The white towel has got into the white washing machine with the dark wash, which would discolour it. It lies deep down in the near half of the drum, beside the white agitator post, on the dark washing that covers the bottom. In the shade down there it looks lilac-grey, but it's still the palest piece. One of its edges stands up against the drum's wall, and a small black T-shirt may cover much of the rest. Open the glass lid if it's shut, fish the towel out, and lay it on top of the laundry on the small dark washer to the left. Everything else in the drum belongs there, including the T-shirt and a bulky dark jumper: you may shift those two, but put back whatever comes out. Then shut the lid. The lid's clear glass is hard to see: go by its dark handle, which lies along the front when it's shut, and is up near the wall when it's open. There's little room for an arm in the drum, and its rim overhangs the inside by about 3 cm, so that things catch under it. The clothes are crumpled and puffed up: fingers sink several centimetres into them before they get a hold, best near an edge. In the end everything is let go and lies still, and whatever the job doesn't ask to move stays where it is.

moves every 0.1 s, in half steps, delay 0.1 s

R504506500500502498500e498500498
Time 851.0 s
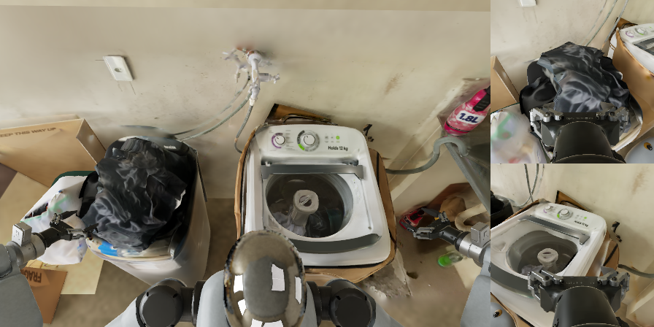C557 R653743356461557573587497549103e633717227 L361746351538560571588500453102e384715227

R518520497500504492500e496502494
R538542490499508482500e489504487
R555558483497512474500e483508479
R567570477496514468500e477508473
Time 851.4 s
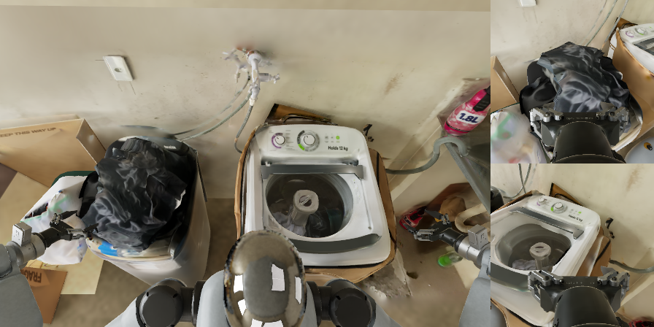C557 R661750354473561574589486544103e631718225 L361746351538560571588500453102e384715227

R577574470498514462500e470510467
R584576460500514456500e464510462
R582568456500512452500e460510458
R574560450500508450500e454510456
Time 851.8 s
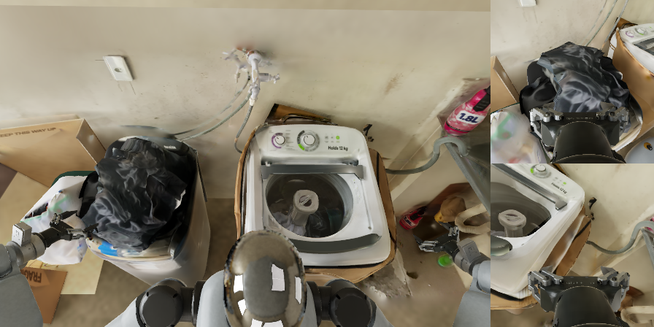C557 R680765347503565576583457535103e624720218 L361746351538560571588500453102e384715227

R562548451503504448500e450510454
R544538452505500446500e444510453
R518526457505492448500e440508455
R490514464508486452500e438506457
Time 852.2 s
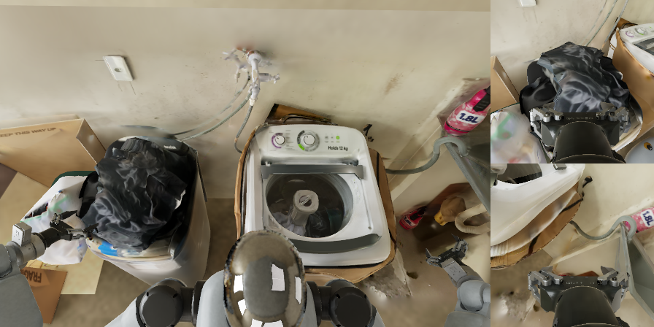C557 R691771339526557578562428532103e615722210 L361746351538560571588500453102e384715227

R467508472510482455500e436504457
R437506477512476459500e434502459
R413502484512472465500e432500463
R393502485513470473500e432498467
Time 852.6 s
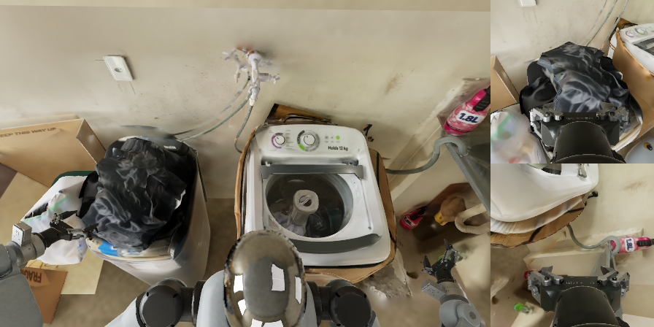C557 R680771334529539588525409532103e600723201 L361746351538560571588500453102e384715227

R377498488515468479500e434496469
R367498487513468485500e435496473
R363498487513468489500e437496477
R367496487514468493500e443496481
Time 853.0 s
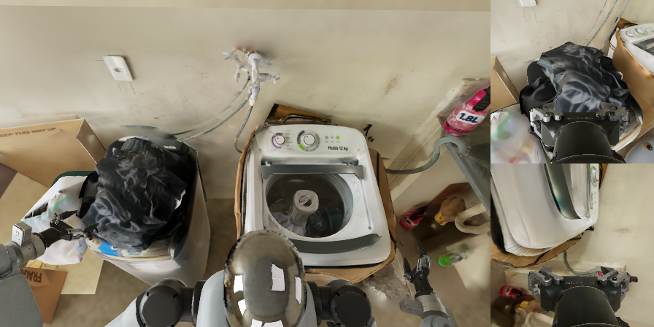C557 R653769332511525596504403525103e588722195 L361746351538560571588500453102e384715227

R375496482512472499500e447494485
R389494481510476502500e451492486
R403494483508480502500e459494490
R421494486506484504500e468494492
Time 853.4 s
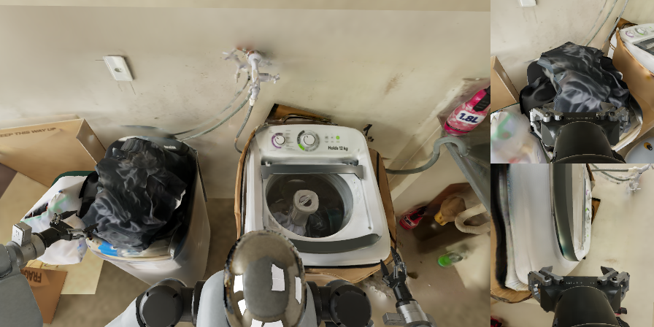C557 R629768329492518598499402518103e578721193 L361746351538560571588500453102e384715227

R441496489504488504500e476496495
R468498494502494502500e486498497
R488500499e494498498
R496500498
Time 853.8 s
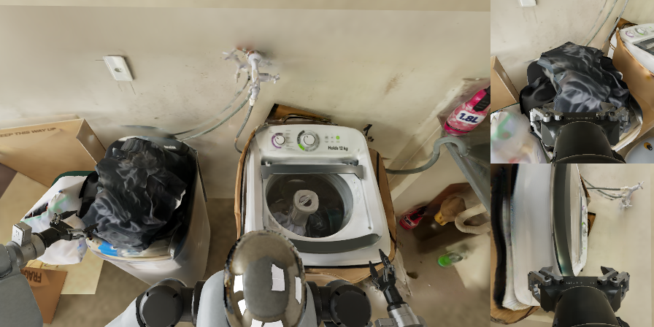C557 R622767327487515598500401515103e574721192 L361746351538560571588500453102e384715227

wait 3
R498502504
R498502510
R499502514e544468498
R499500518e558458497
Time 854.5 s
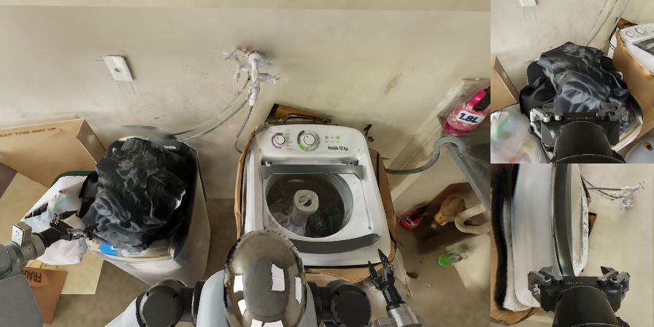C557 R622767329488515598500401515103e576720192 L361746351538560571588500453102e384715227

R494508508
R496504508
R501502512e546466504
R501502516e560456505
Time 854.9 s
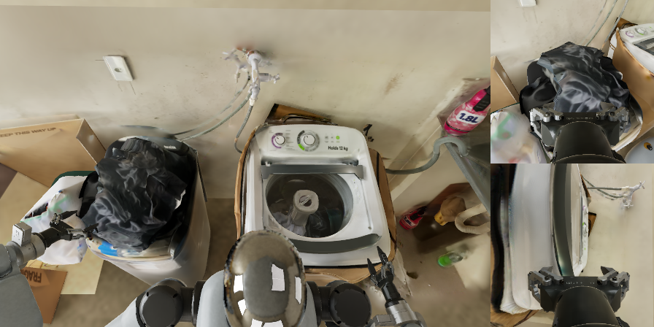C557 R622768330487515598500401515103e582715192 L361746351538560571588500453102e384715227

R493508512
R496506508
R500502510e543472510
R501502514e551466512
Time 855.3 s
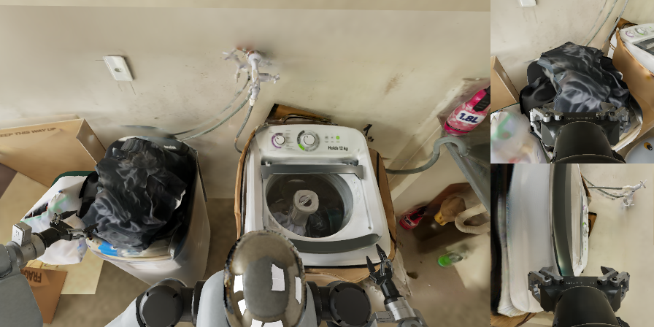C557 R622768333488515598500401515103e591709193 L361746351538560571588500453102e384715227

R495508512
R497506512
R499502514
R501500516e531490513
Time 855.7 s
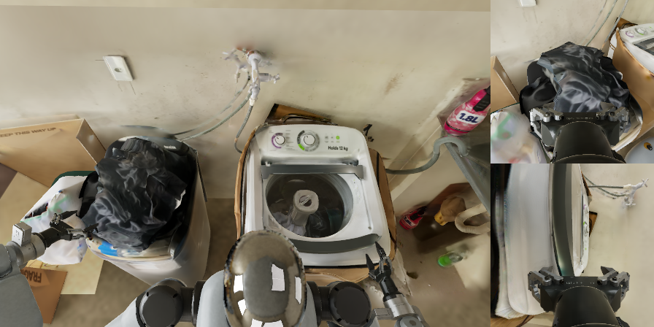C557 R621769335487516598500401516103e597706194 L361746351538560571588500453102e384715227

R501500516e535486512
R496504510
R498502510
R501500514
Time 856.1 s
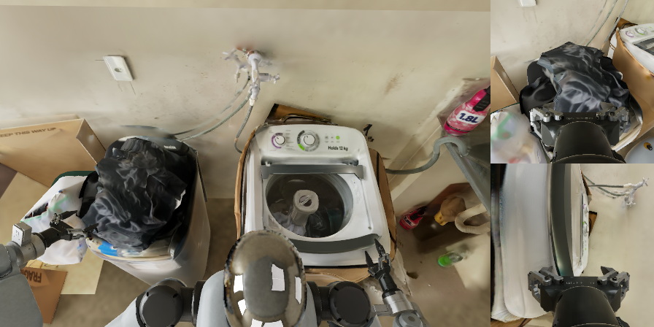C557 R621769337487516598500401516103e601705196 L361746351538560571588500453102e384715227

R499498516
R499498516e518500509
R501498516e520498509
R499500514
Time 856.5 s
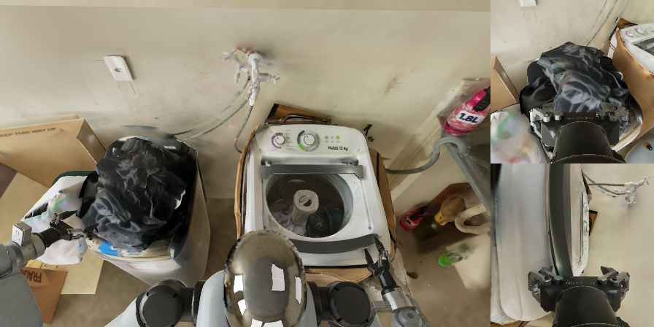C557 R622769341487515598500401515103e603706197 L361746351538560571588500453102e384715227

R499502512
R499500514
R499498516
R499498516
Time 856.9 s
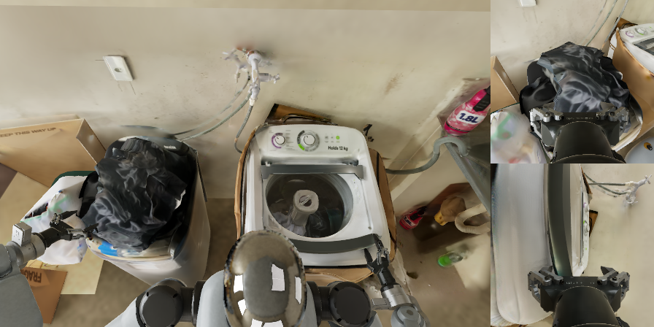C557 R621769343487516598500401516103e605707198 L361746351538560571588500453102e384715227

R501500516
R501498516
R501498516
R501498516
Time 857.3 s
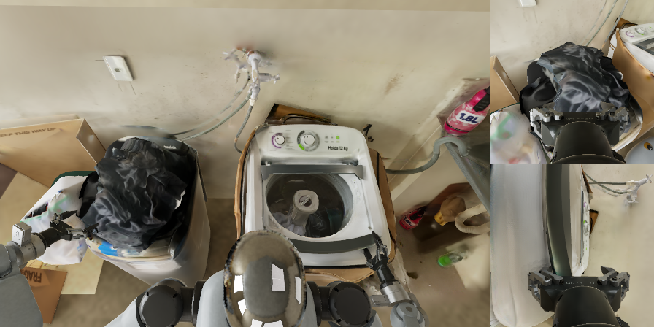C557 R622770345487516598500401516103e606708199 L361746351538560571588500453102e384715227

R499498516
R501496518
R501496518
R499496516
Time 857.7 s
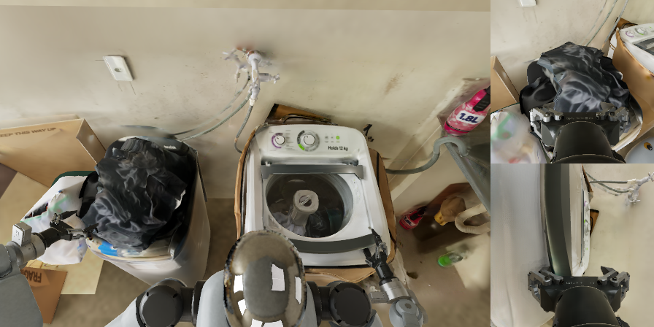C557 R622770348487516598500401517103e607709200 L361746351538560571588500453102e384715227

R499496512
R500494508
R500494506
R500494506
R500494506
R498494506
R500494506
R500494506
R498494504504498500494
R498492504504498500494
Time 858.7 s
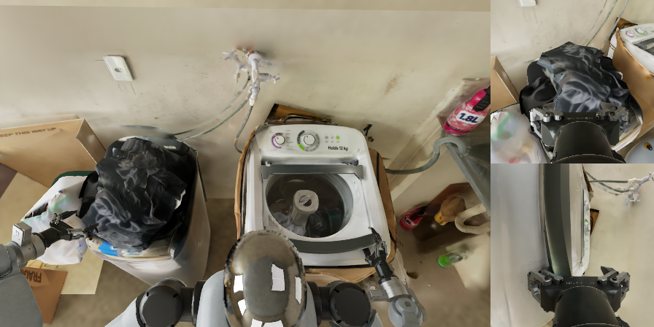C557 R622770348487516598500401516103e608710201 L361746351538560571588500453102e384715227

R500492504502500500489
R498490504502500500491
R498486504502498500487
R498482506502498500490
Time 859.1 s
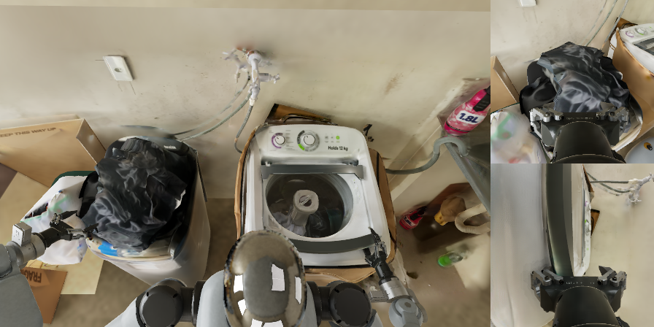C557 R622771348487517598500401517095e608709201 L361746351538560571588500453102e384715227

R498476506502498500487
R498470508502500502490
R496458510502498502493
R495446512502498500500
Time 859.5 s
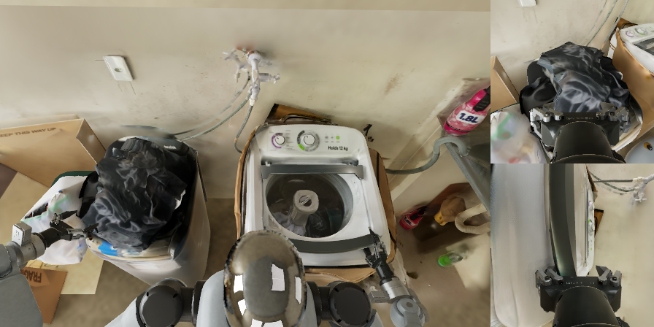C557 R622772347486522597500402522084e608706200 L361746351538560571588500453102e384715227

R495434514502496500500
R495428516500496500500
R493420518498496500506
R491414522498496500500
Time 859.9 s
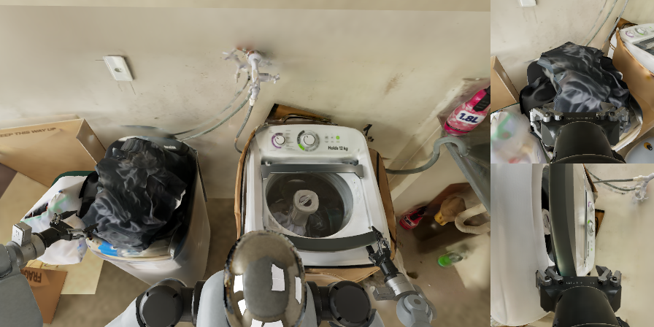C557 R622764347485528595501404529084e609700200 L361746351538560571588500453102e384715227

R491408526498496500500e492484494
R489406531496494500500e492496496
R490398535498494500500
R490398537498494498500
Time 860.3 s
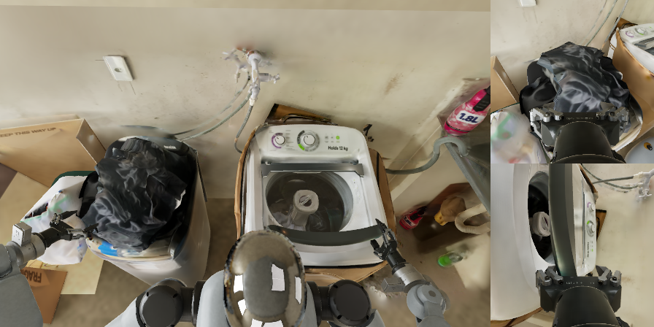C557 R622753350483537591502408538084e609696200 L361746351538560571588500453102e384715227

R488404541498494498500e519506513
R488408543496494500500e525526517
R488402549498494500500
R488400551500494498500
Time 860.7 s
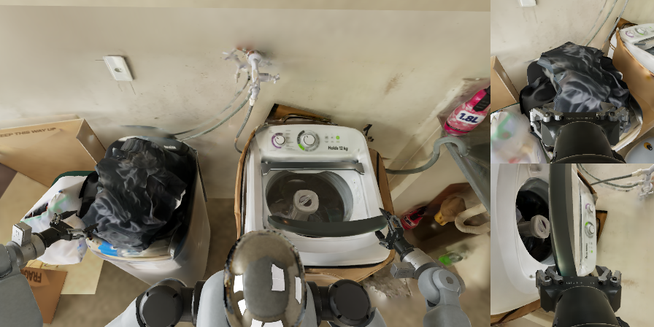C557 R622740355481546587502412548084e614695203 L361746351538560571588500453102e384715227

R489408553498496498500e552522541
R489412553498496500500e556536549
R487402561502496500500
R487402565500496500500
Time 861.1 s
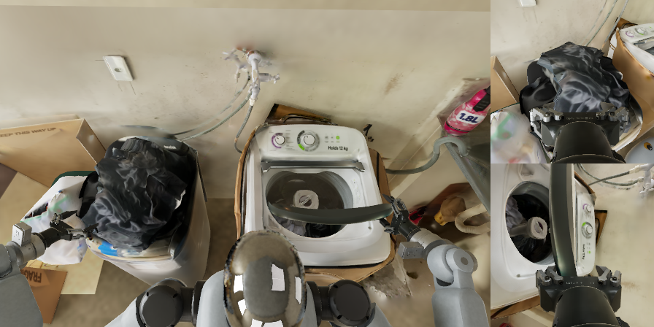C557 R622728363481554582502416555084e625697213 L361746351538560571588500453102e384715227

R487410567498496500500e574514588
R487410571496496500500e575520602
R488406581498496502500
R488406587498496502500
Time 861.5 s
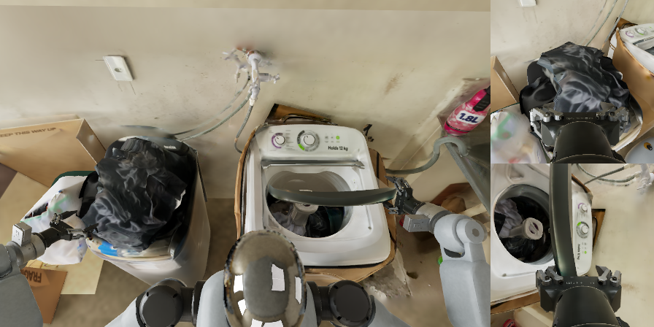C557 R622716375481561577501422563084e639697232 L361746351538560571588500453102e384715227

R488414591494496500500
R489418599492496500500
R491426595496498502500
R490438585500498502500
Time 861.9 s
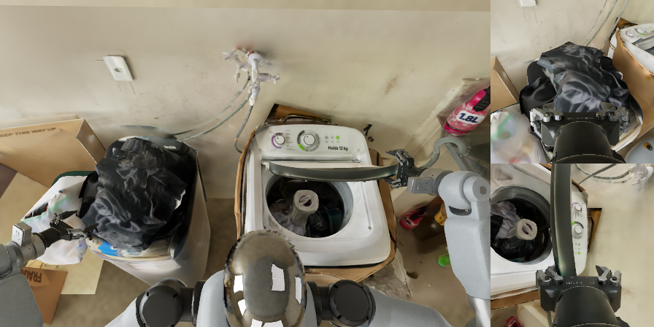C557 R621704391481568570500428570084e649695259 L361746351538560571588500453102e384715227

R492446576498498502500
R494448578
R494450580
R496452576506502502500
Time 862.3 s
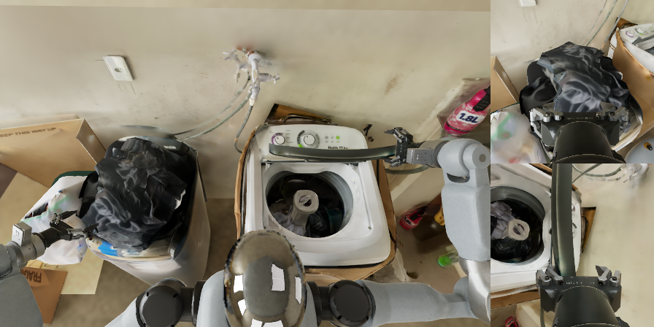C557 R621697405480570568500430572084e651693279 L361746351538560571588500453102e384715227

R496464550e494478544
R494468550e494474538
R497466564504500500500
R498462580
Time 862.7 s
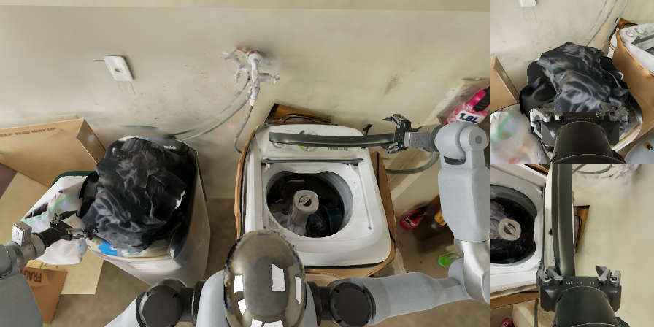C557 R621694414481570568501431572083e650691289 L361746351538560571588500453102e384715227

R499470552
R499474552
R499472566504502500500
R500470576e479460553
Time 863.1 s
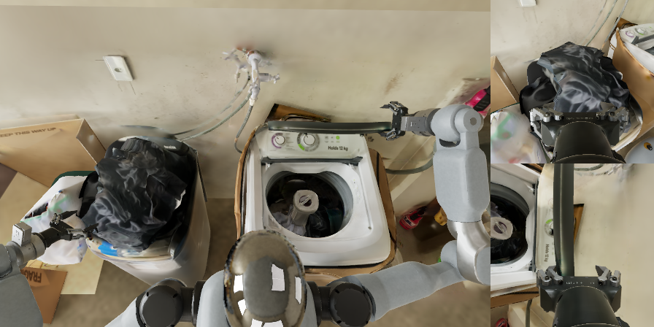C557 R621691427481571568500431572083e646687301 L361746351538560571588500453102e384715227

R499474564e482460539
R503476552
R502474504
R500472456
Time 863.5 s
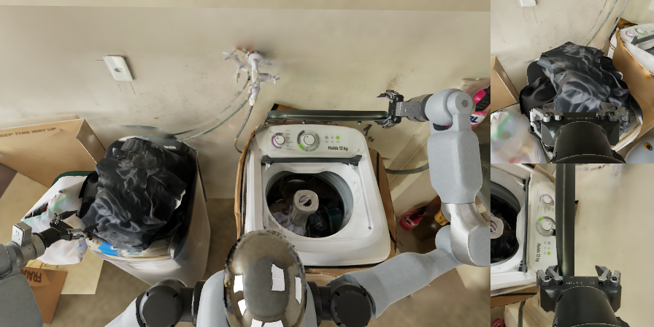C557 R620689435481571568500431572082e644682306 L361746351538560571588500453102e384715227

R502478460
R502498456e514498457
R501504440e517502443
R509502431
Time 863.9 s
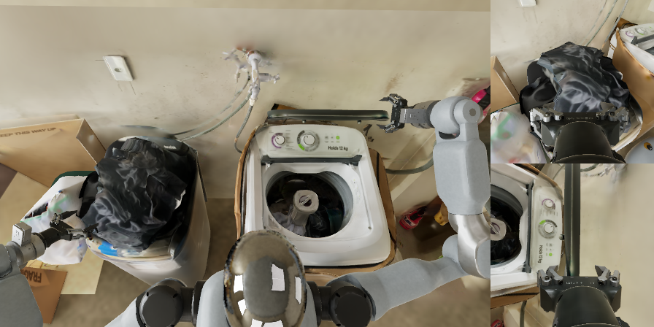C557 R620686424481569570501429571081e647683299 L361746351538560571588500453102e384715227

R504504454
R500508462
R500510462
R502508466
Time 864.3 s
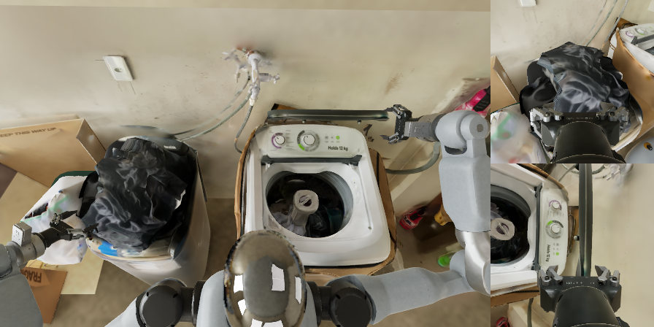C557 R620688415481569569501429571081e649686290 L361746351538560571588500453102e384715227

R503508472
R501506478
R503504482
R501502484
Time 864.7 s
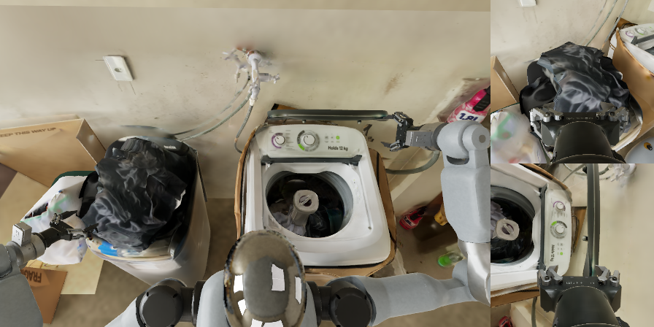C557 R620690410481569569500429571081e650688286 L361746351538560571588500453102e384715227

R503502486
R503500488
R503502488
R503500488
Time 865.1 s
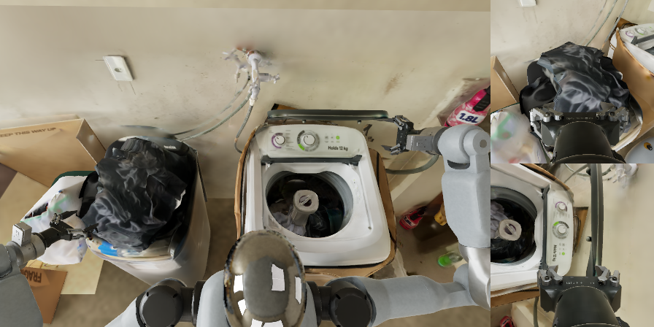C557 R620691407481569569500429571081e650689283 L361746351538560571588500453102e384715227

R504500494e502494490
Re500492494
hold
hold
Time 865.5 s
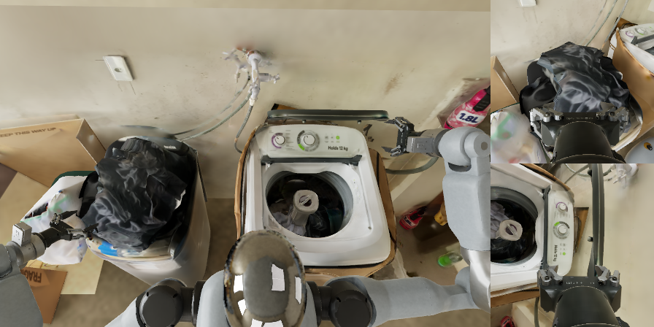C557 R620691406481569570501429571081e651689281 L361746351538560571588500453102e384715227

hold
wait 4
Re500498502
R502502498e500498500
R506504496498502500500e500498498
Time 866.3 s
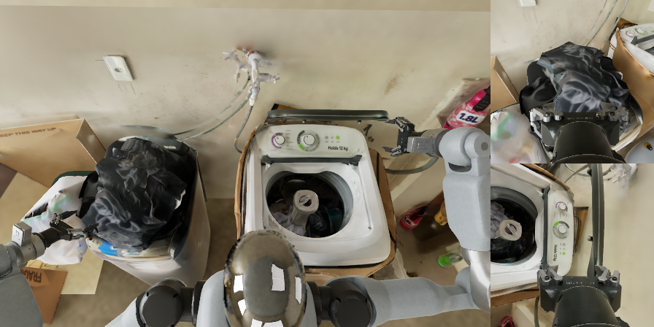C557 R620691406481569570501429571081e651689281 L361746351538560571588500453102e384715227

R508508494e500498496
R510512494496504500500e500500494
R512516491496504500500e502500492
R514518491496506502500e501502488
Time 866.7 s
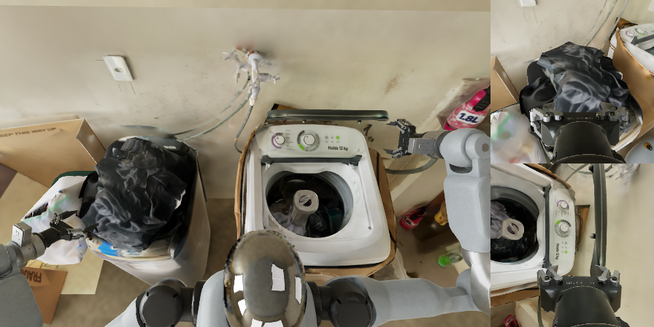C557 R622693405483571569502431572081e651689280 L361746351538560571588500453102e384715227

R515520489496506502500e501504486
R515524487494506502500e501506484
R515528485494506504500e501506484
R513532483494506506500e501510482
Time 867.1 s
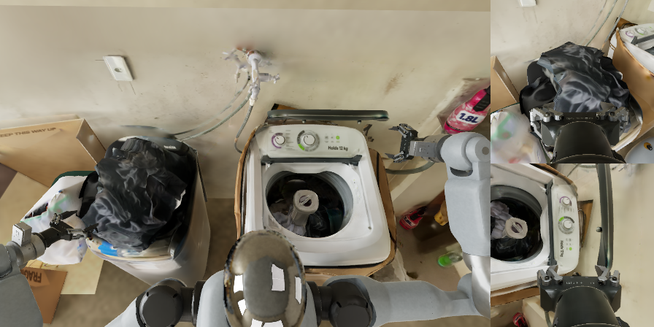C557 R626698402484573567507433574081e651690277 L361746351538560571588500453102e384715227

R513534483494508506500e501512482
R511536483492506506500e501512482
R509540484492506506500e499514484
R505546484492506508500e499518484
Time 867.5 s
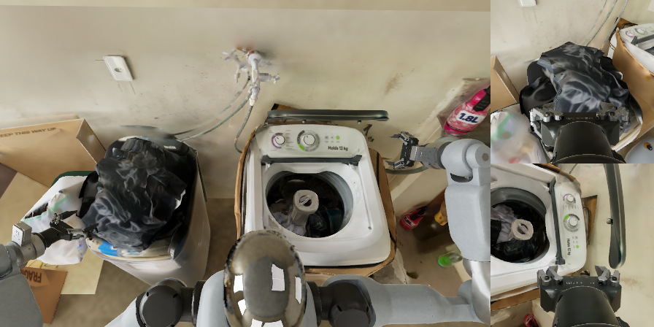C557 R628705399484575564514438577081e651693273 L361746351538560571588500453102e384715227

R501550484493506510500e499520484
R495554486491504510500e499522488
R489558487491504510500e500526494
R481556489491502512500e498532498
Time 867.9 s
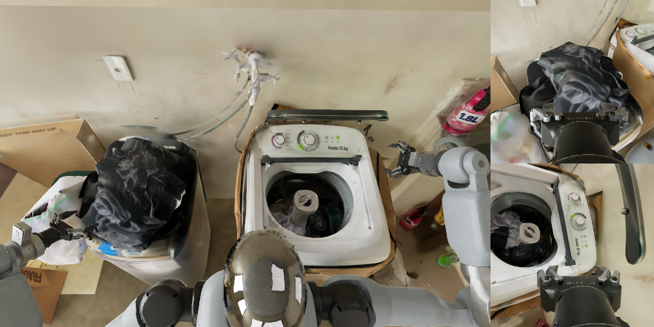C557 R628716396480577560521444580081e651697271 L361746351538560571588500453102e384715227

R472556491491500512500e498536504
R464554494491500514500e498536508
R454554496491498514500e496534510
R448552499491496512500e497530514
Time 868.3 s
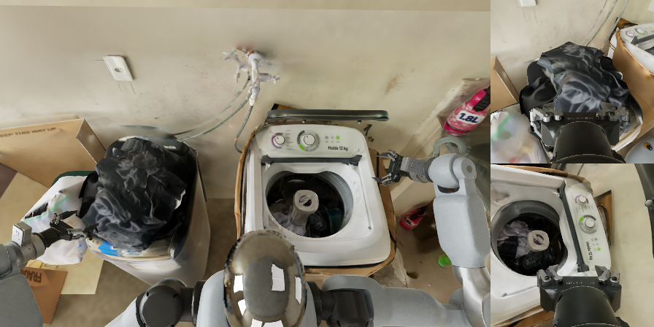C557 R621728395472579555526452583081e650703272 L361746351538560571588500453102e384715227

R440552499491494512500e497530520
R432550499491492512500e495528524
R424548502491490510500e495526530
R418544502490488508500e496522534
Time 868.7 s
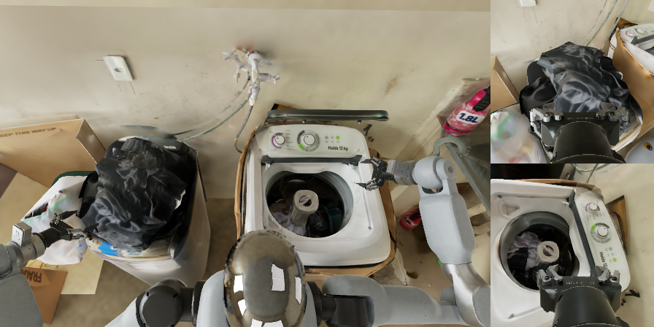C557 R607739395463580547526460588081e650709277 L361746351538560571588500453102e384715227

R414538500488488509500e494518538
R412534498488486507500e494514542
R410532496490484504500e494508544
R410530492490484502500e494504544
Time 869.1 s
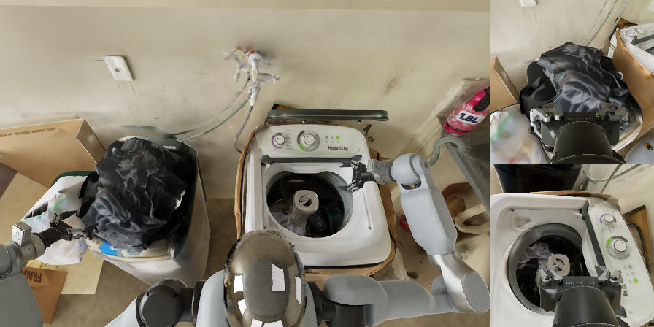C557 R589746394454581537519468593081e648712285 L361746351538560571588500453102e384715227

R413526490490484500500e492498546
R415524488490482498500e492492548
R421522486492484496500e492486548
R427520484492484494500e492482548
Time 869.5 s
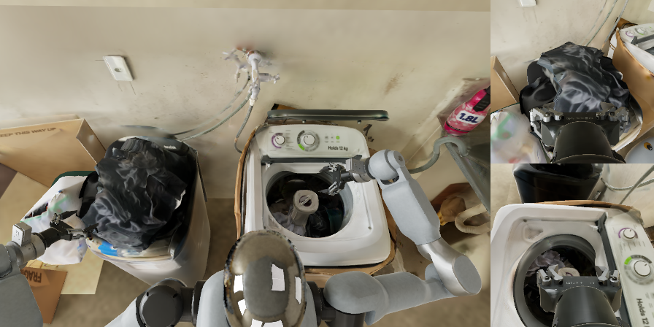C557 R572752392451584526508475597081e647710295 L361746351538560571588500453102e384715227

R435520479492484490500e490476549
R445520479491484488500e490470549
R453520476491484486500e490464545
R465520478491488486500e490460541
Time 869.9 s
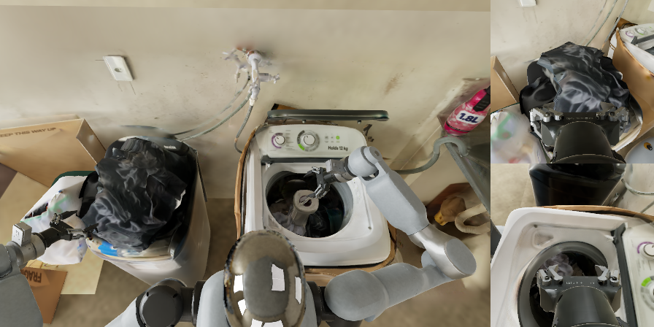C557 R560756388456588515495481598081e645705304 L361746351538560571588500453102e384715227

R473518477493488484500e490458535
R485518477495490482500e490456533
R493516478495492482500e489452529
R503516480493494480500e489450525
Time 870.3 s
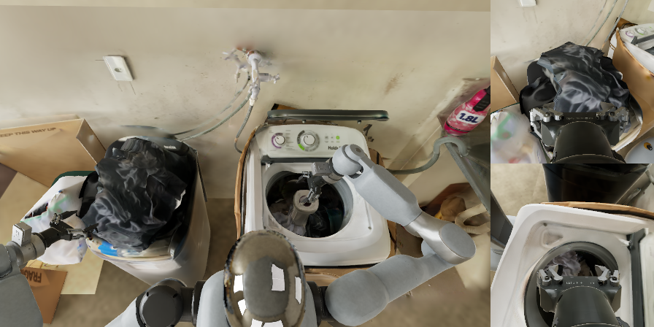C557 R556760383465593508486487598081e643696311 L361746351538560571588500453102e384715227

R511514481495494480500e489450523
R517512483495494480500e491450516
R523512483495498482500e491452512
R525510485497500482500e490454508
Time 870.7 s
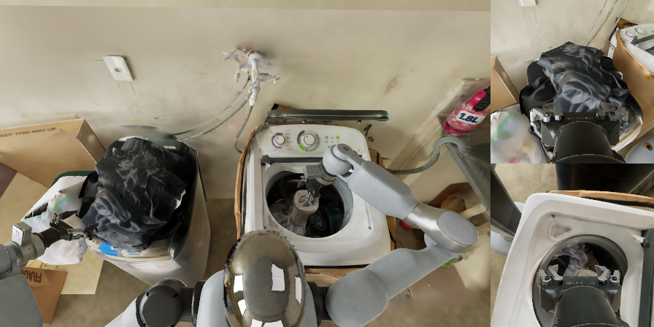C557 R559763380476597503482492598081e641688314 L361746351538560571588500453102e384715227

R529508487497500482500e492456504
R531506488497500484500e490456504
R534504490497502484500e492460500
R534502492499502486500e492464500
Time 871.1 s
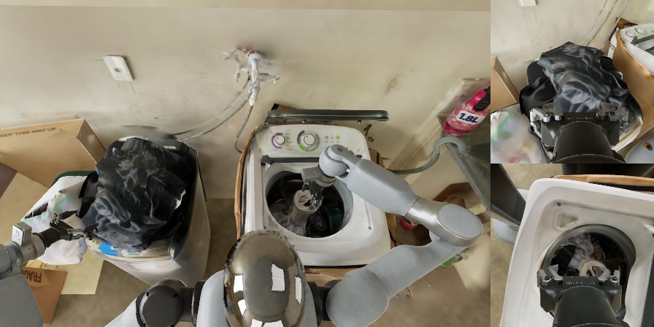C557 R566765377489599501482497598081e639678315 L361746351538560571588500453102e384715227

R530500493499502488500e494468498
R528500493499502488500e494474498
R524500493500502490500e494478500
R520500495500502492500e496482498
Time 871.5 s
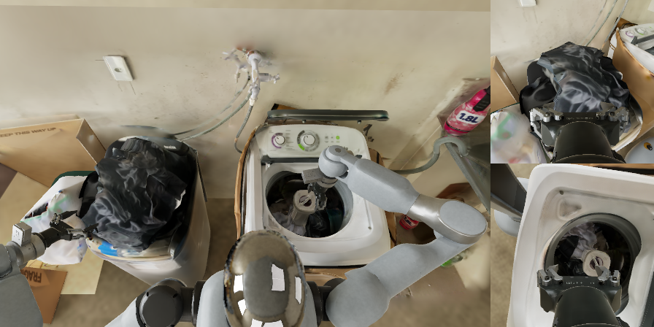C557 R571765376497600501482499598081e638672315 L361746351538560571588500453102e384715227

R514500497e496486498
R508500498e498492500
R504500498e498498502
hold
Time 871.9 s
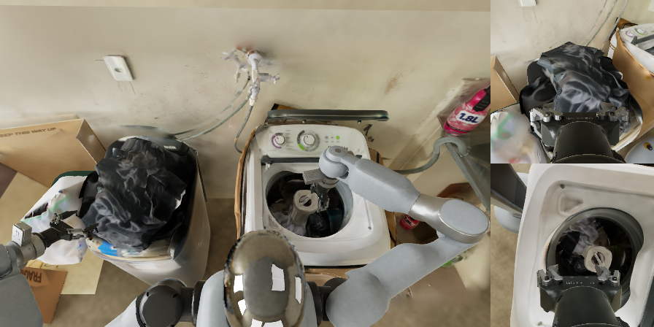C557 R573765375499600501483499599081e638670315 L361746351538560571588500453102e384715227

hold
R500500500498500498514
hold
R500500500500500500496
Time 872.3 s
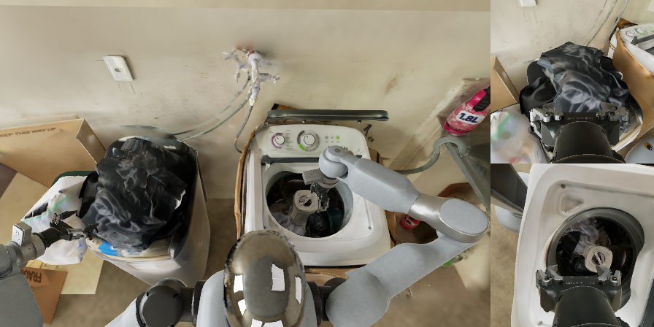C557 R573765375500600500483500599092e637670315 L361746351538560571588500453102e384715227

R502500498500500500489
R500500500500500500490
hold
hold
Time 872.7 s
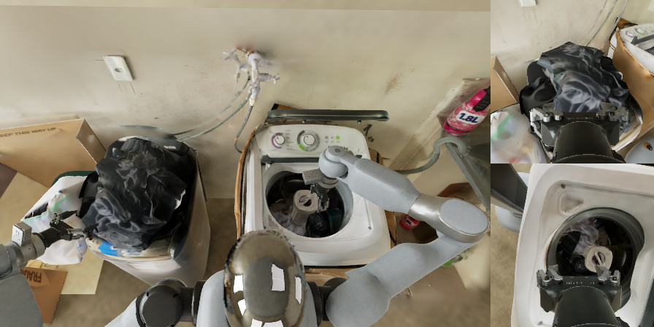C557 R573765375500600500483500599081e637669316 L361746351538560571588500453102e384715227

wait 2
R490514502498516500500
R480530507496532502500
R476538507494536502494
R489536511496536496494e408372539
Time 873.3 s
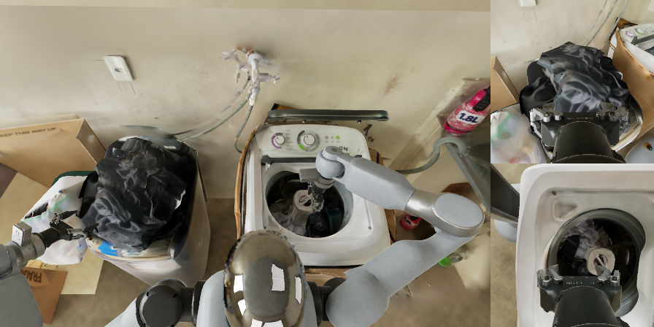C557 R567770375495600497502503600079e631663320 L361746351538560571588500453102e384715227

R499532514496536494490e408400539
R494536510496536496493
R493536512496536496490
R486538507494536498493e432470537
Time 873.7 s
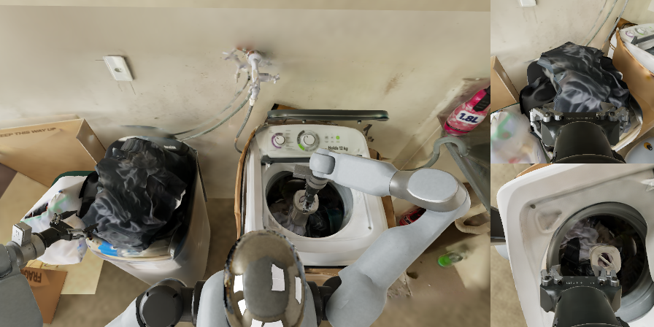C557 R564777378495600495529506596068e615647327 L361746351538560571588500453102e384715227

R486540509496536498491e434478537
R486538509496534498494
R482540507494536500491
R480542507494536500493e454506534
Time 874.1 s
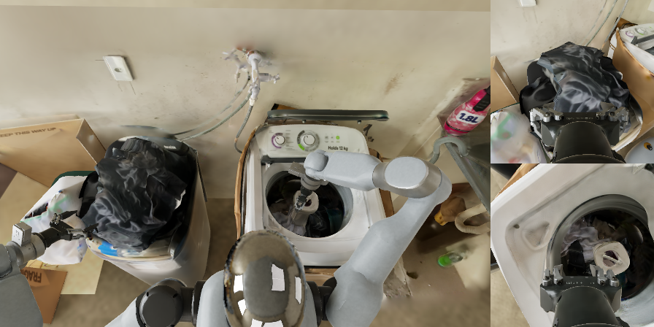C557 R560785380492599493554510584058e605645335 L361746351538560571588500453102e384715227

R482546507494534500491e452508536
R482548507494534500493
R484558505494536500491
R480564503494536500494e454528540
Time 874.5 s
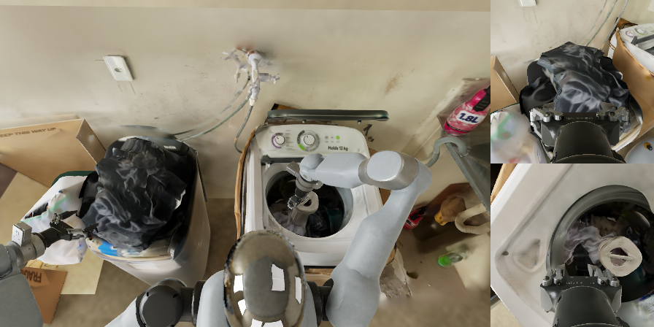C557 R556794381490599491574513565048e597649342 L361746351538560571588500453102e384715227

R480568499494528502494e442528543
R492572500494520500500
R496568496494516500500
R494568496494510502500
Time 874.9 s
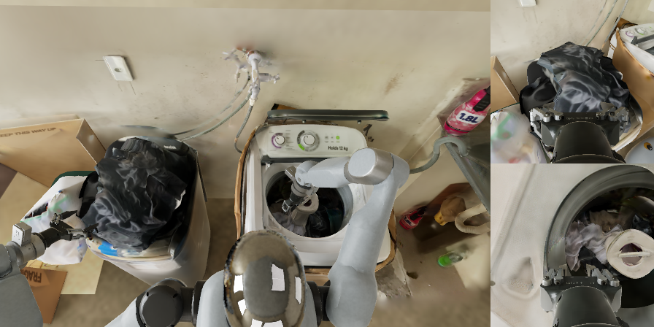C557 R552808381486598489584517551043e590657349 L361746351538560571588500453102e384715227

R494572494496508502500e477552529
R494568494496506502500e479550527
R498568492496502502500
R500572498
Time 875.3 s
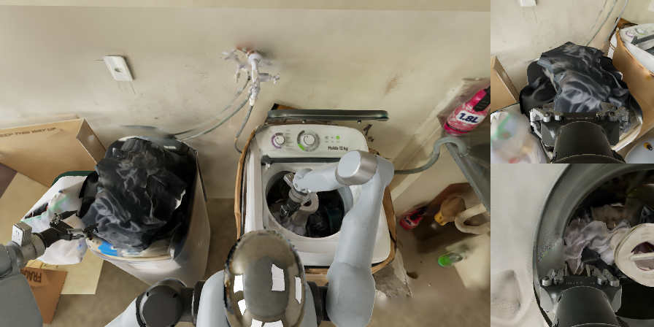C557 R550821381483598488586520547043e587667354 L361746351538560571588500453102e384715227

R500560496498502500500
R498560496
R498566500
R498554496
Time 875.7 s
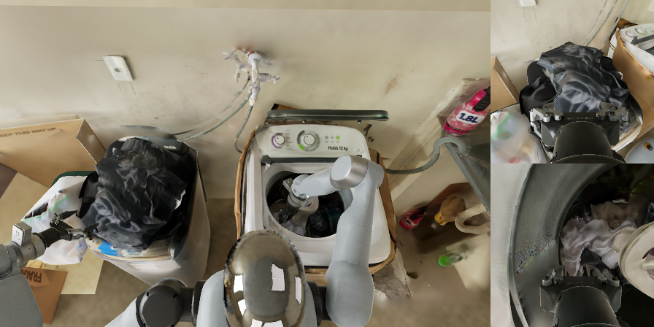C557 R550834380483598487586521546043e586678357 L361746351538560571588500453102e384715227

R498556498
R496564502
R498554496e506556504
R494546496498498502505e512550499
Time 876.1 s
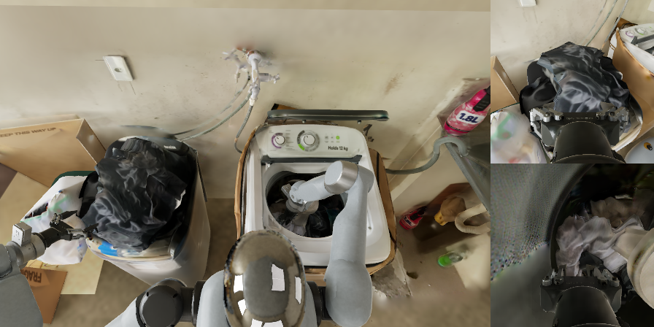C557 R550846379484598487586521547043e585689359 L361746351538560571588500453102e384715227

R492542498498500504505
R496542494
R498528496500498502500
R494520496500498504510
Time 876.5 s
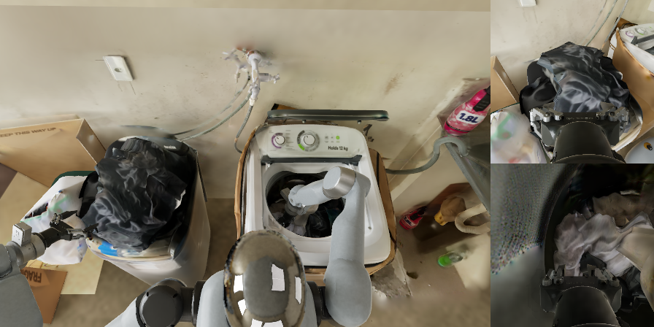C557 R549853379482597486585523547047e585697359 L361746351538560571588500453102e384715227

R492520496498498504510
R494520496498498502507
R496516498
R496514496498498502500e508520496
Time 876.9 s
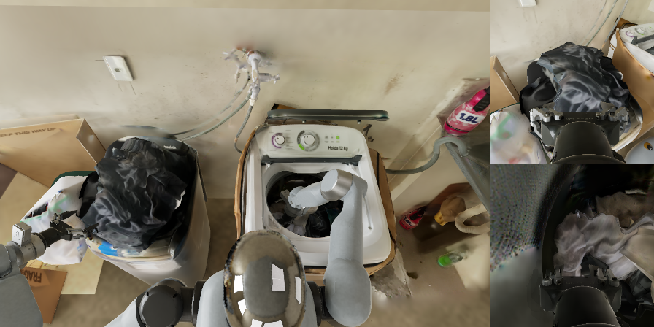C557 R548856378480597485585524548056e585700359 L361746351538560571588500453102e384715227

R494514494e510520496
R496514496
R500512496498500502500
R500508498
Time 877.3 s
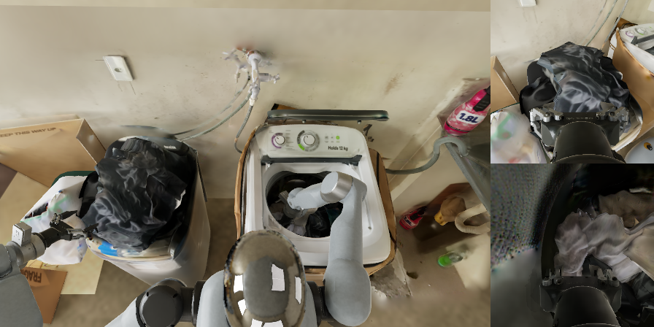C557 R547859378479596484583527548056e585703359 L361746351538560571588500453102e384715227

hold
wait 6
R498502496
R496506494498498502500
R494508492
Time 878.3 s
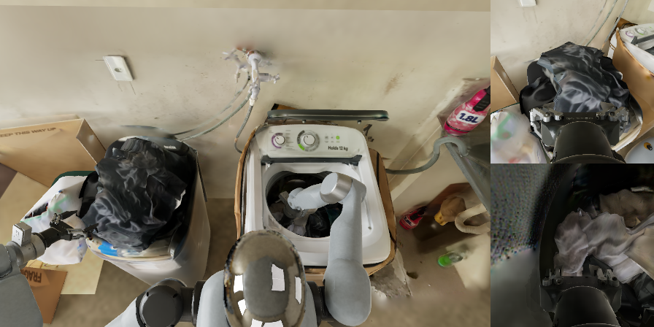C557 R547860377478596483583528548056e585705358 L361746351538560571588500453102e384715227

R494510492498500504500
R492508492
R494508494498498502500
R494508496
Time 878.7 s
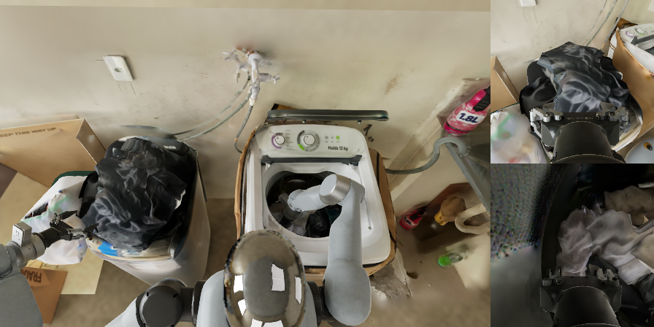C557 R545861375476595481582530548056e585707358 L361746351538560571588500453102e384715227

R494508494498498504500
R492508490
R494510494498500502500
R494510494498500504500
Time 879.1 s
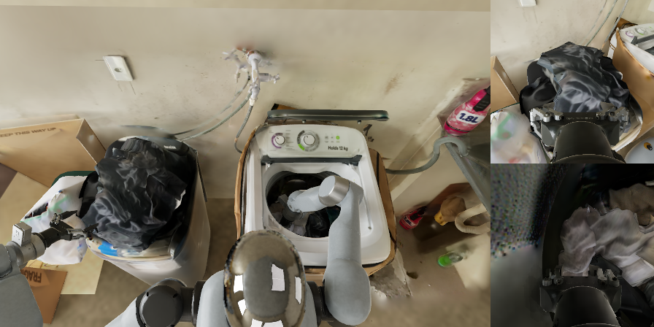C557 R544863373474594479581533549056e584709358 L361746351538560571588500453102e384715227

R494508494
R494508494498498502500
R492508494
R492508494498498502500e504516496
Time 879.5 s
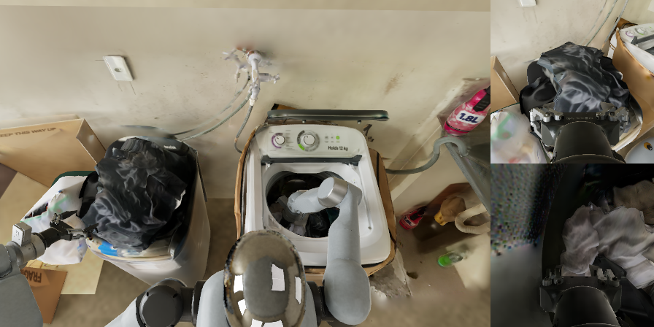C557 R543865372473594478580535549056e584711357 L361746351538560571588500453102e384715227

R492508492498500504500e506516496
R492508492496500504500
R492508490
R492512490498500502500
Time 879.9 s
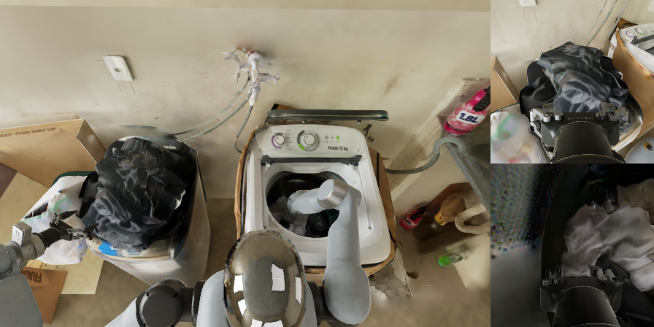C557 R542866372471593476579537549056e584714357 L361746351538560571588500453102e384715227

R491512488
R492514490
R492512496500498502500
R492508498
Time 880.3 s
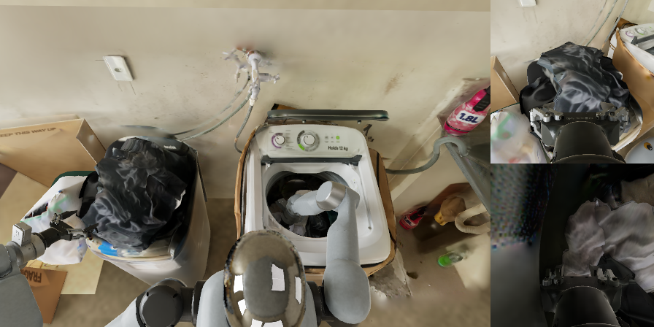C557 R540868369470592475578539549056e583716356 L361746351538560571588500453102e384715227

R498510500
R498512500
R498514498502500498500
R498514500
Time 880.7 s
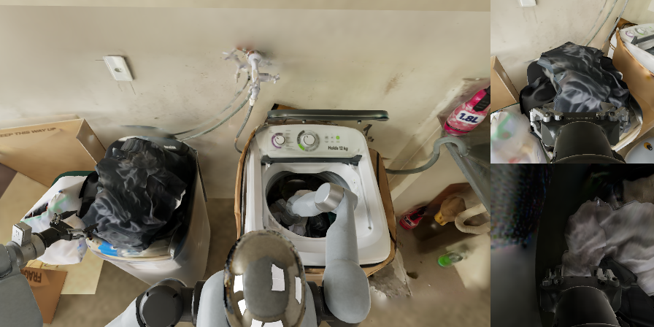C557 R540871369471592475578538549056e583718356 L361746351538560571588500453102e384715227

R496512498502500498500
R496512500e506512494
R494512498502500500500e508514494
R496514498
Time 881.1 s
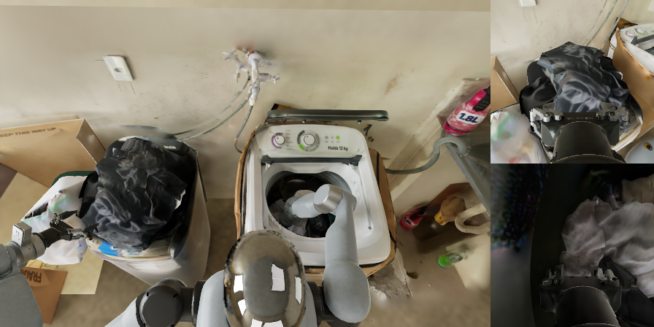C557 R540873370472593477579536550056e582720356 L361746351538560571588500453102e384715227

R498514496502500498500
R498514496
R494514496502500498500
R496514498
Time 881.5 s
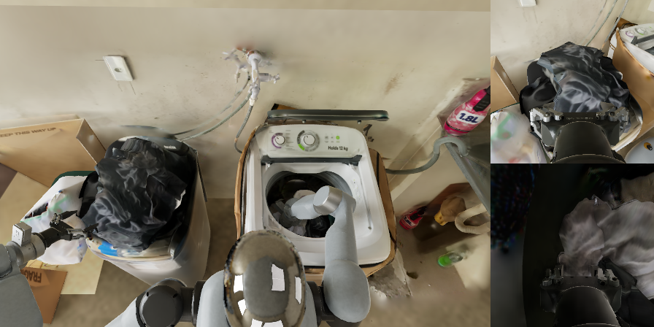C557 R540875370474594478579534550057e582722355 L361746351538560571588500453102e384715227

R496514498
R498516498502500498500
R498518496
R498512494
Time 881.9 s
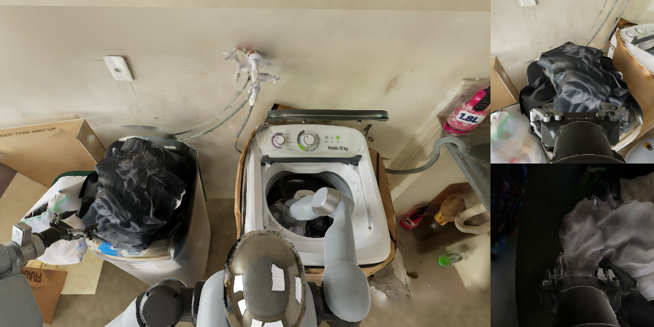C557 R540878370475594479580532551059e581724354 L361746351538560571588500453102e384715227

R498508494e508508496
R498504494
R496502494
R496502494
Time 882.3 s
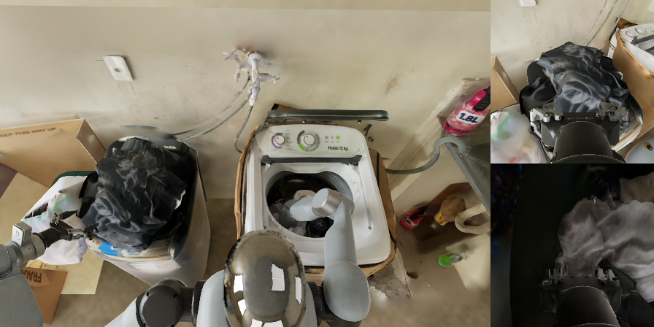C557 R540878370475595479580532551059e582725354 L361746351538560571588500453102e384715227

R496502494
R498502494
R498502494
R496502494500502500460
R496502494500502500460
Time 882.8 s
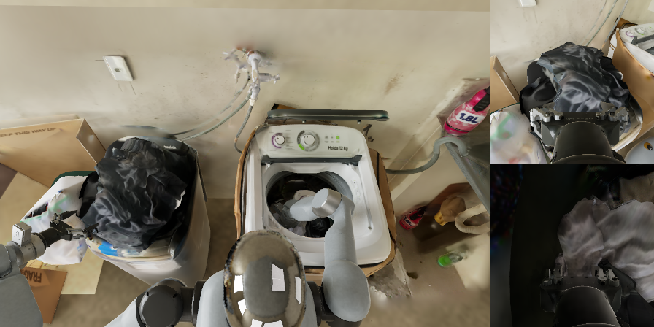C557 R541879371476595480580531551049e582725354 L361746351538560571588500453102e384715227

R492500490498500502460
R487502485498500504460
R487502485498500504460
R487502485496500502460
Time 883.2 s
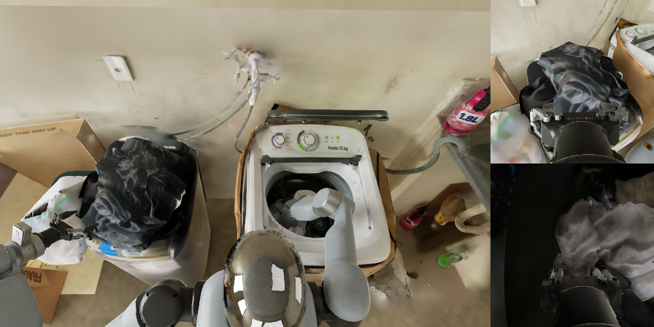C557 R542879372476595481580530551043e582725354 L361746351538560571588500453102e384715227

R487502485
R487502485
R487502485
R487502485
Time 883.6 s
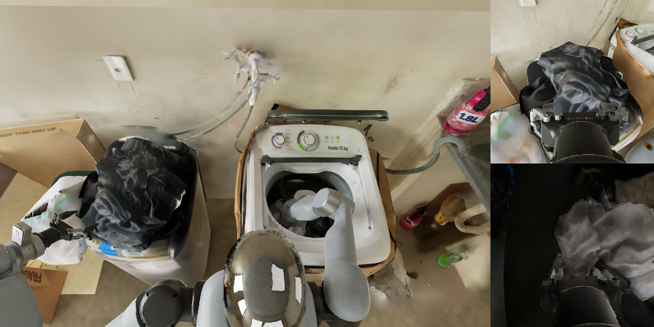C557 R542878372476595480581530551042e582724354 L361746351538560571588500453102e384715227

R487502483
R487502483
R487502483
R487502483
R491486486
R496470490
R500458494498500502461
R500456492498500502467
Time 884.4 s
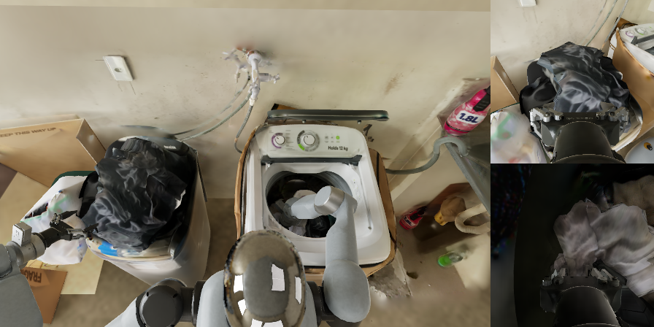C557 R544874373477596481581529551028e584720355 L361746351538560571588500453102e384715227

R496454490498502502474
R496454492498502502476
R500450498498502500478
R504448502500502498479
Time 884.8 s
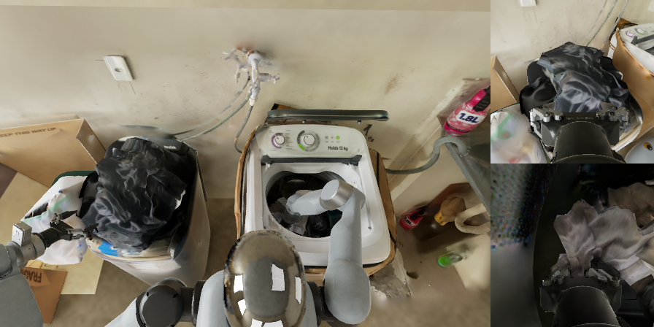C557 R546865374478596482581528551021e588711356 L361746351538560571588500453102e384715227

R506446506502504496480
R510446506502506496482
R510438506502504496484
R510434504502502496486
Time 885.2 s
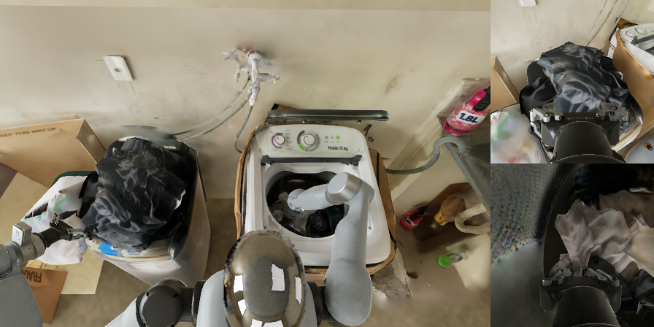C557 R549855377482597486584523550014e591700357 L361746351538560571588500453102e384715227

R502426500500502498487e502426502
R500422496498502500488e498422500
R498420496498500502489
R496420494498500502489
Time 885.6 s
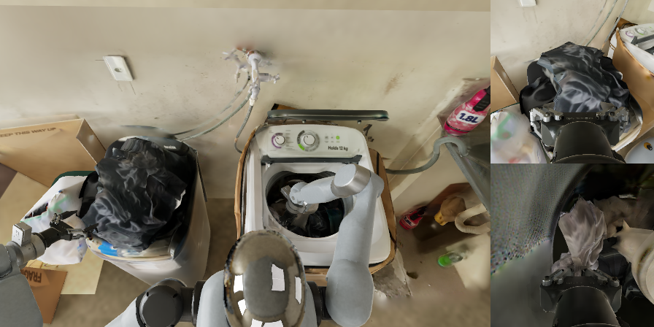C557 R550842377483597486584522549012e593688356 L361746351538560571588500453102e384715227

R504418500
R506416506502498500490e491416486
R506412506504496498490e479408485
R510410507506492496490
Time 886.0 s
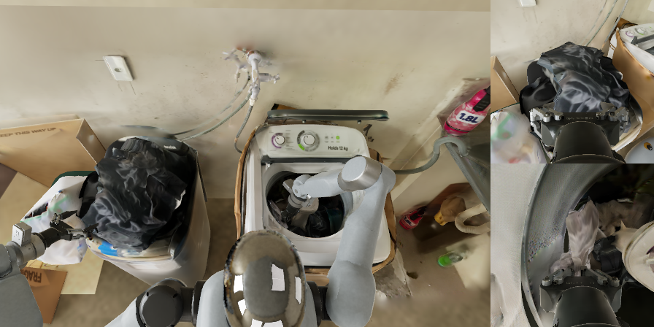C557 R550823378483598486584522550012e594671353 L361746351538560571588500453102e384715227

R510404509506490496490
R513404511506488496490
R515402515508486496490e472406463
R515402515510486496490e464404460
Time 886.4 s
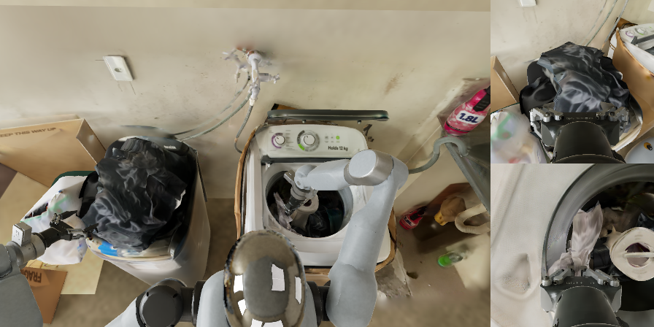C557 R553804379487598488580517558012e592655347 L361746351538560571588500453102e384715227

R517402513512482493490
R516402509512478497490
R514402503514474499490
R516400501514472499490e484418429
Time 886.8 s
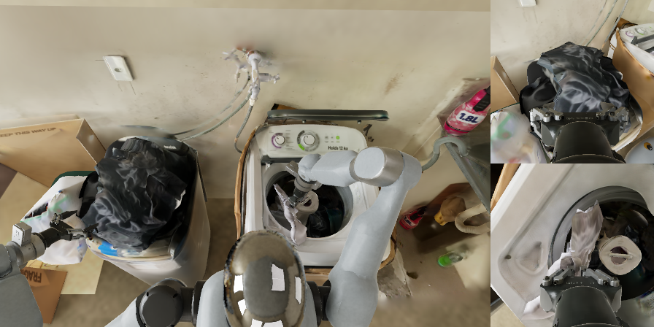C557 R556788381491599494571510570012e589640338 L361746351538560571588500453102e384715227

R514404497514470501490e480420425
R518408499516466499490
R516420497514466501490
R512428495514466503490
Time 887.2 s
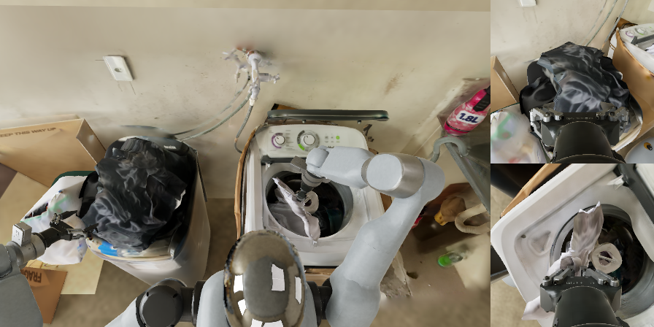C557 R559769380492600501552503586012e588626324 L361746351538560571588500453102e384715227

R512438495512466501490
R510442496510466502490e513474445
R510450498510464502490
R510454498510464502490
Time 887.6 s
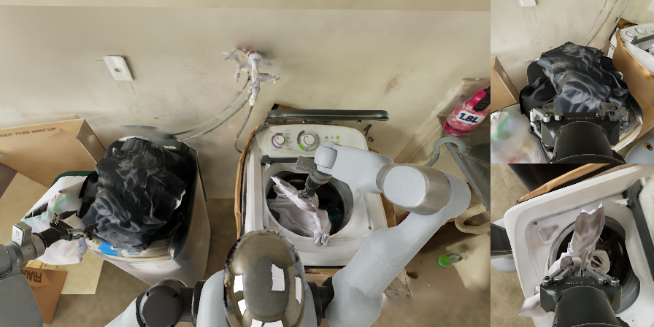C557 R562756379490599507523495597012e592620311 L361746351538560571588500453102e384715227

R510456498510464500490
R510456498510464500490e532494454
R510456496510464502490e536498454
R506458496510464502490
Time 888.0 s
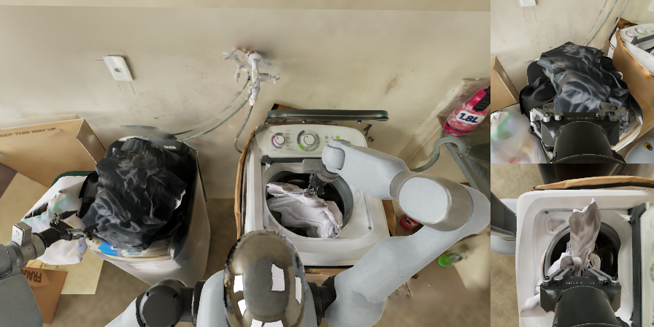C557 R564748378488599510496489599012e596618304 L361746351538560571588500453102e384715227

R504474500506482500490
R500490502
hold
R500496502
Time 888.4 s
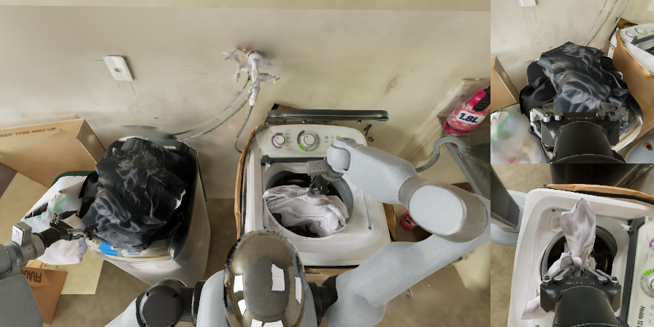C557 R565745378488599512487487598012e598617300 L361746351538560571588500453102e384715227

R500496502
R500496502
hold
hold
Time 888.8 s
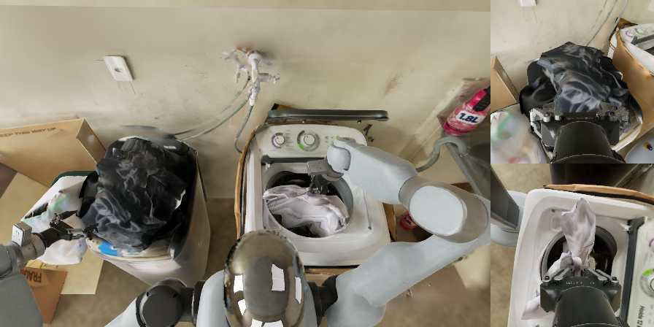C557 R565745378488599512488486598012e599617298 L361746351538560571588500453102e384715227

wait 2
R490478502510486504490
R482456505518474507490
R480444505522470509490
R480446503522470509490
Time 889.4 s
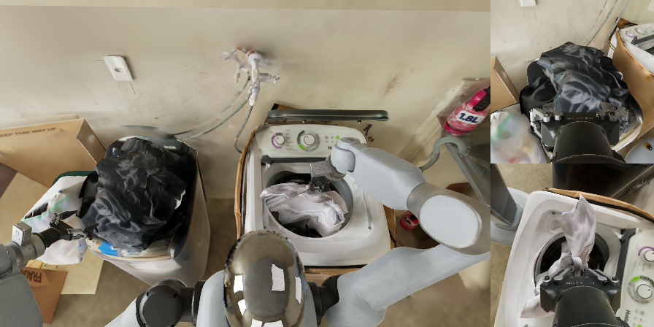C557 R562737379481596520474475593012e603618292 L361746351538560571588500453102e384715227

R480446501522470509490
R480446503522470507490
R478444503522470507490
R476444503522470509490e554532457
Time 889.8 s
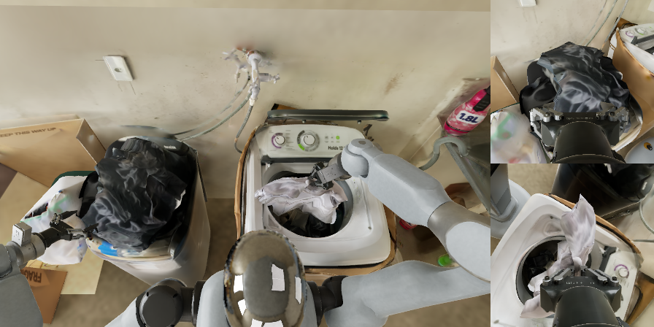C557 R558726379470591530455460580012e611621281 L361746351538560571588500453102e384715227

R468446506525470511490e556538463
R460446504525470513490
R452446502523470515490
R446446505523472515490
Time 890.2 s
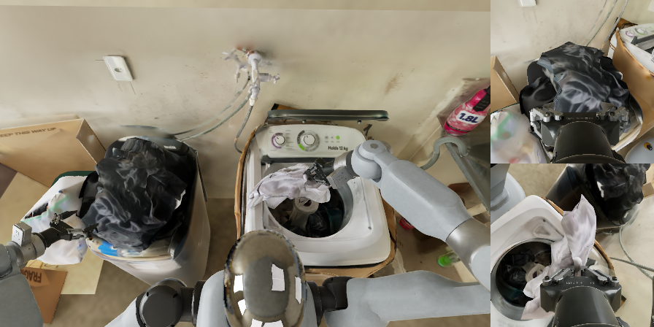C557 R552716380458583536445445563012e619626275 L361746351538560571588500453102e384715227

R434448507523474517490
R424448506523474519490
R422462502517478519490
R426472500513484517490e525528529
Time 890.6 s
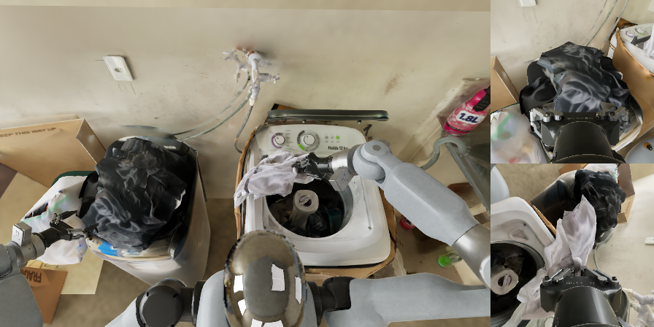C557 R537705381439569539444428541012e626632275 L361746351538560571588500453102e384715227

R428476500511486517490e524526533
R454484500507490512490
R454490500506492510490
R436484503509490514490
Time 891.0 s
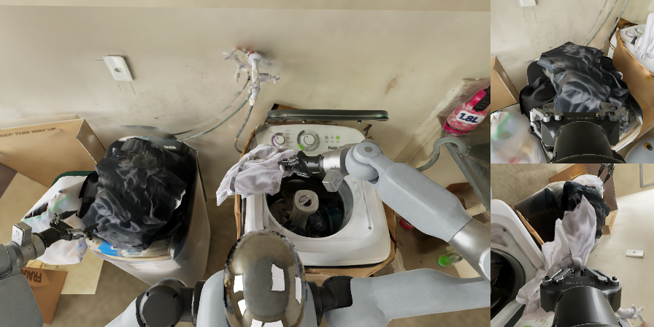C557 R526701382430561538448421532012e628635281 L361746351538560571588500453102e384715227

R426484500509488516490
R450492498506492510490e501506528
R450494498504494510490e500506532
R434486501507492514490
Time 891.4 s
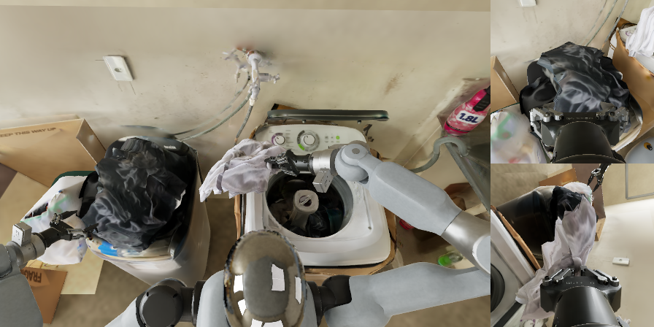C557 R514698382423552537454415525012e628636287 L361746351538560571588500453102e384715227

R424488500509490516490
R448496499504492510490
R450500496502492508490
R434492501507492512490
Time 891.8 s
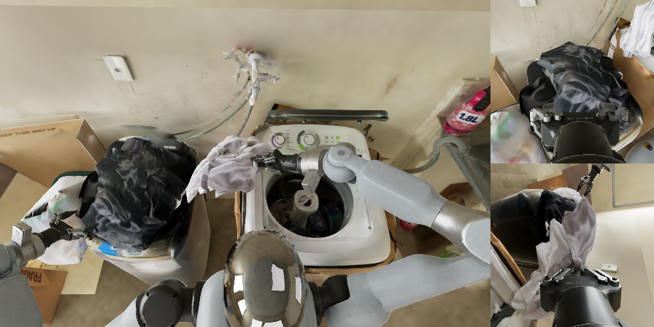C557 R503696382417544534460410519012e626635294 L361746351538560571588500453102e384715227

R424494502507492514490
R448498499504494508490
R448500499504494508490e484504543
R434496503507494512490e477506555
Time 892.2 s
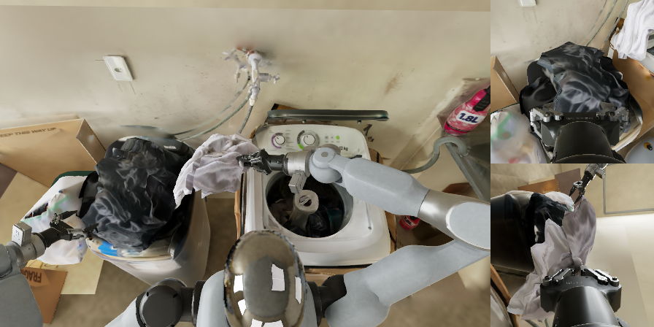C557 R490694383412536532467407513012e620634304 L361746351538560571588500453102e384715227

R424500498505492512490
R448500497502494506490
R446502499502496506490
R432500503504496510490
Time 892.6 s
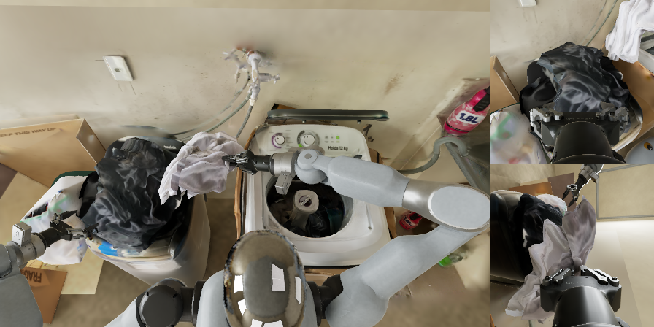C557 R478694383409529530472404510012e614634314 L361746351538560571588500453102e384715227

R422506498502494510490
R448504499502494506490e474512545
R448504499502496506490e474516543
R436504503502496508490
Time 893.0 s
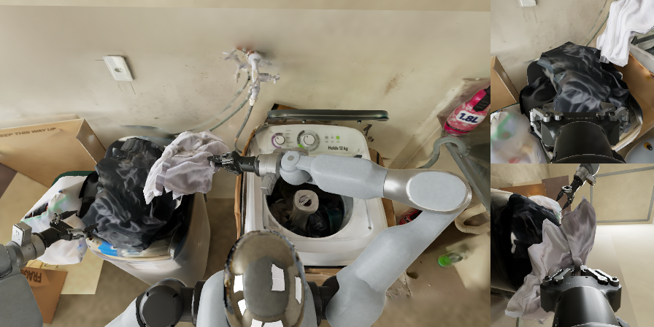C557 R466696384407524528477403507012e606635323 L361746351538560571588500453102e384715227

R422510496502494508490
R448506499502496506490
R448504499502496506490
R434504501502496508490
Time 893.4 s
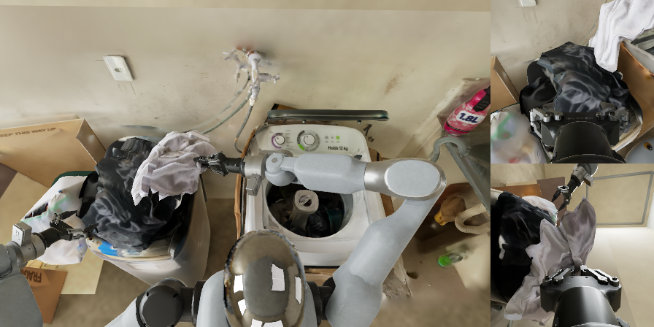C557 R455697384405520526481402505012e598638332 L361746351538560571588500453102e384715227

R422508496502494510490
R448504497500496508490e472530539
R450510498502498506490e474538541
R438514501502496508490
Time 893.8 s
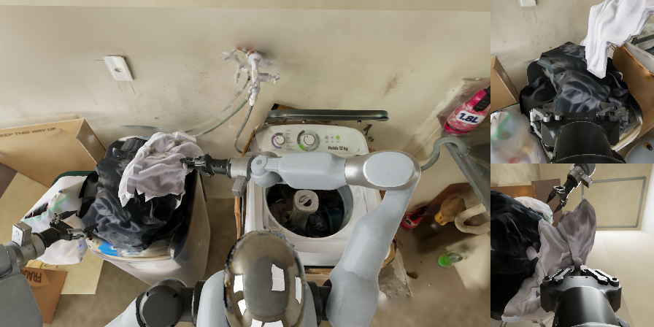C557 R443700384404515524485401503012e589643340 L361746351538560571588500453102e384715227

R426522496500494508490
R434534497502496508490
R444542497502496508490e465574552
R454546496500496506490e478580547
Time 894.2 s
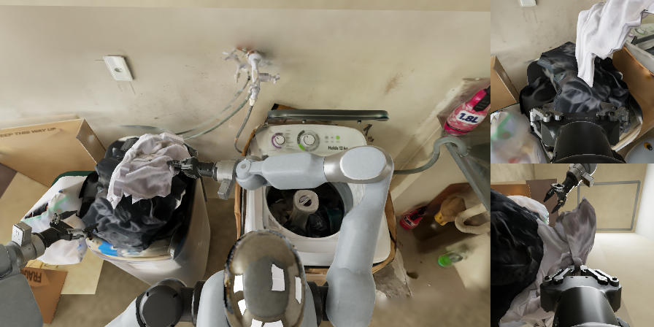C557 R430707383403511521489401501012e580651349 L361746351538560571588500453102e384715227

R466550500
R472556497
R480554497e491570528
R490558496e505580526
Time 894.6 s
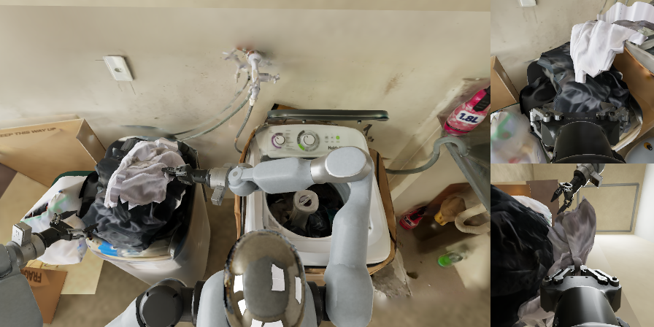C557 R425719383403511520489401501012e576664355 L361746351538560571588500453102e384715227

R496556500
R498546502
R496554498e501564514
R498576496e503580514
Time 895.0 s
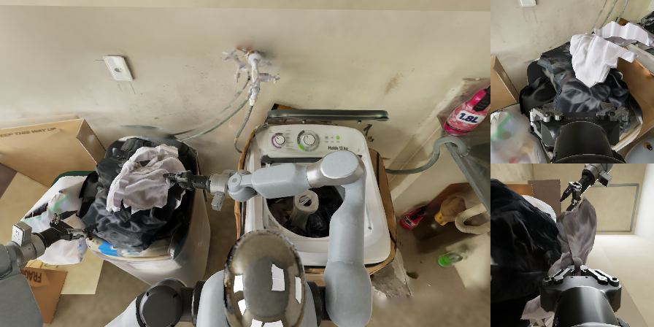C557 R424727384402507520493400499012e577676359 L361746351538560571588500453102e384715227

R502576496
R502584494
R502590492498498494487e498568506
R504590490496498492486e504568504
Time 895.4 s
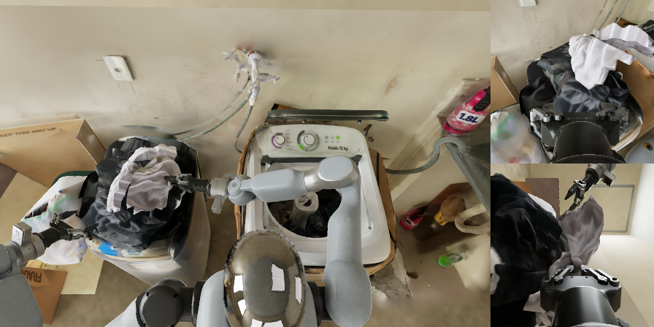C557 R424735385402503520496400498019e577686360 L361746351538560571588500453102e384715227

R504582490494500492483
R501572488496500492479
R501572486496500490478
R497530488498498498487e510544498
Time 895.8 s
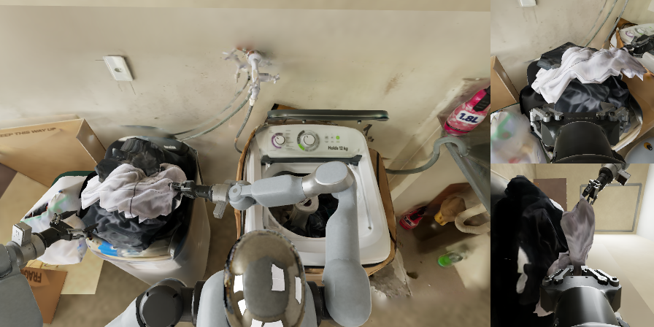C557 R425749384403509520491400502012e577695361 L361746351538560571588500453102e384715227

R494508494502498502490e514546495
R498510496498500502490
R498512496498500502490
R498510496
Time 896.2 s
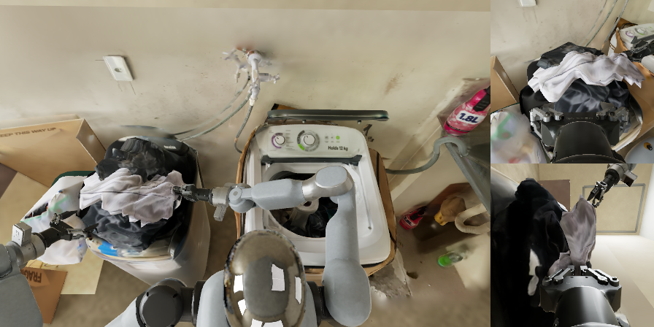C557 R425751384402509520492400501012e579702360 L361746351538560571588500453102e384715227

R498514496e508536496
R498516496e510540494
R498514496
R498510494
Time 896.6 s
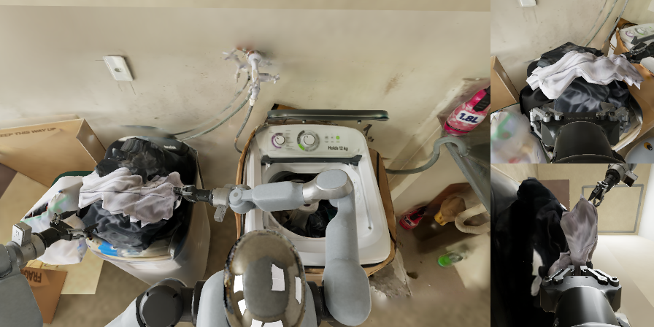C557 R425753384402508520492400501012e580706360 L361746351538560571588500453102e384715227

R498506494
R498504494
R498504494
R498506494
R498504496
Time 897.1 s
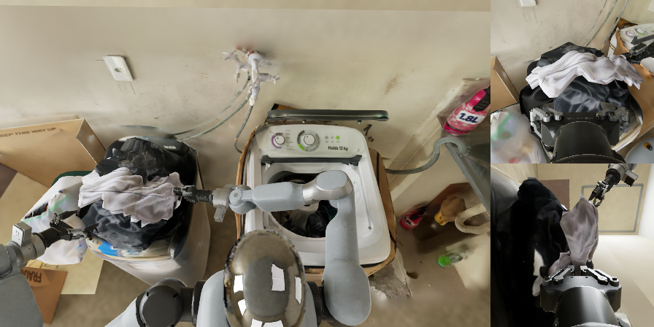C557 R425753384402508520492400501012e580706359 L361746351538560571588500453102e384715227

R498502496
R498502496
hold
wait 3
R504494498500500500525
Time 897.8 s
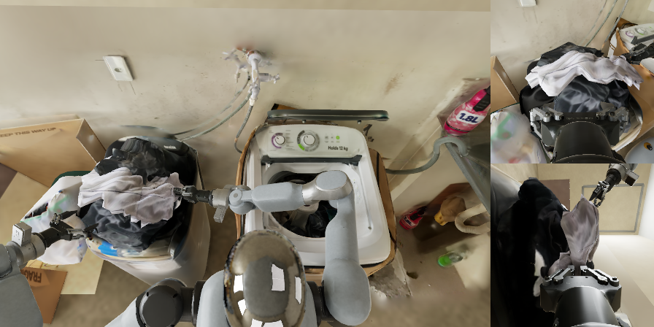C557 R424753384402508520492400501012e580706359 L361746351538560571588500453102e384715227

R508488498500500500525
R526480499500500500530
R544474504502502500516e552496489
R560474499502502502508e567496483
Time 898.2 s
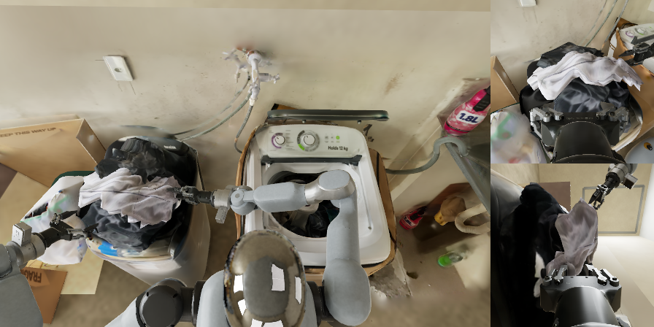C557 R427752382402509519491400501041e582706359 L361746351538560571588500453102e384715227

R500500500500500500500
R500500500
R506490500
R514488509
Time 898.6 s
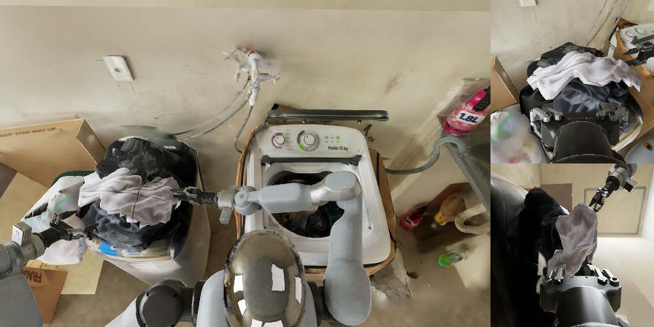C557 R430752381402510518490401501046e586706358 L361746351538560571588500453102e384715227

R504492508
R504492506
R502494506
R502496504
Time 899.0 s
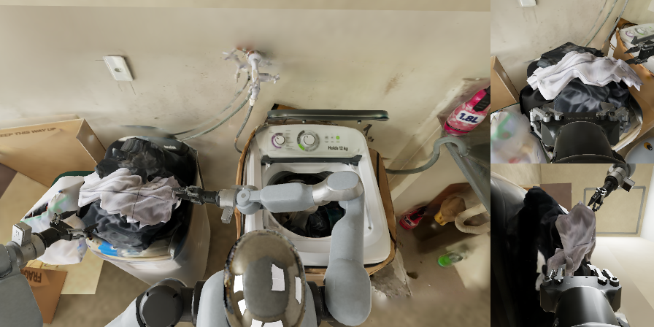C557 R431751381402510519490400501046e587705358 L361746351538560571588500453102e384715227

R502498504
hold
hold
hold
R528490497
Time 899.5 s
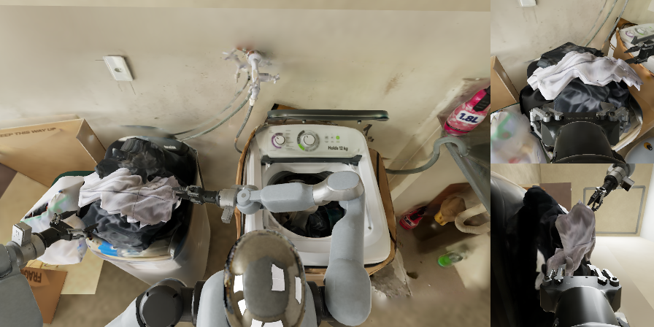C557 R432751381402510519490400501046e588705357 L361746351538560571588500453102e384715227

R556480493
R542486494
R541488488500500500509
R555482483500500500509
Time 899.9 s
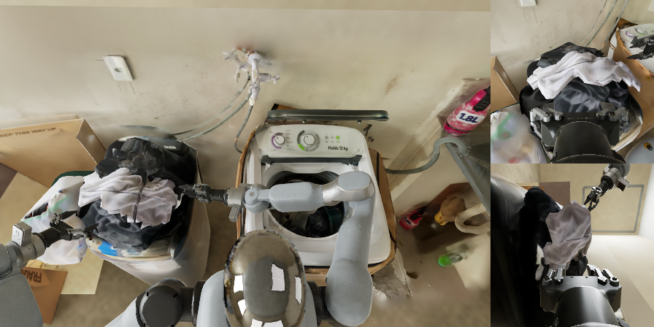C557 R441747381402509520491400501048e597701355 L361746351538560571588500453102e384715227

R546486490500500500506
R544482490498504498506
R553474487496506494505
R554472489498506494500
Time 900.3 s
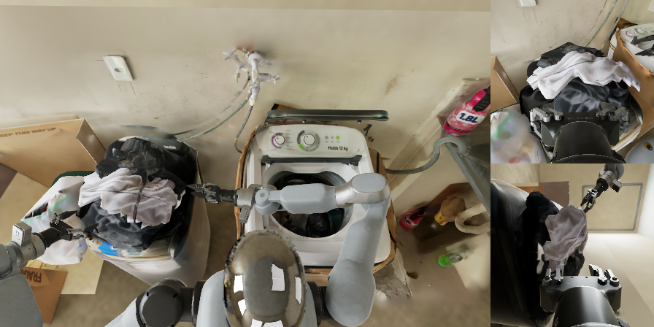C557 R452743380403511523489401503057e607697350 L361746351538560571588500453102e384715227

R564458489498512492505
R582448488493518488505
R587432486493520488508
R585428486495522486506
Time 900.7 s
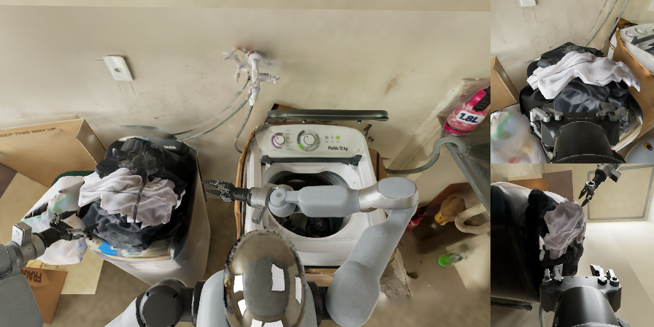C557 R468733380408520535482402509063e621687339 L361746351538560571588500453102e384715227

R585428484495522486508
R585426484495522488505e568462413
R588428490493522488507
R588428494491520488505
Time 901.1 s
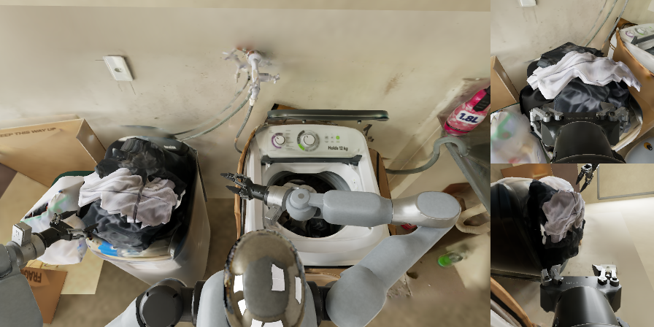C557 R486720378418532548474405519071e634679322 L361746351538560571588500453102e384715227

R590430504491522488506
R593432509492522490500
R579442512492518494500
R567450515492516496500
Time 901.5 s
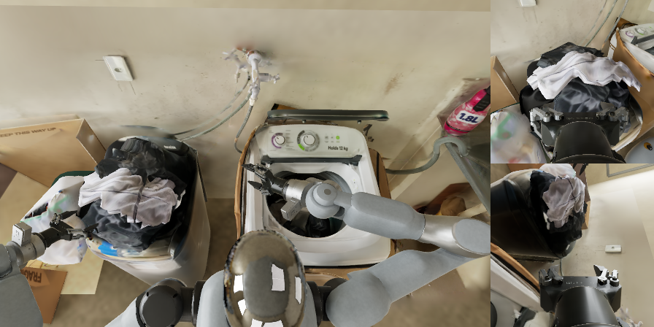C557 R505708380429542556471409531076e643675306 L361746351538560571588500453102e384715227

R561458515492514496500
R539472512496510498500
R541474516494510498500
R553474515490512496500
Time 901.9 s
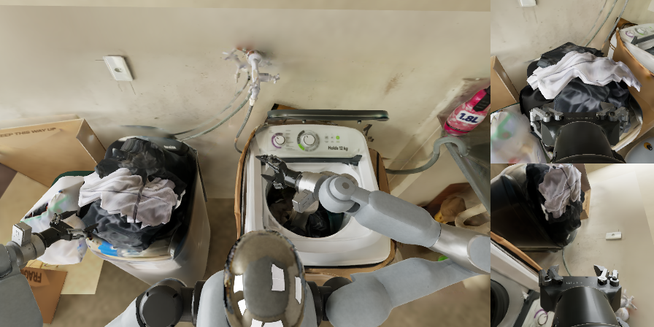C557 R514703382434547559472412539076e646676299 L361746351538560571588500453102e384715227

R563460525490514498500
R541476516494508498500
R541476520494510500500
R553476519488512499500
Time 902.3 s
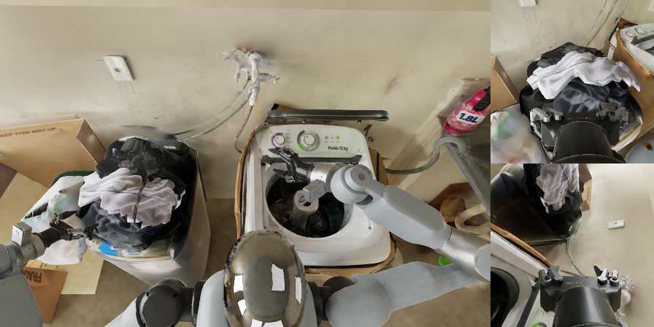C557 R524698385440552560474416547076e647676295 L361746351538560571588500453102e384715227

R563466529486514499500
R541476522492510500500
R541476522492510500500
R553478519486510501500
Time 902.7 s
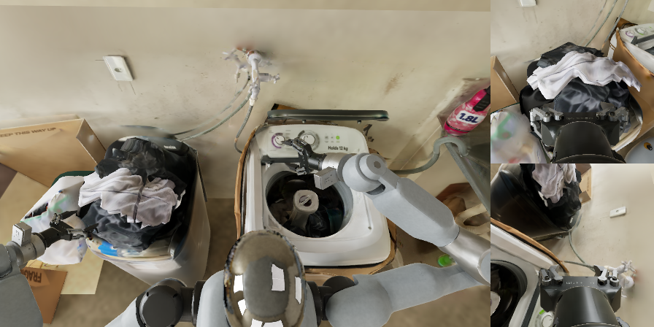C557 R534694389445558560477420556076e647675294 L361746351538560571588500453102e384715227

R564466531488514501500
R539478520492510500500
R537478520492508500500
R551478522486510499500
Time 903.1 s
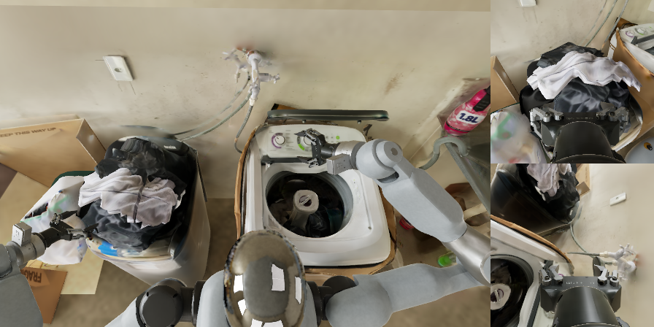C557 R544689393449562560482424562076e647674293 L361746351538560571588500453102e384715227

R563468529486514501500
R539480520492510500500
R539482520490508500500
R551482522486510499500
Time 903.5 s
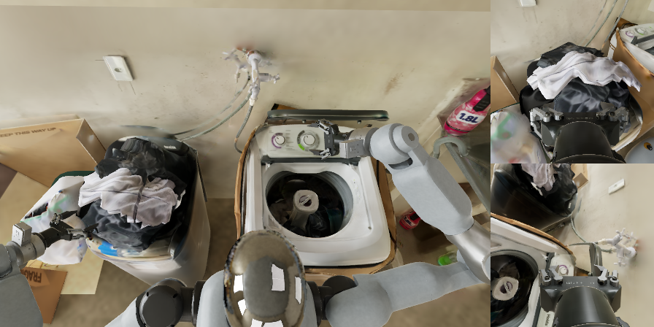C557 R554684397453566558487430570076e646671294 L361746351538560571588500453102e384715227

R564470531486514499500
R539482520492510498500
R539484524492510500500
R551486528486512499500e484462507
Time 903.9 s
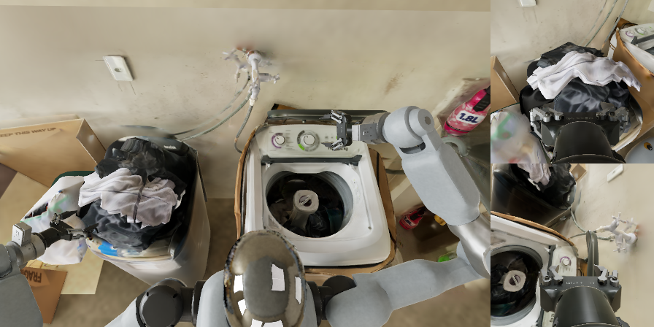C557 R564680401457572555492436577076e644667296 L361746351538560571588500453102e384715227

R564478537484514499500e478450509
R539486522492508498500
R536496532492510496500
R542506544488510493500
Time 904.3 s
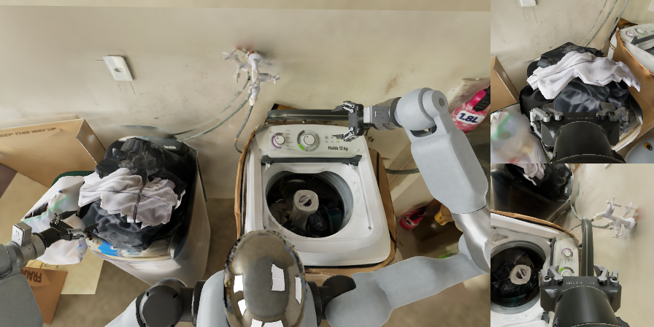C557 R574677407462576552498443582076e640660299 L361746351538560571588500453102e384715227

R549506552488512493500
R537524556488510493500e467458530
R523536561492508490500e464458532
R519538551494506490500
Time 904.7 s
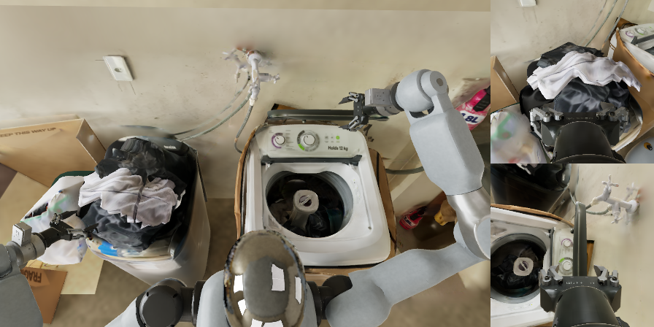C557 R581680419470582549500449586076e635654305 L361746351538560571588500453102e384715227

R506544544494502494500
R498552542496502496500
R497542526e483486515
R493534516e486484507
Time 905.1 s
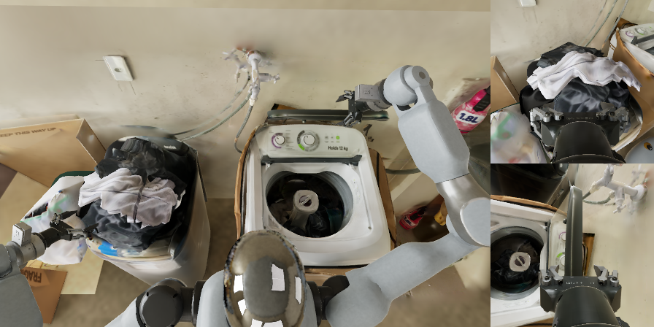C557 R581688426472584547500451587076e631652310 L361746351538560571588500453102e384715227

R495530516
R491534514
R492528506
R494522504
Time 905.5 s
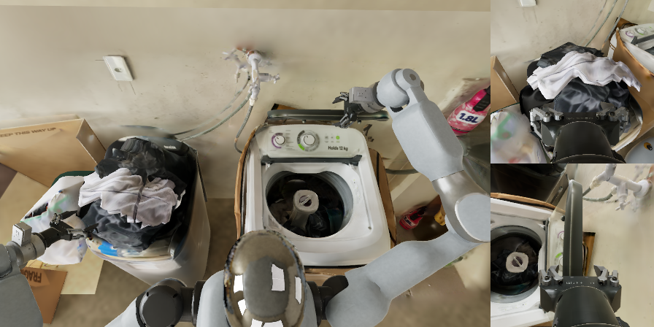C557 R580693429473583548501450587076e630651311 L361746351538560571588500453102e384715227

R494520506
R492522506e490490506
R492522504e488488507
R496518504
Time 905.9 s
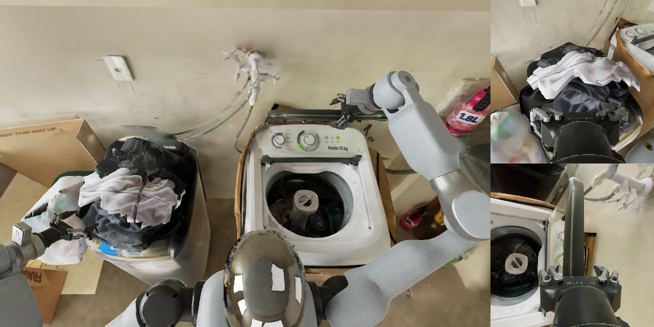C557 R579696431473583548501450587076e630650312 L361746351538560571588500453102e384715227

R496514504
R494516504
R494516502
R496512500
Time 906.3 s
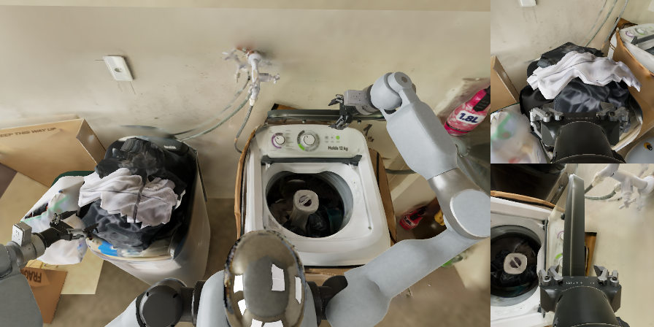C557 R579697432473583548501450587076e629650312 L361746351538560571588500453102e384715227

R498508500
R498508500
R498508498
R498506498
R498504500
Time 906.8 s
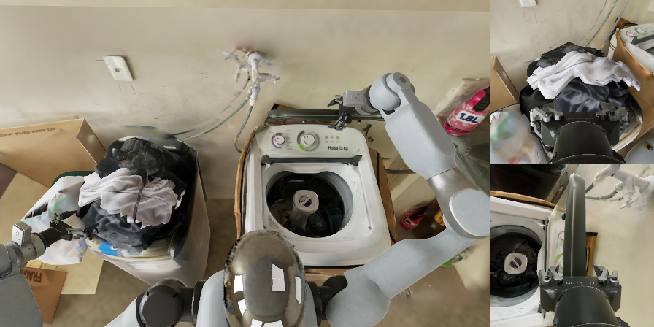C557 R578698432473584548500451587076e629650313 L361746351538560571588500453102e384715227

hold
hold
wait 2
R499502486500498502495
R497502472502496504495
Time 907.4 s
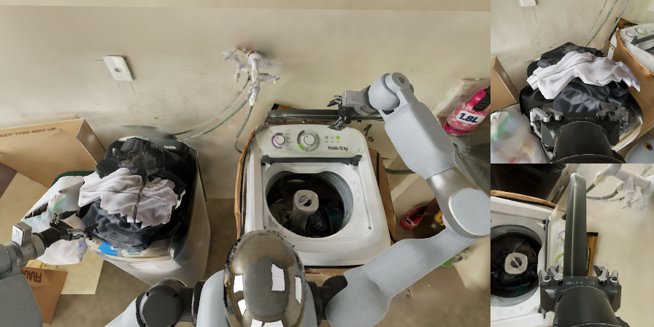C557 R578698432473584547500451587076e630650312 L361746351538560571588500453102e384715227

R498500454506496506494
R499498444510496506500
R499502434512496505495
R496508424510496507500
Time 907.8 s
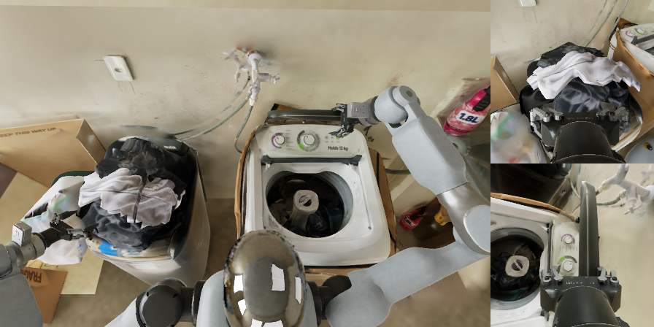C557 R578698422468579552500445583070e637656302 L361746351538560571588500453102e384715227

R495512442504496506500
R497516444506496504495
R497520432512494503495
R496524426512494505500
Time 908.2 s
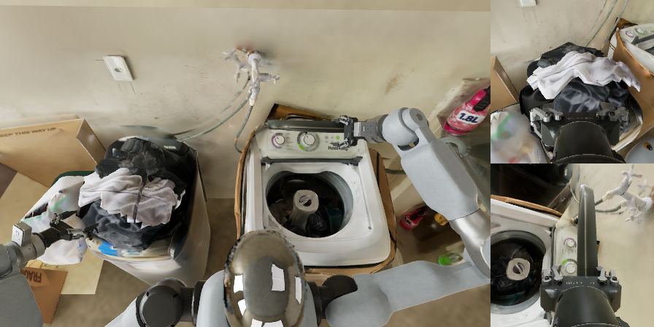C557 R578699410464573558500438579066e645668290 L361746351538560571588500453102e384715227

R494528428512494507495
R494532426514494507500
R495532432514494505500
R493532432514494505500
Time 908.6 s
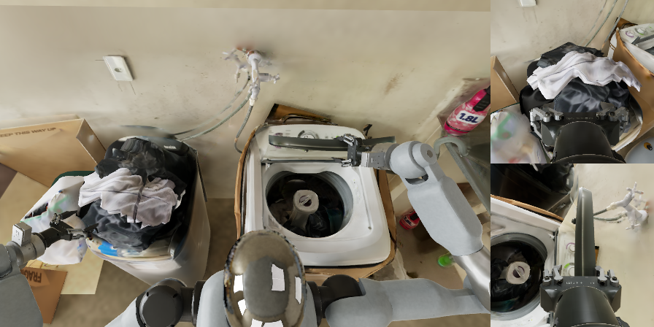C557 R578704396459565564500430572063e650688276 L361746351538560571588500453102e384715227

R495530432516494505500
R495526436516494505500
R493526440518494505500
R495528440520494507500
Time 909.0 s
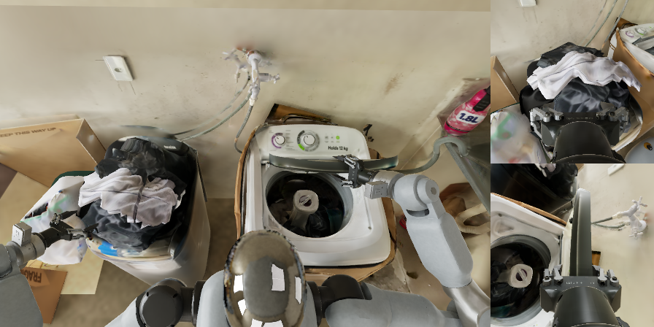C557 R578710384454556569499422563062e647712263 L361746351538560571588500453102e384715227

R495530442516494507500
R499530448516498503495
R501534448516500501495
R500534450514500501500
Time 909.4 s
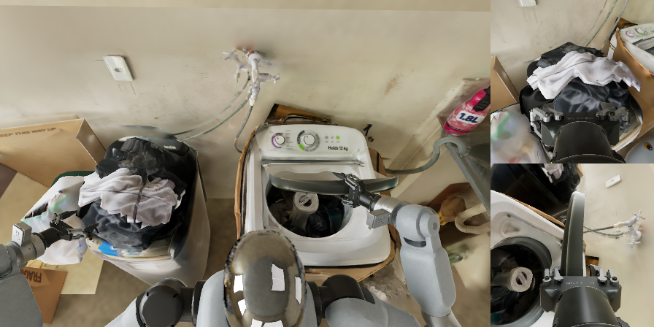C557 R577717373451549572499417555060e637733250 L361746351538560571588500453102e384715227

R500536454514500501500e418562414
R500540454514502501500e405552407
R502542454512502501500
R502542458512502501500
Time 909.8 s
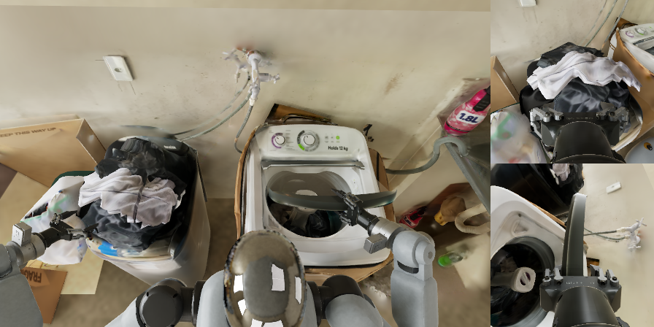C557 R577727363450542575498412548059e619746233 L361746351538560571588500453102e384715227

R502546460514504503500
R500546462512504503500
R500548464512502503495e381512442
R500548466514500503495
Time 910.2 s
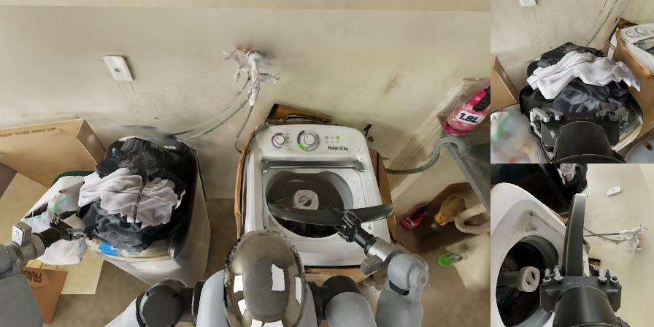C557 R577738354450535580498408539058e593752218 L361746351538560571588500453102e384715227

R500548466510502504500
R501548470510504504500
R499552472510502504500e538326384
R496564466504498504500e583298402
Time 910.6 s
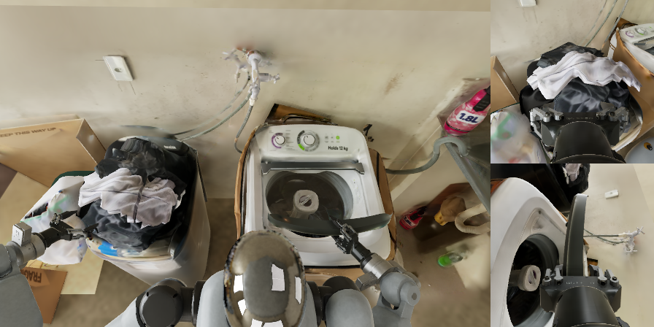C557 R578748348452527583499405531056e581743206 L361746351538560571588500453102e384715227

R494572464504498502500e567346441
R494578462506498502500e535404470
R494570466504498504500
R497556476506500506500
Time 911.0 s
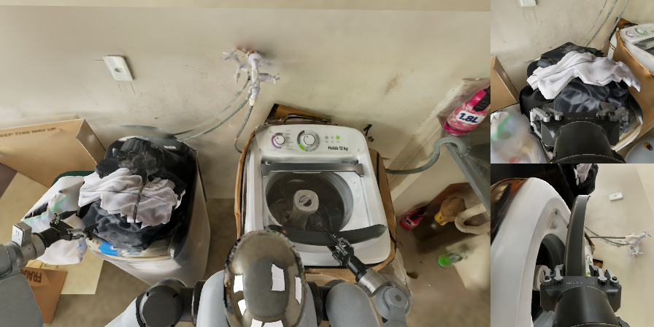C557 R577764341450525583498404528055e590721195 L361746351538560571588500453102e384715227

R497554482510502504500e500500500
R500530490508502504500e518488503
R500522494504500504500
R498526494508498502500
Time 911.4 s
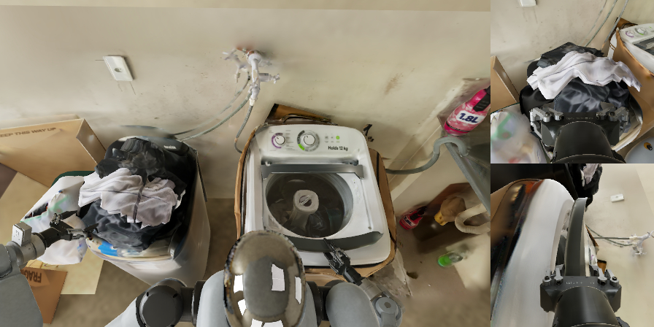C557 R577774338450522584499403524055e591719195 L361746351538560571588500453102e384715227

R507520482506500502500e528478503
R517502471504502504500e540444498
R524488455502500502507
R531484444502500500506
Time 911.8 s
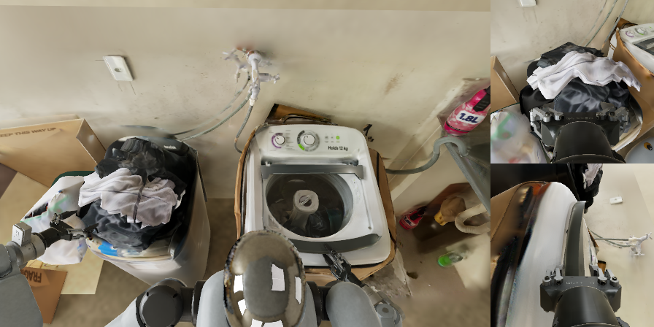C557 R579776332450518584501402521057e596712195 L361746351538560571588500453102e384715227

R528492461500502498505e532432500
R530494460498502498514e546416508
R522488451498498500513
R530490450498500498509
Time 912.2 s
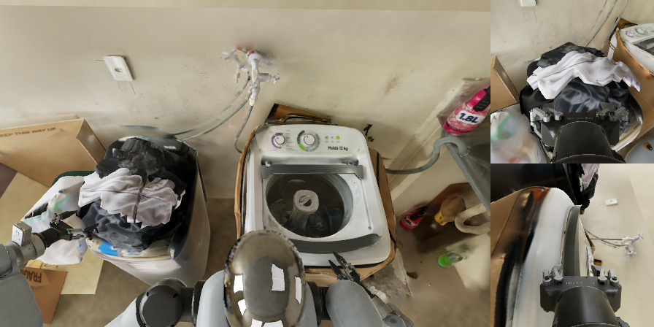C557 R585773323450518585501402521071e600699195 L361746351538560571588500453102e384715227

R522490465e531436513
R521494473500500498507e547432524
R511498473498498500506
R513498477
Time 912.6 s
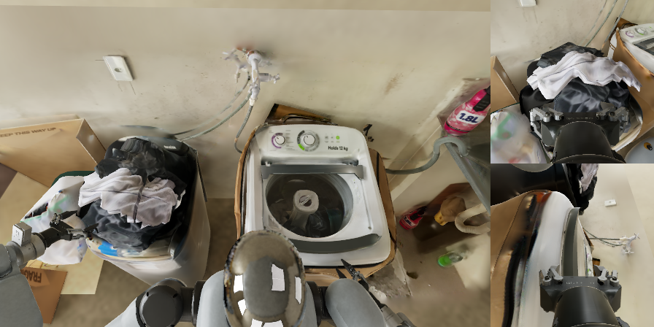C557 R589771316450518585501402521078e605688198 L361746351538560571588500453102e384715227

R511496483e533456522
R511496485e546450532
R503502484
R505500486
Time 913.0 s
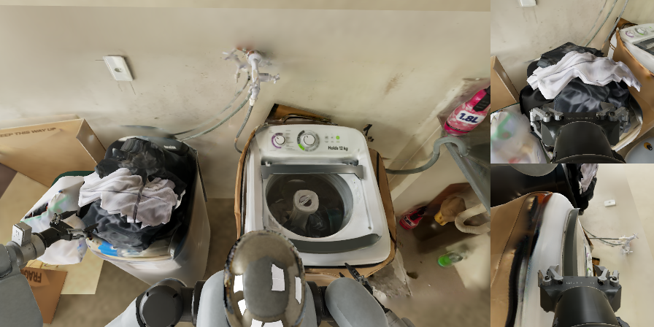C557 R591770314450518585500402521078e609682201 L361746351538560571588500453102e384715227

R507498490e523472521
R507496490e529468527
R502500490
R502502496
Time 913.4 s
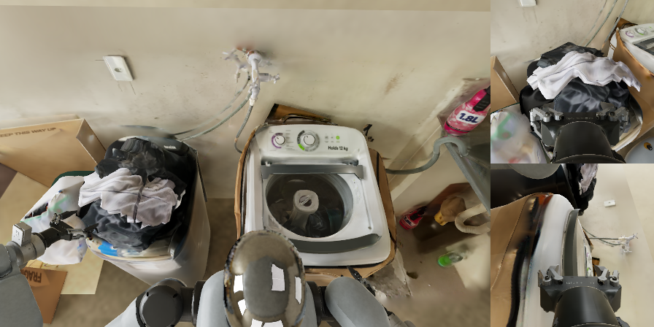C557 R592769311450518585500402521078e613678204 L361746351538560571588500453102e384715227

hold
hold
hold
hold
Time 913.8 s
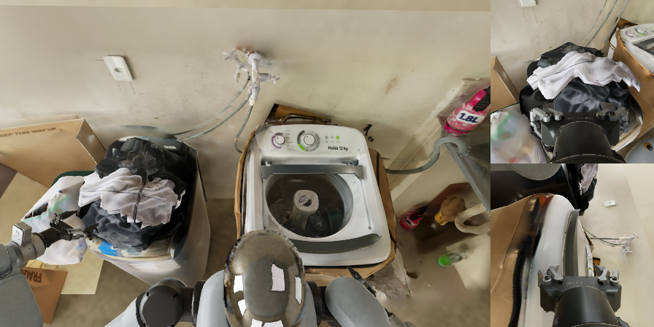C557 R592769311450518585500402521078e613677204 L361746351538560571588500453102e384715227

hold
hold
hold
hold
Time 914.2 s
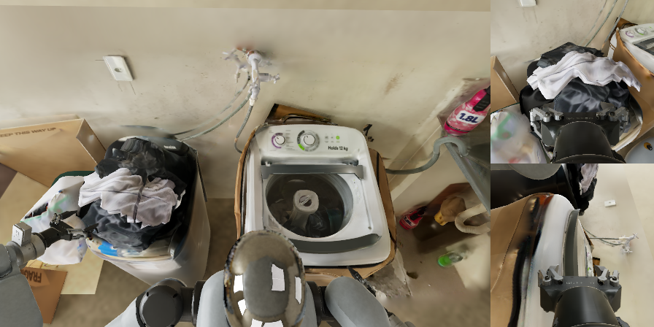C557 R592769311450518585500402521078e613677204 L361746351538560571588500453102e384715227

hold
hold
hold
hold
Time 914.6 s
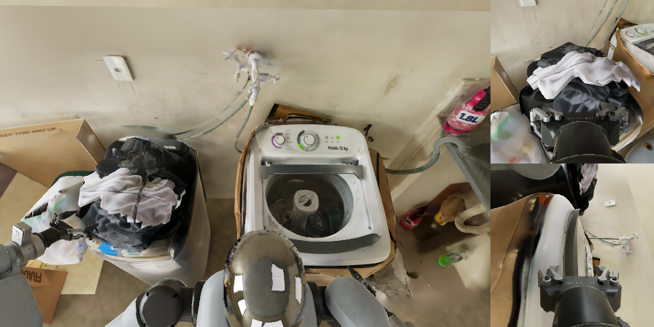C557 R592769311450518585500402521078e613677204 L361746351538560571588500453102e384715227

hold
hold
hold
hold
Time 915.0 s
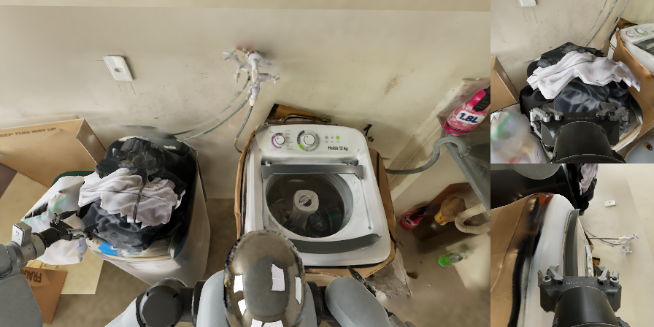C557 R592769311450518585500402521078e613677204 L361746351538560571588500453102e384715227

done
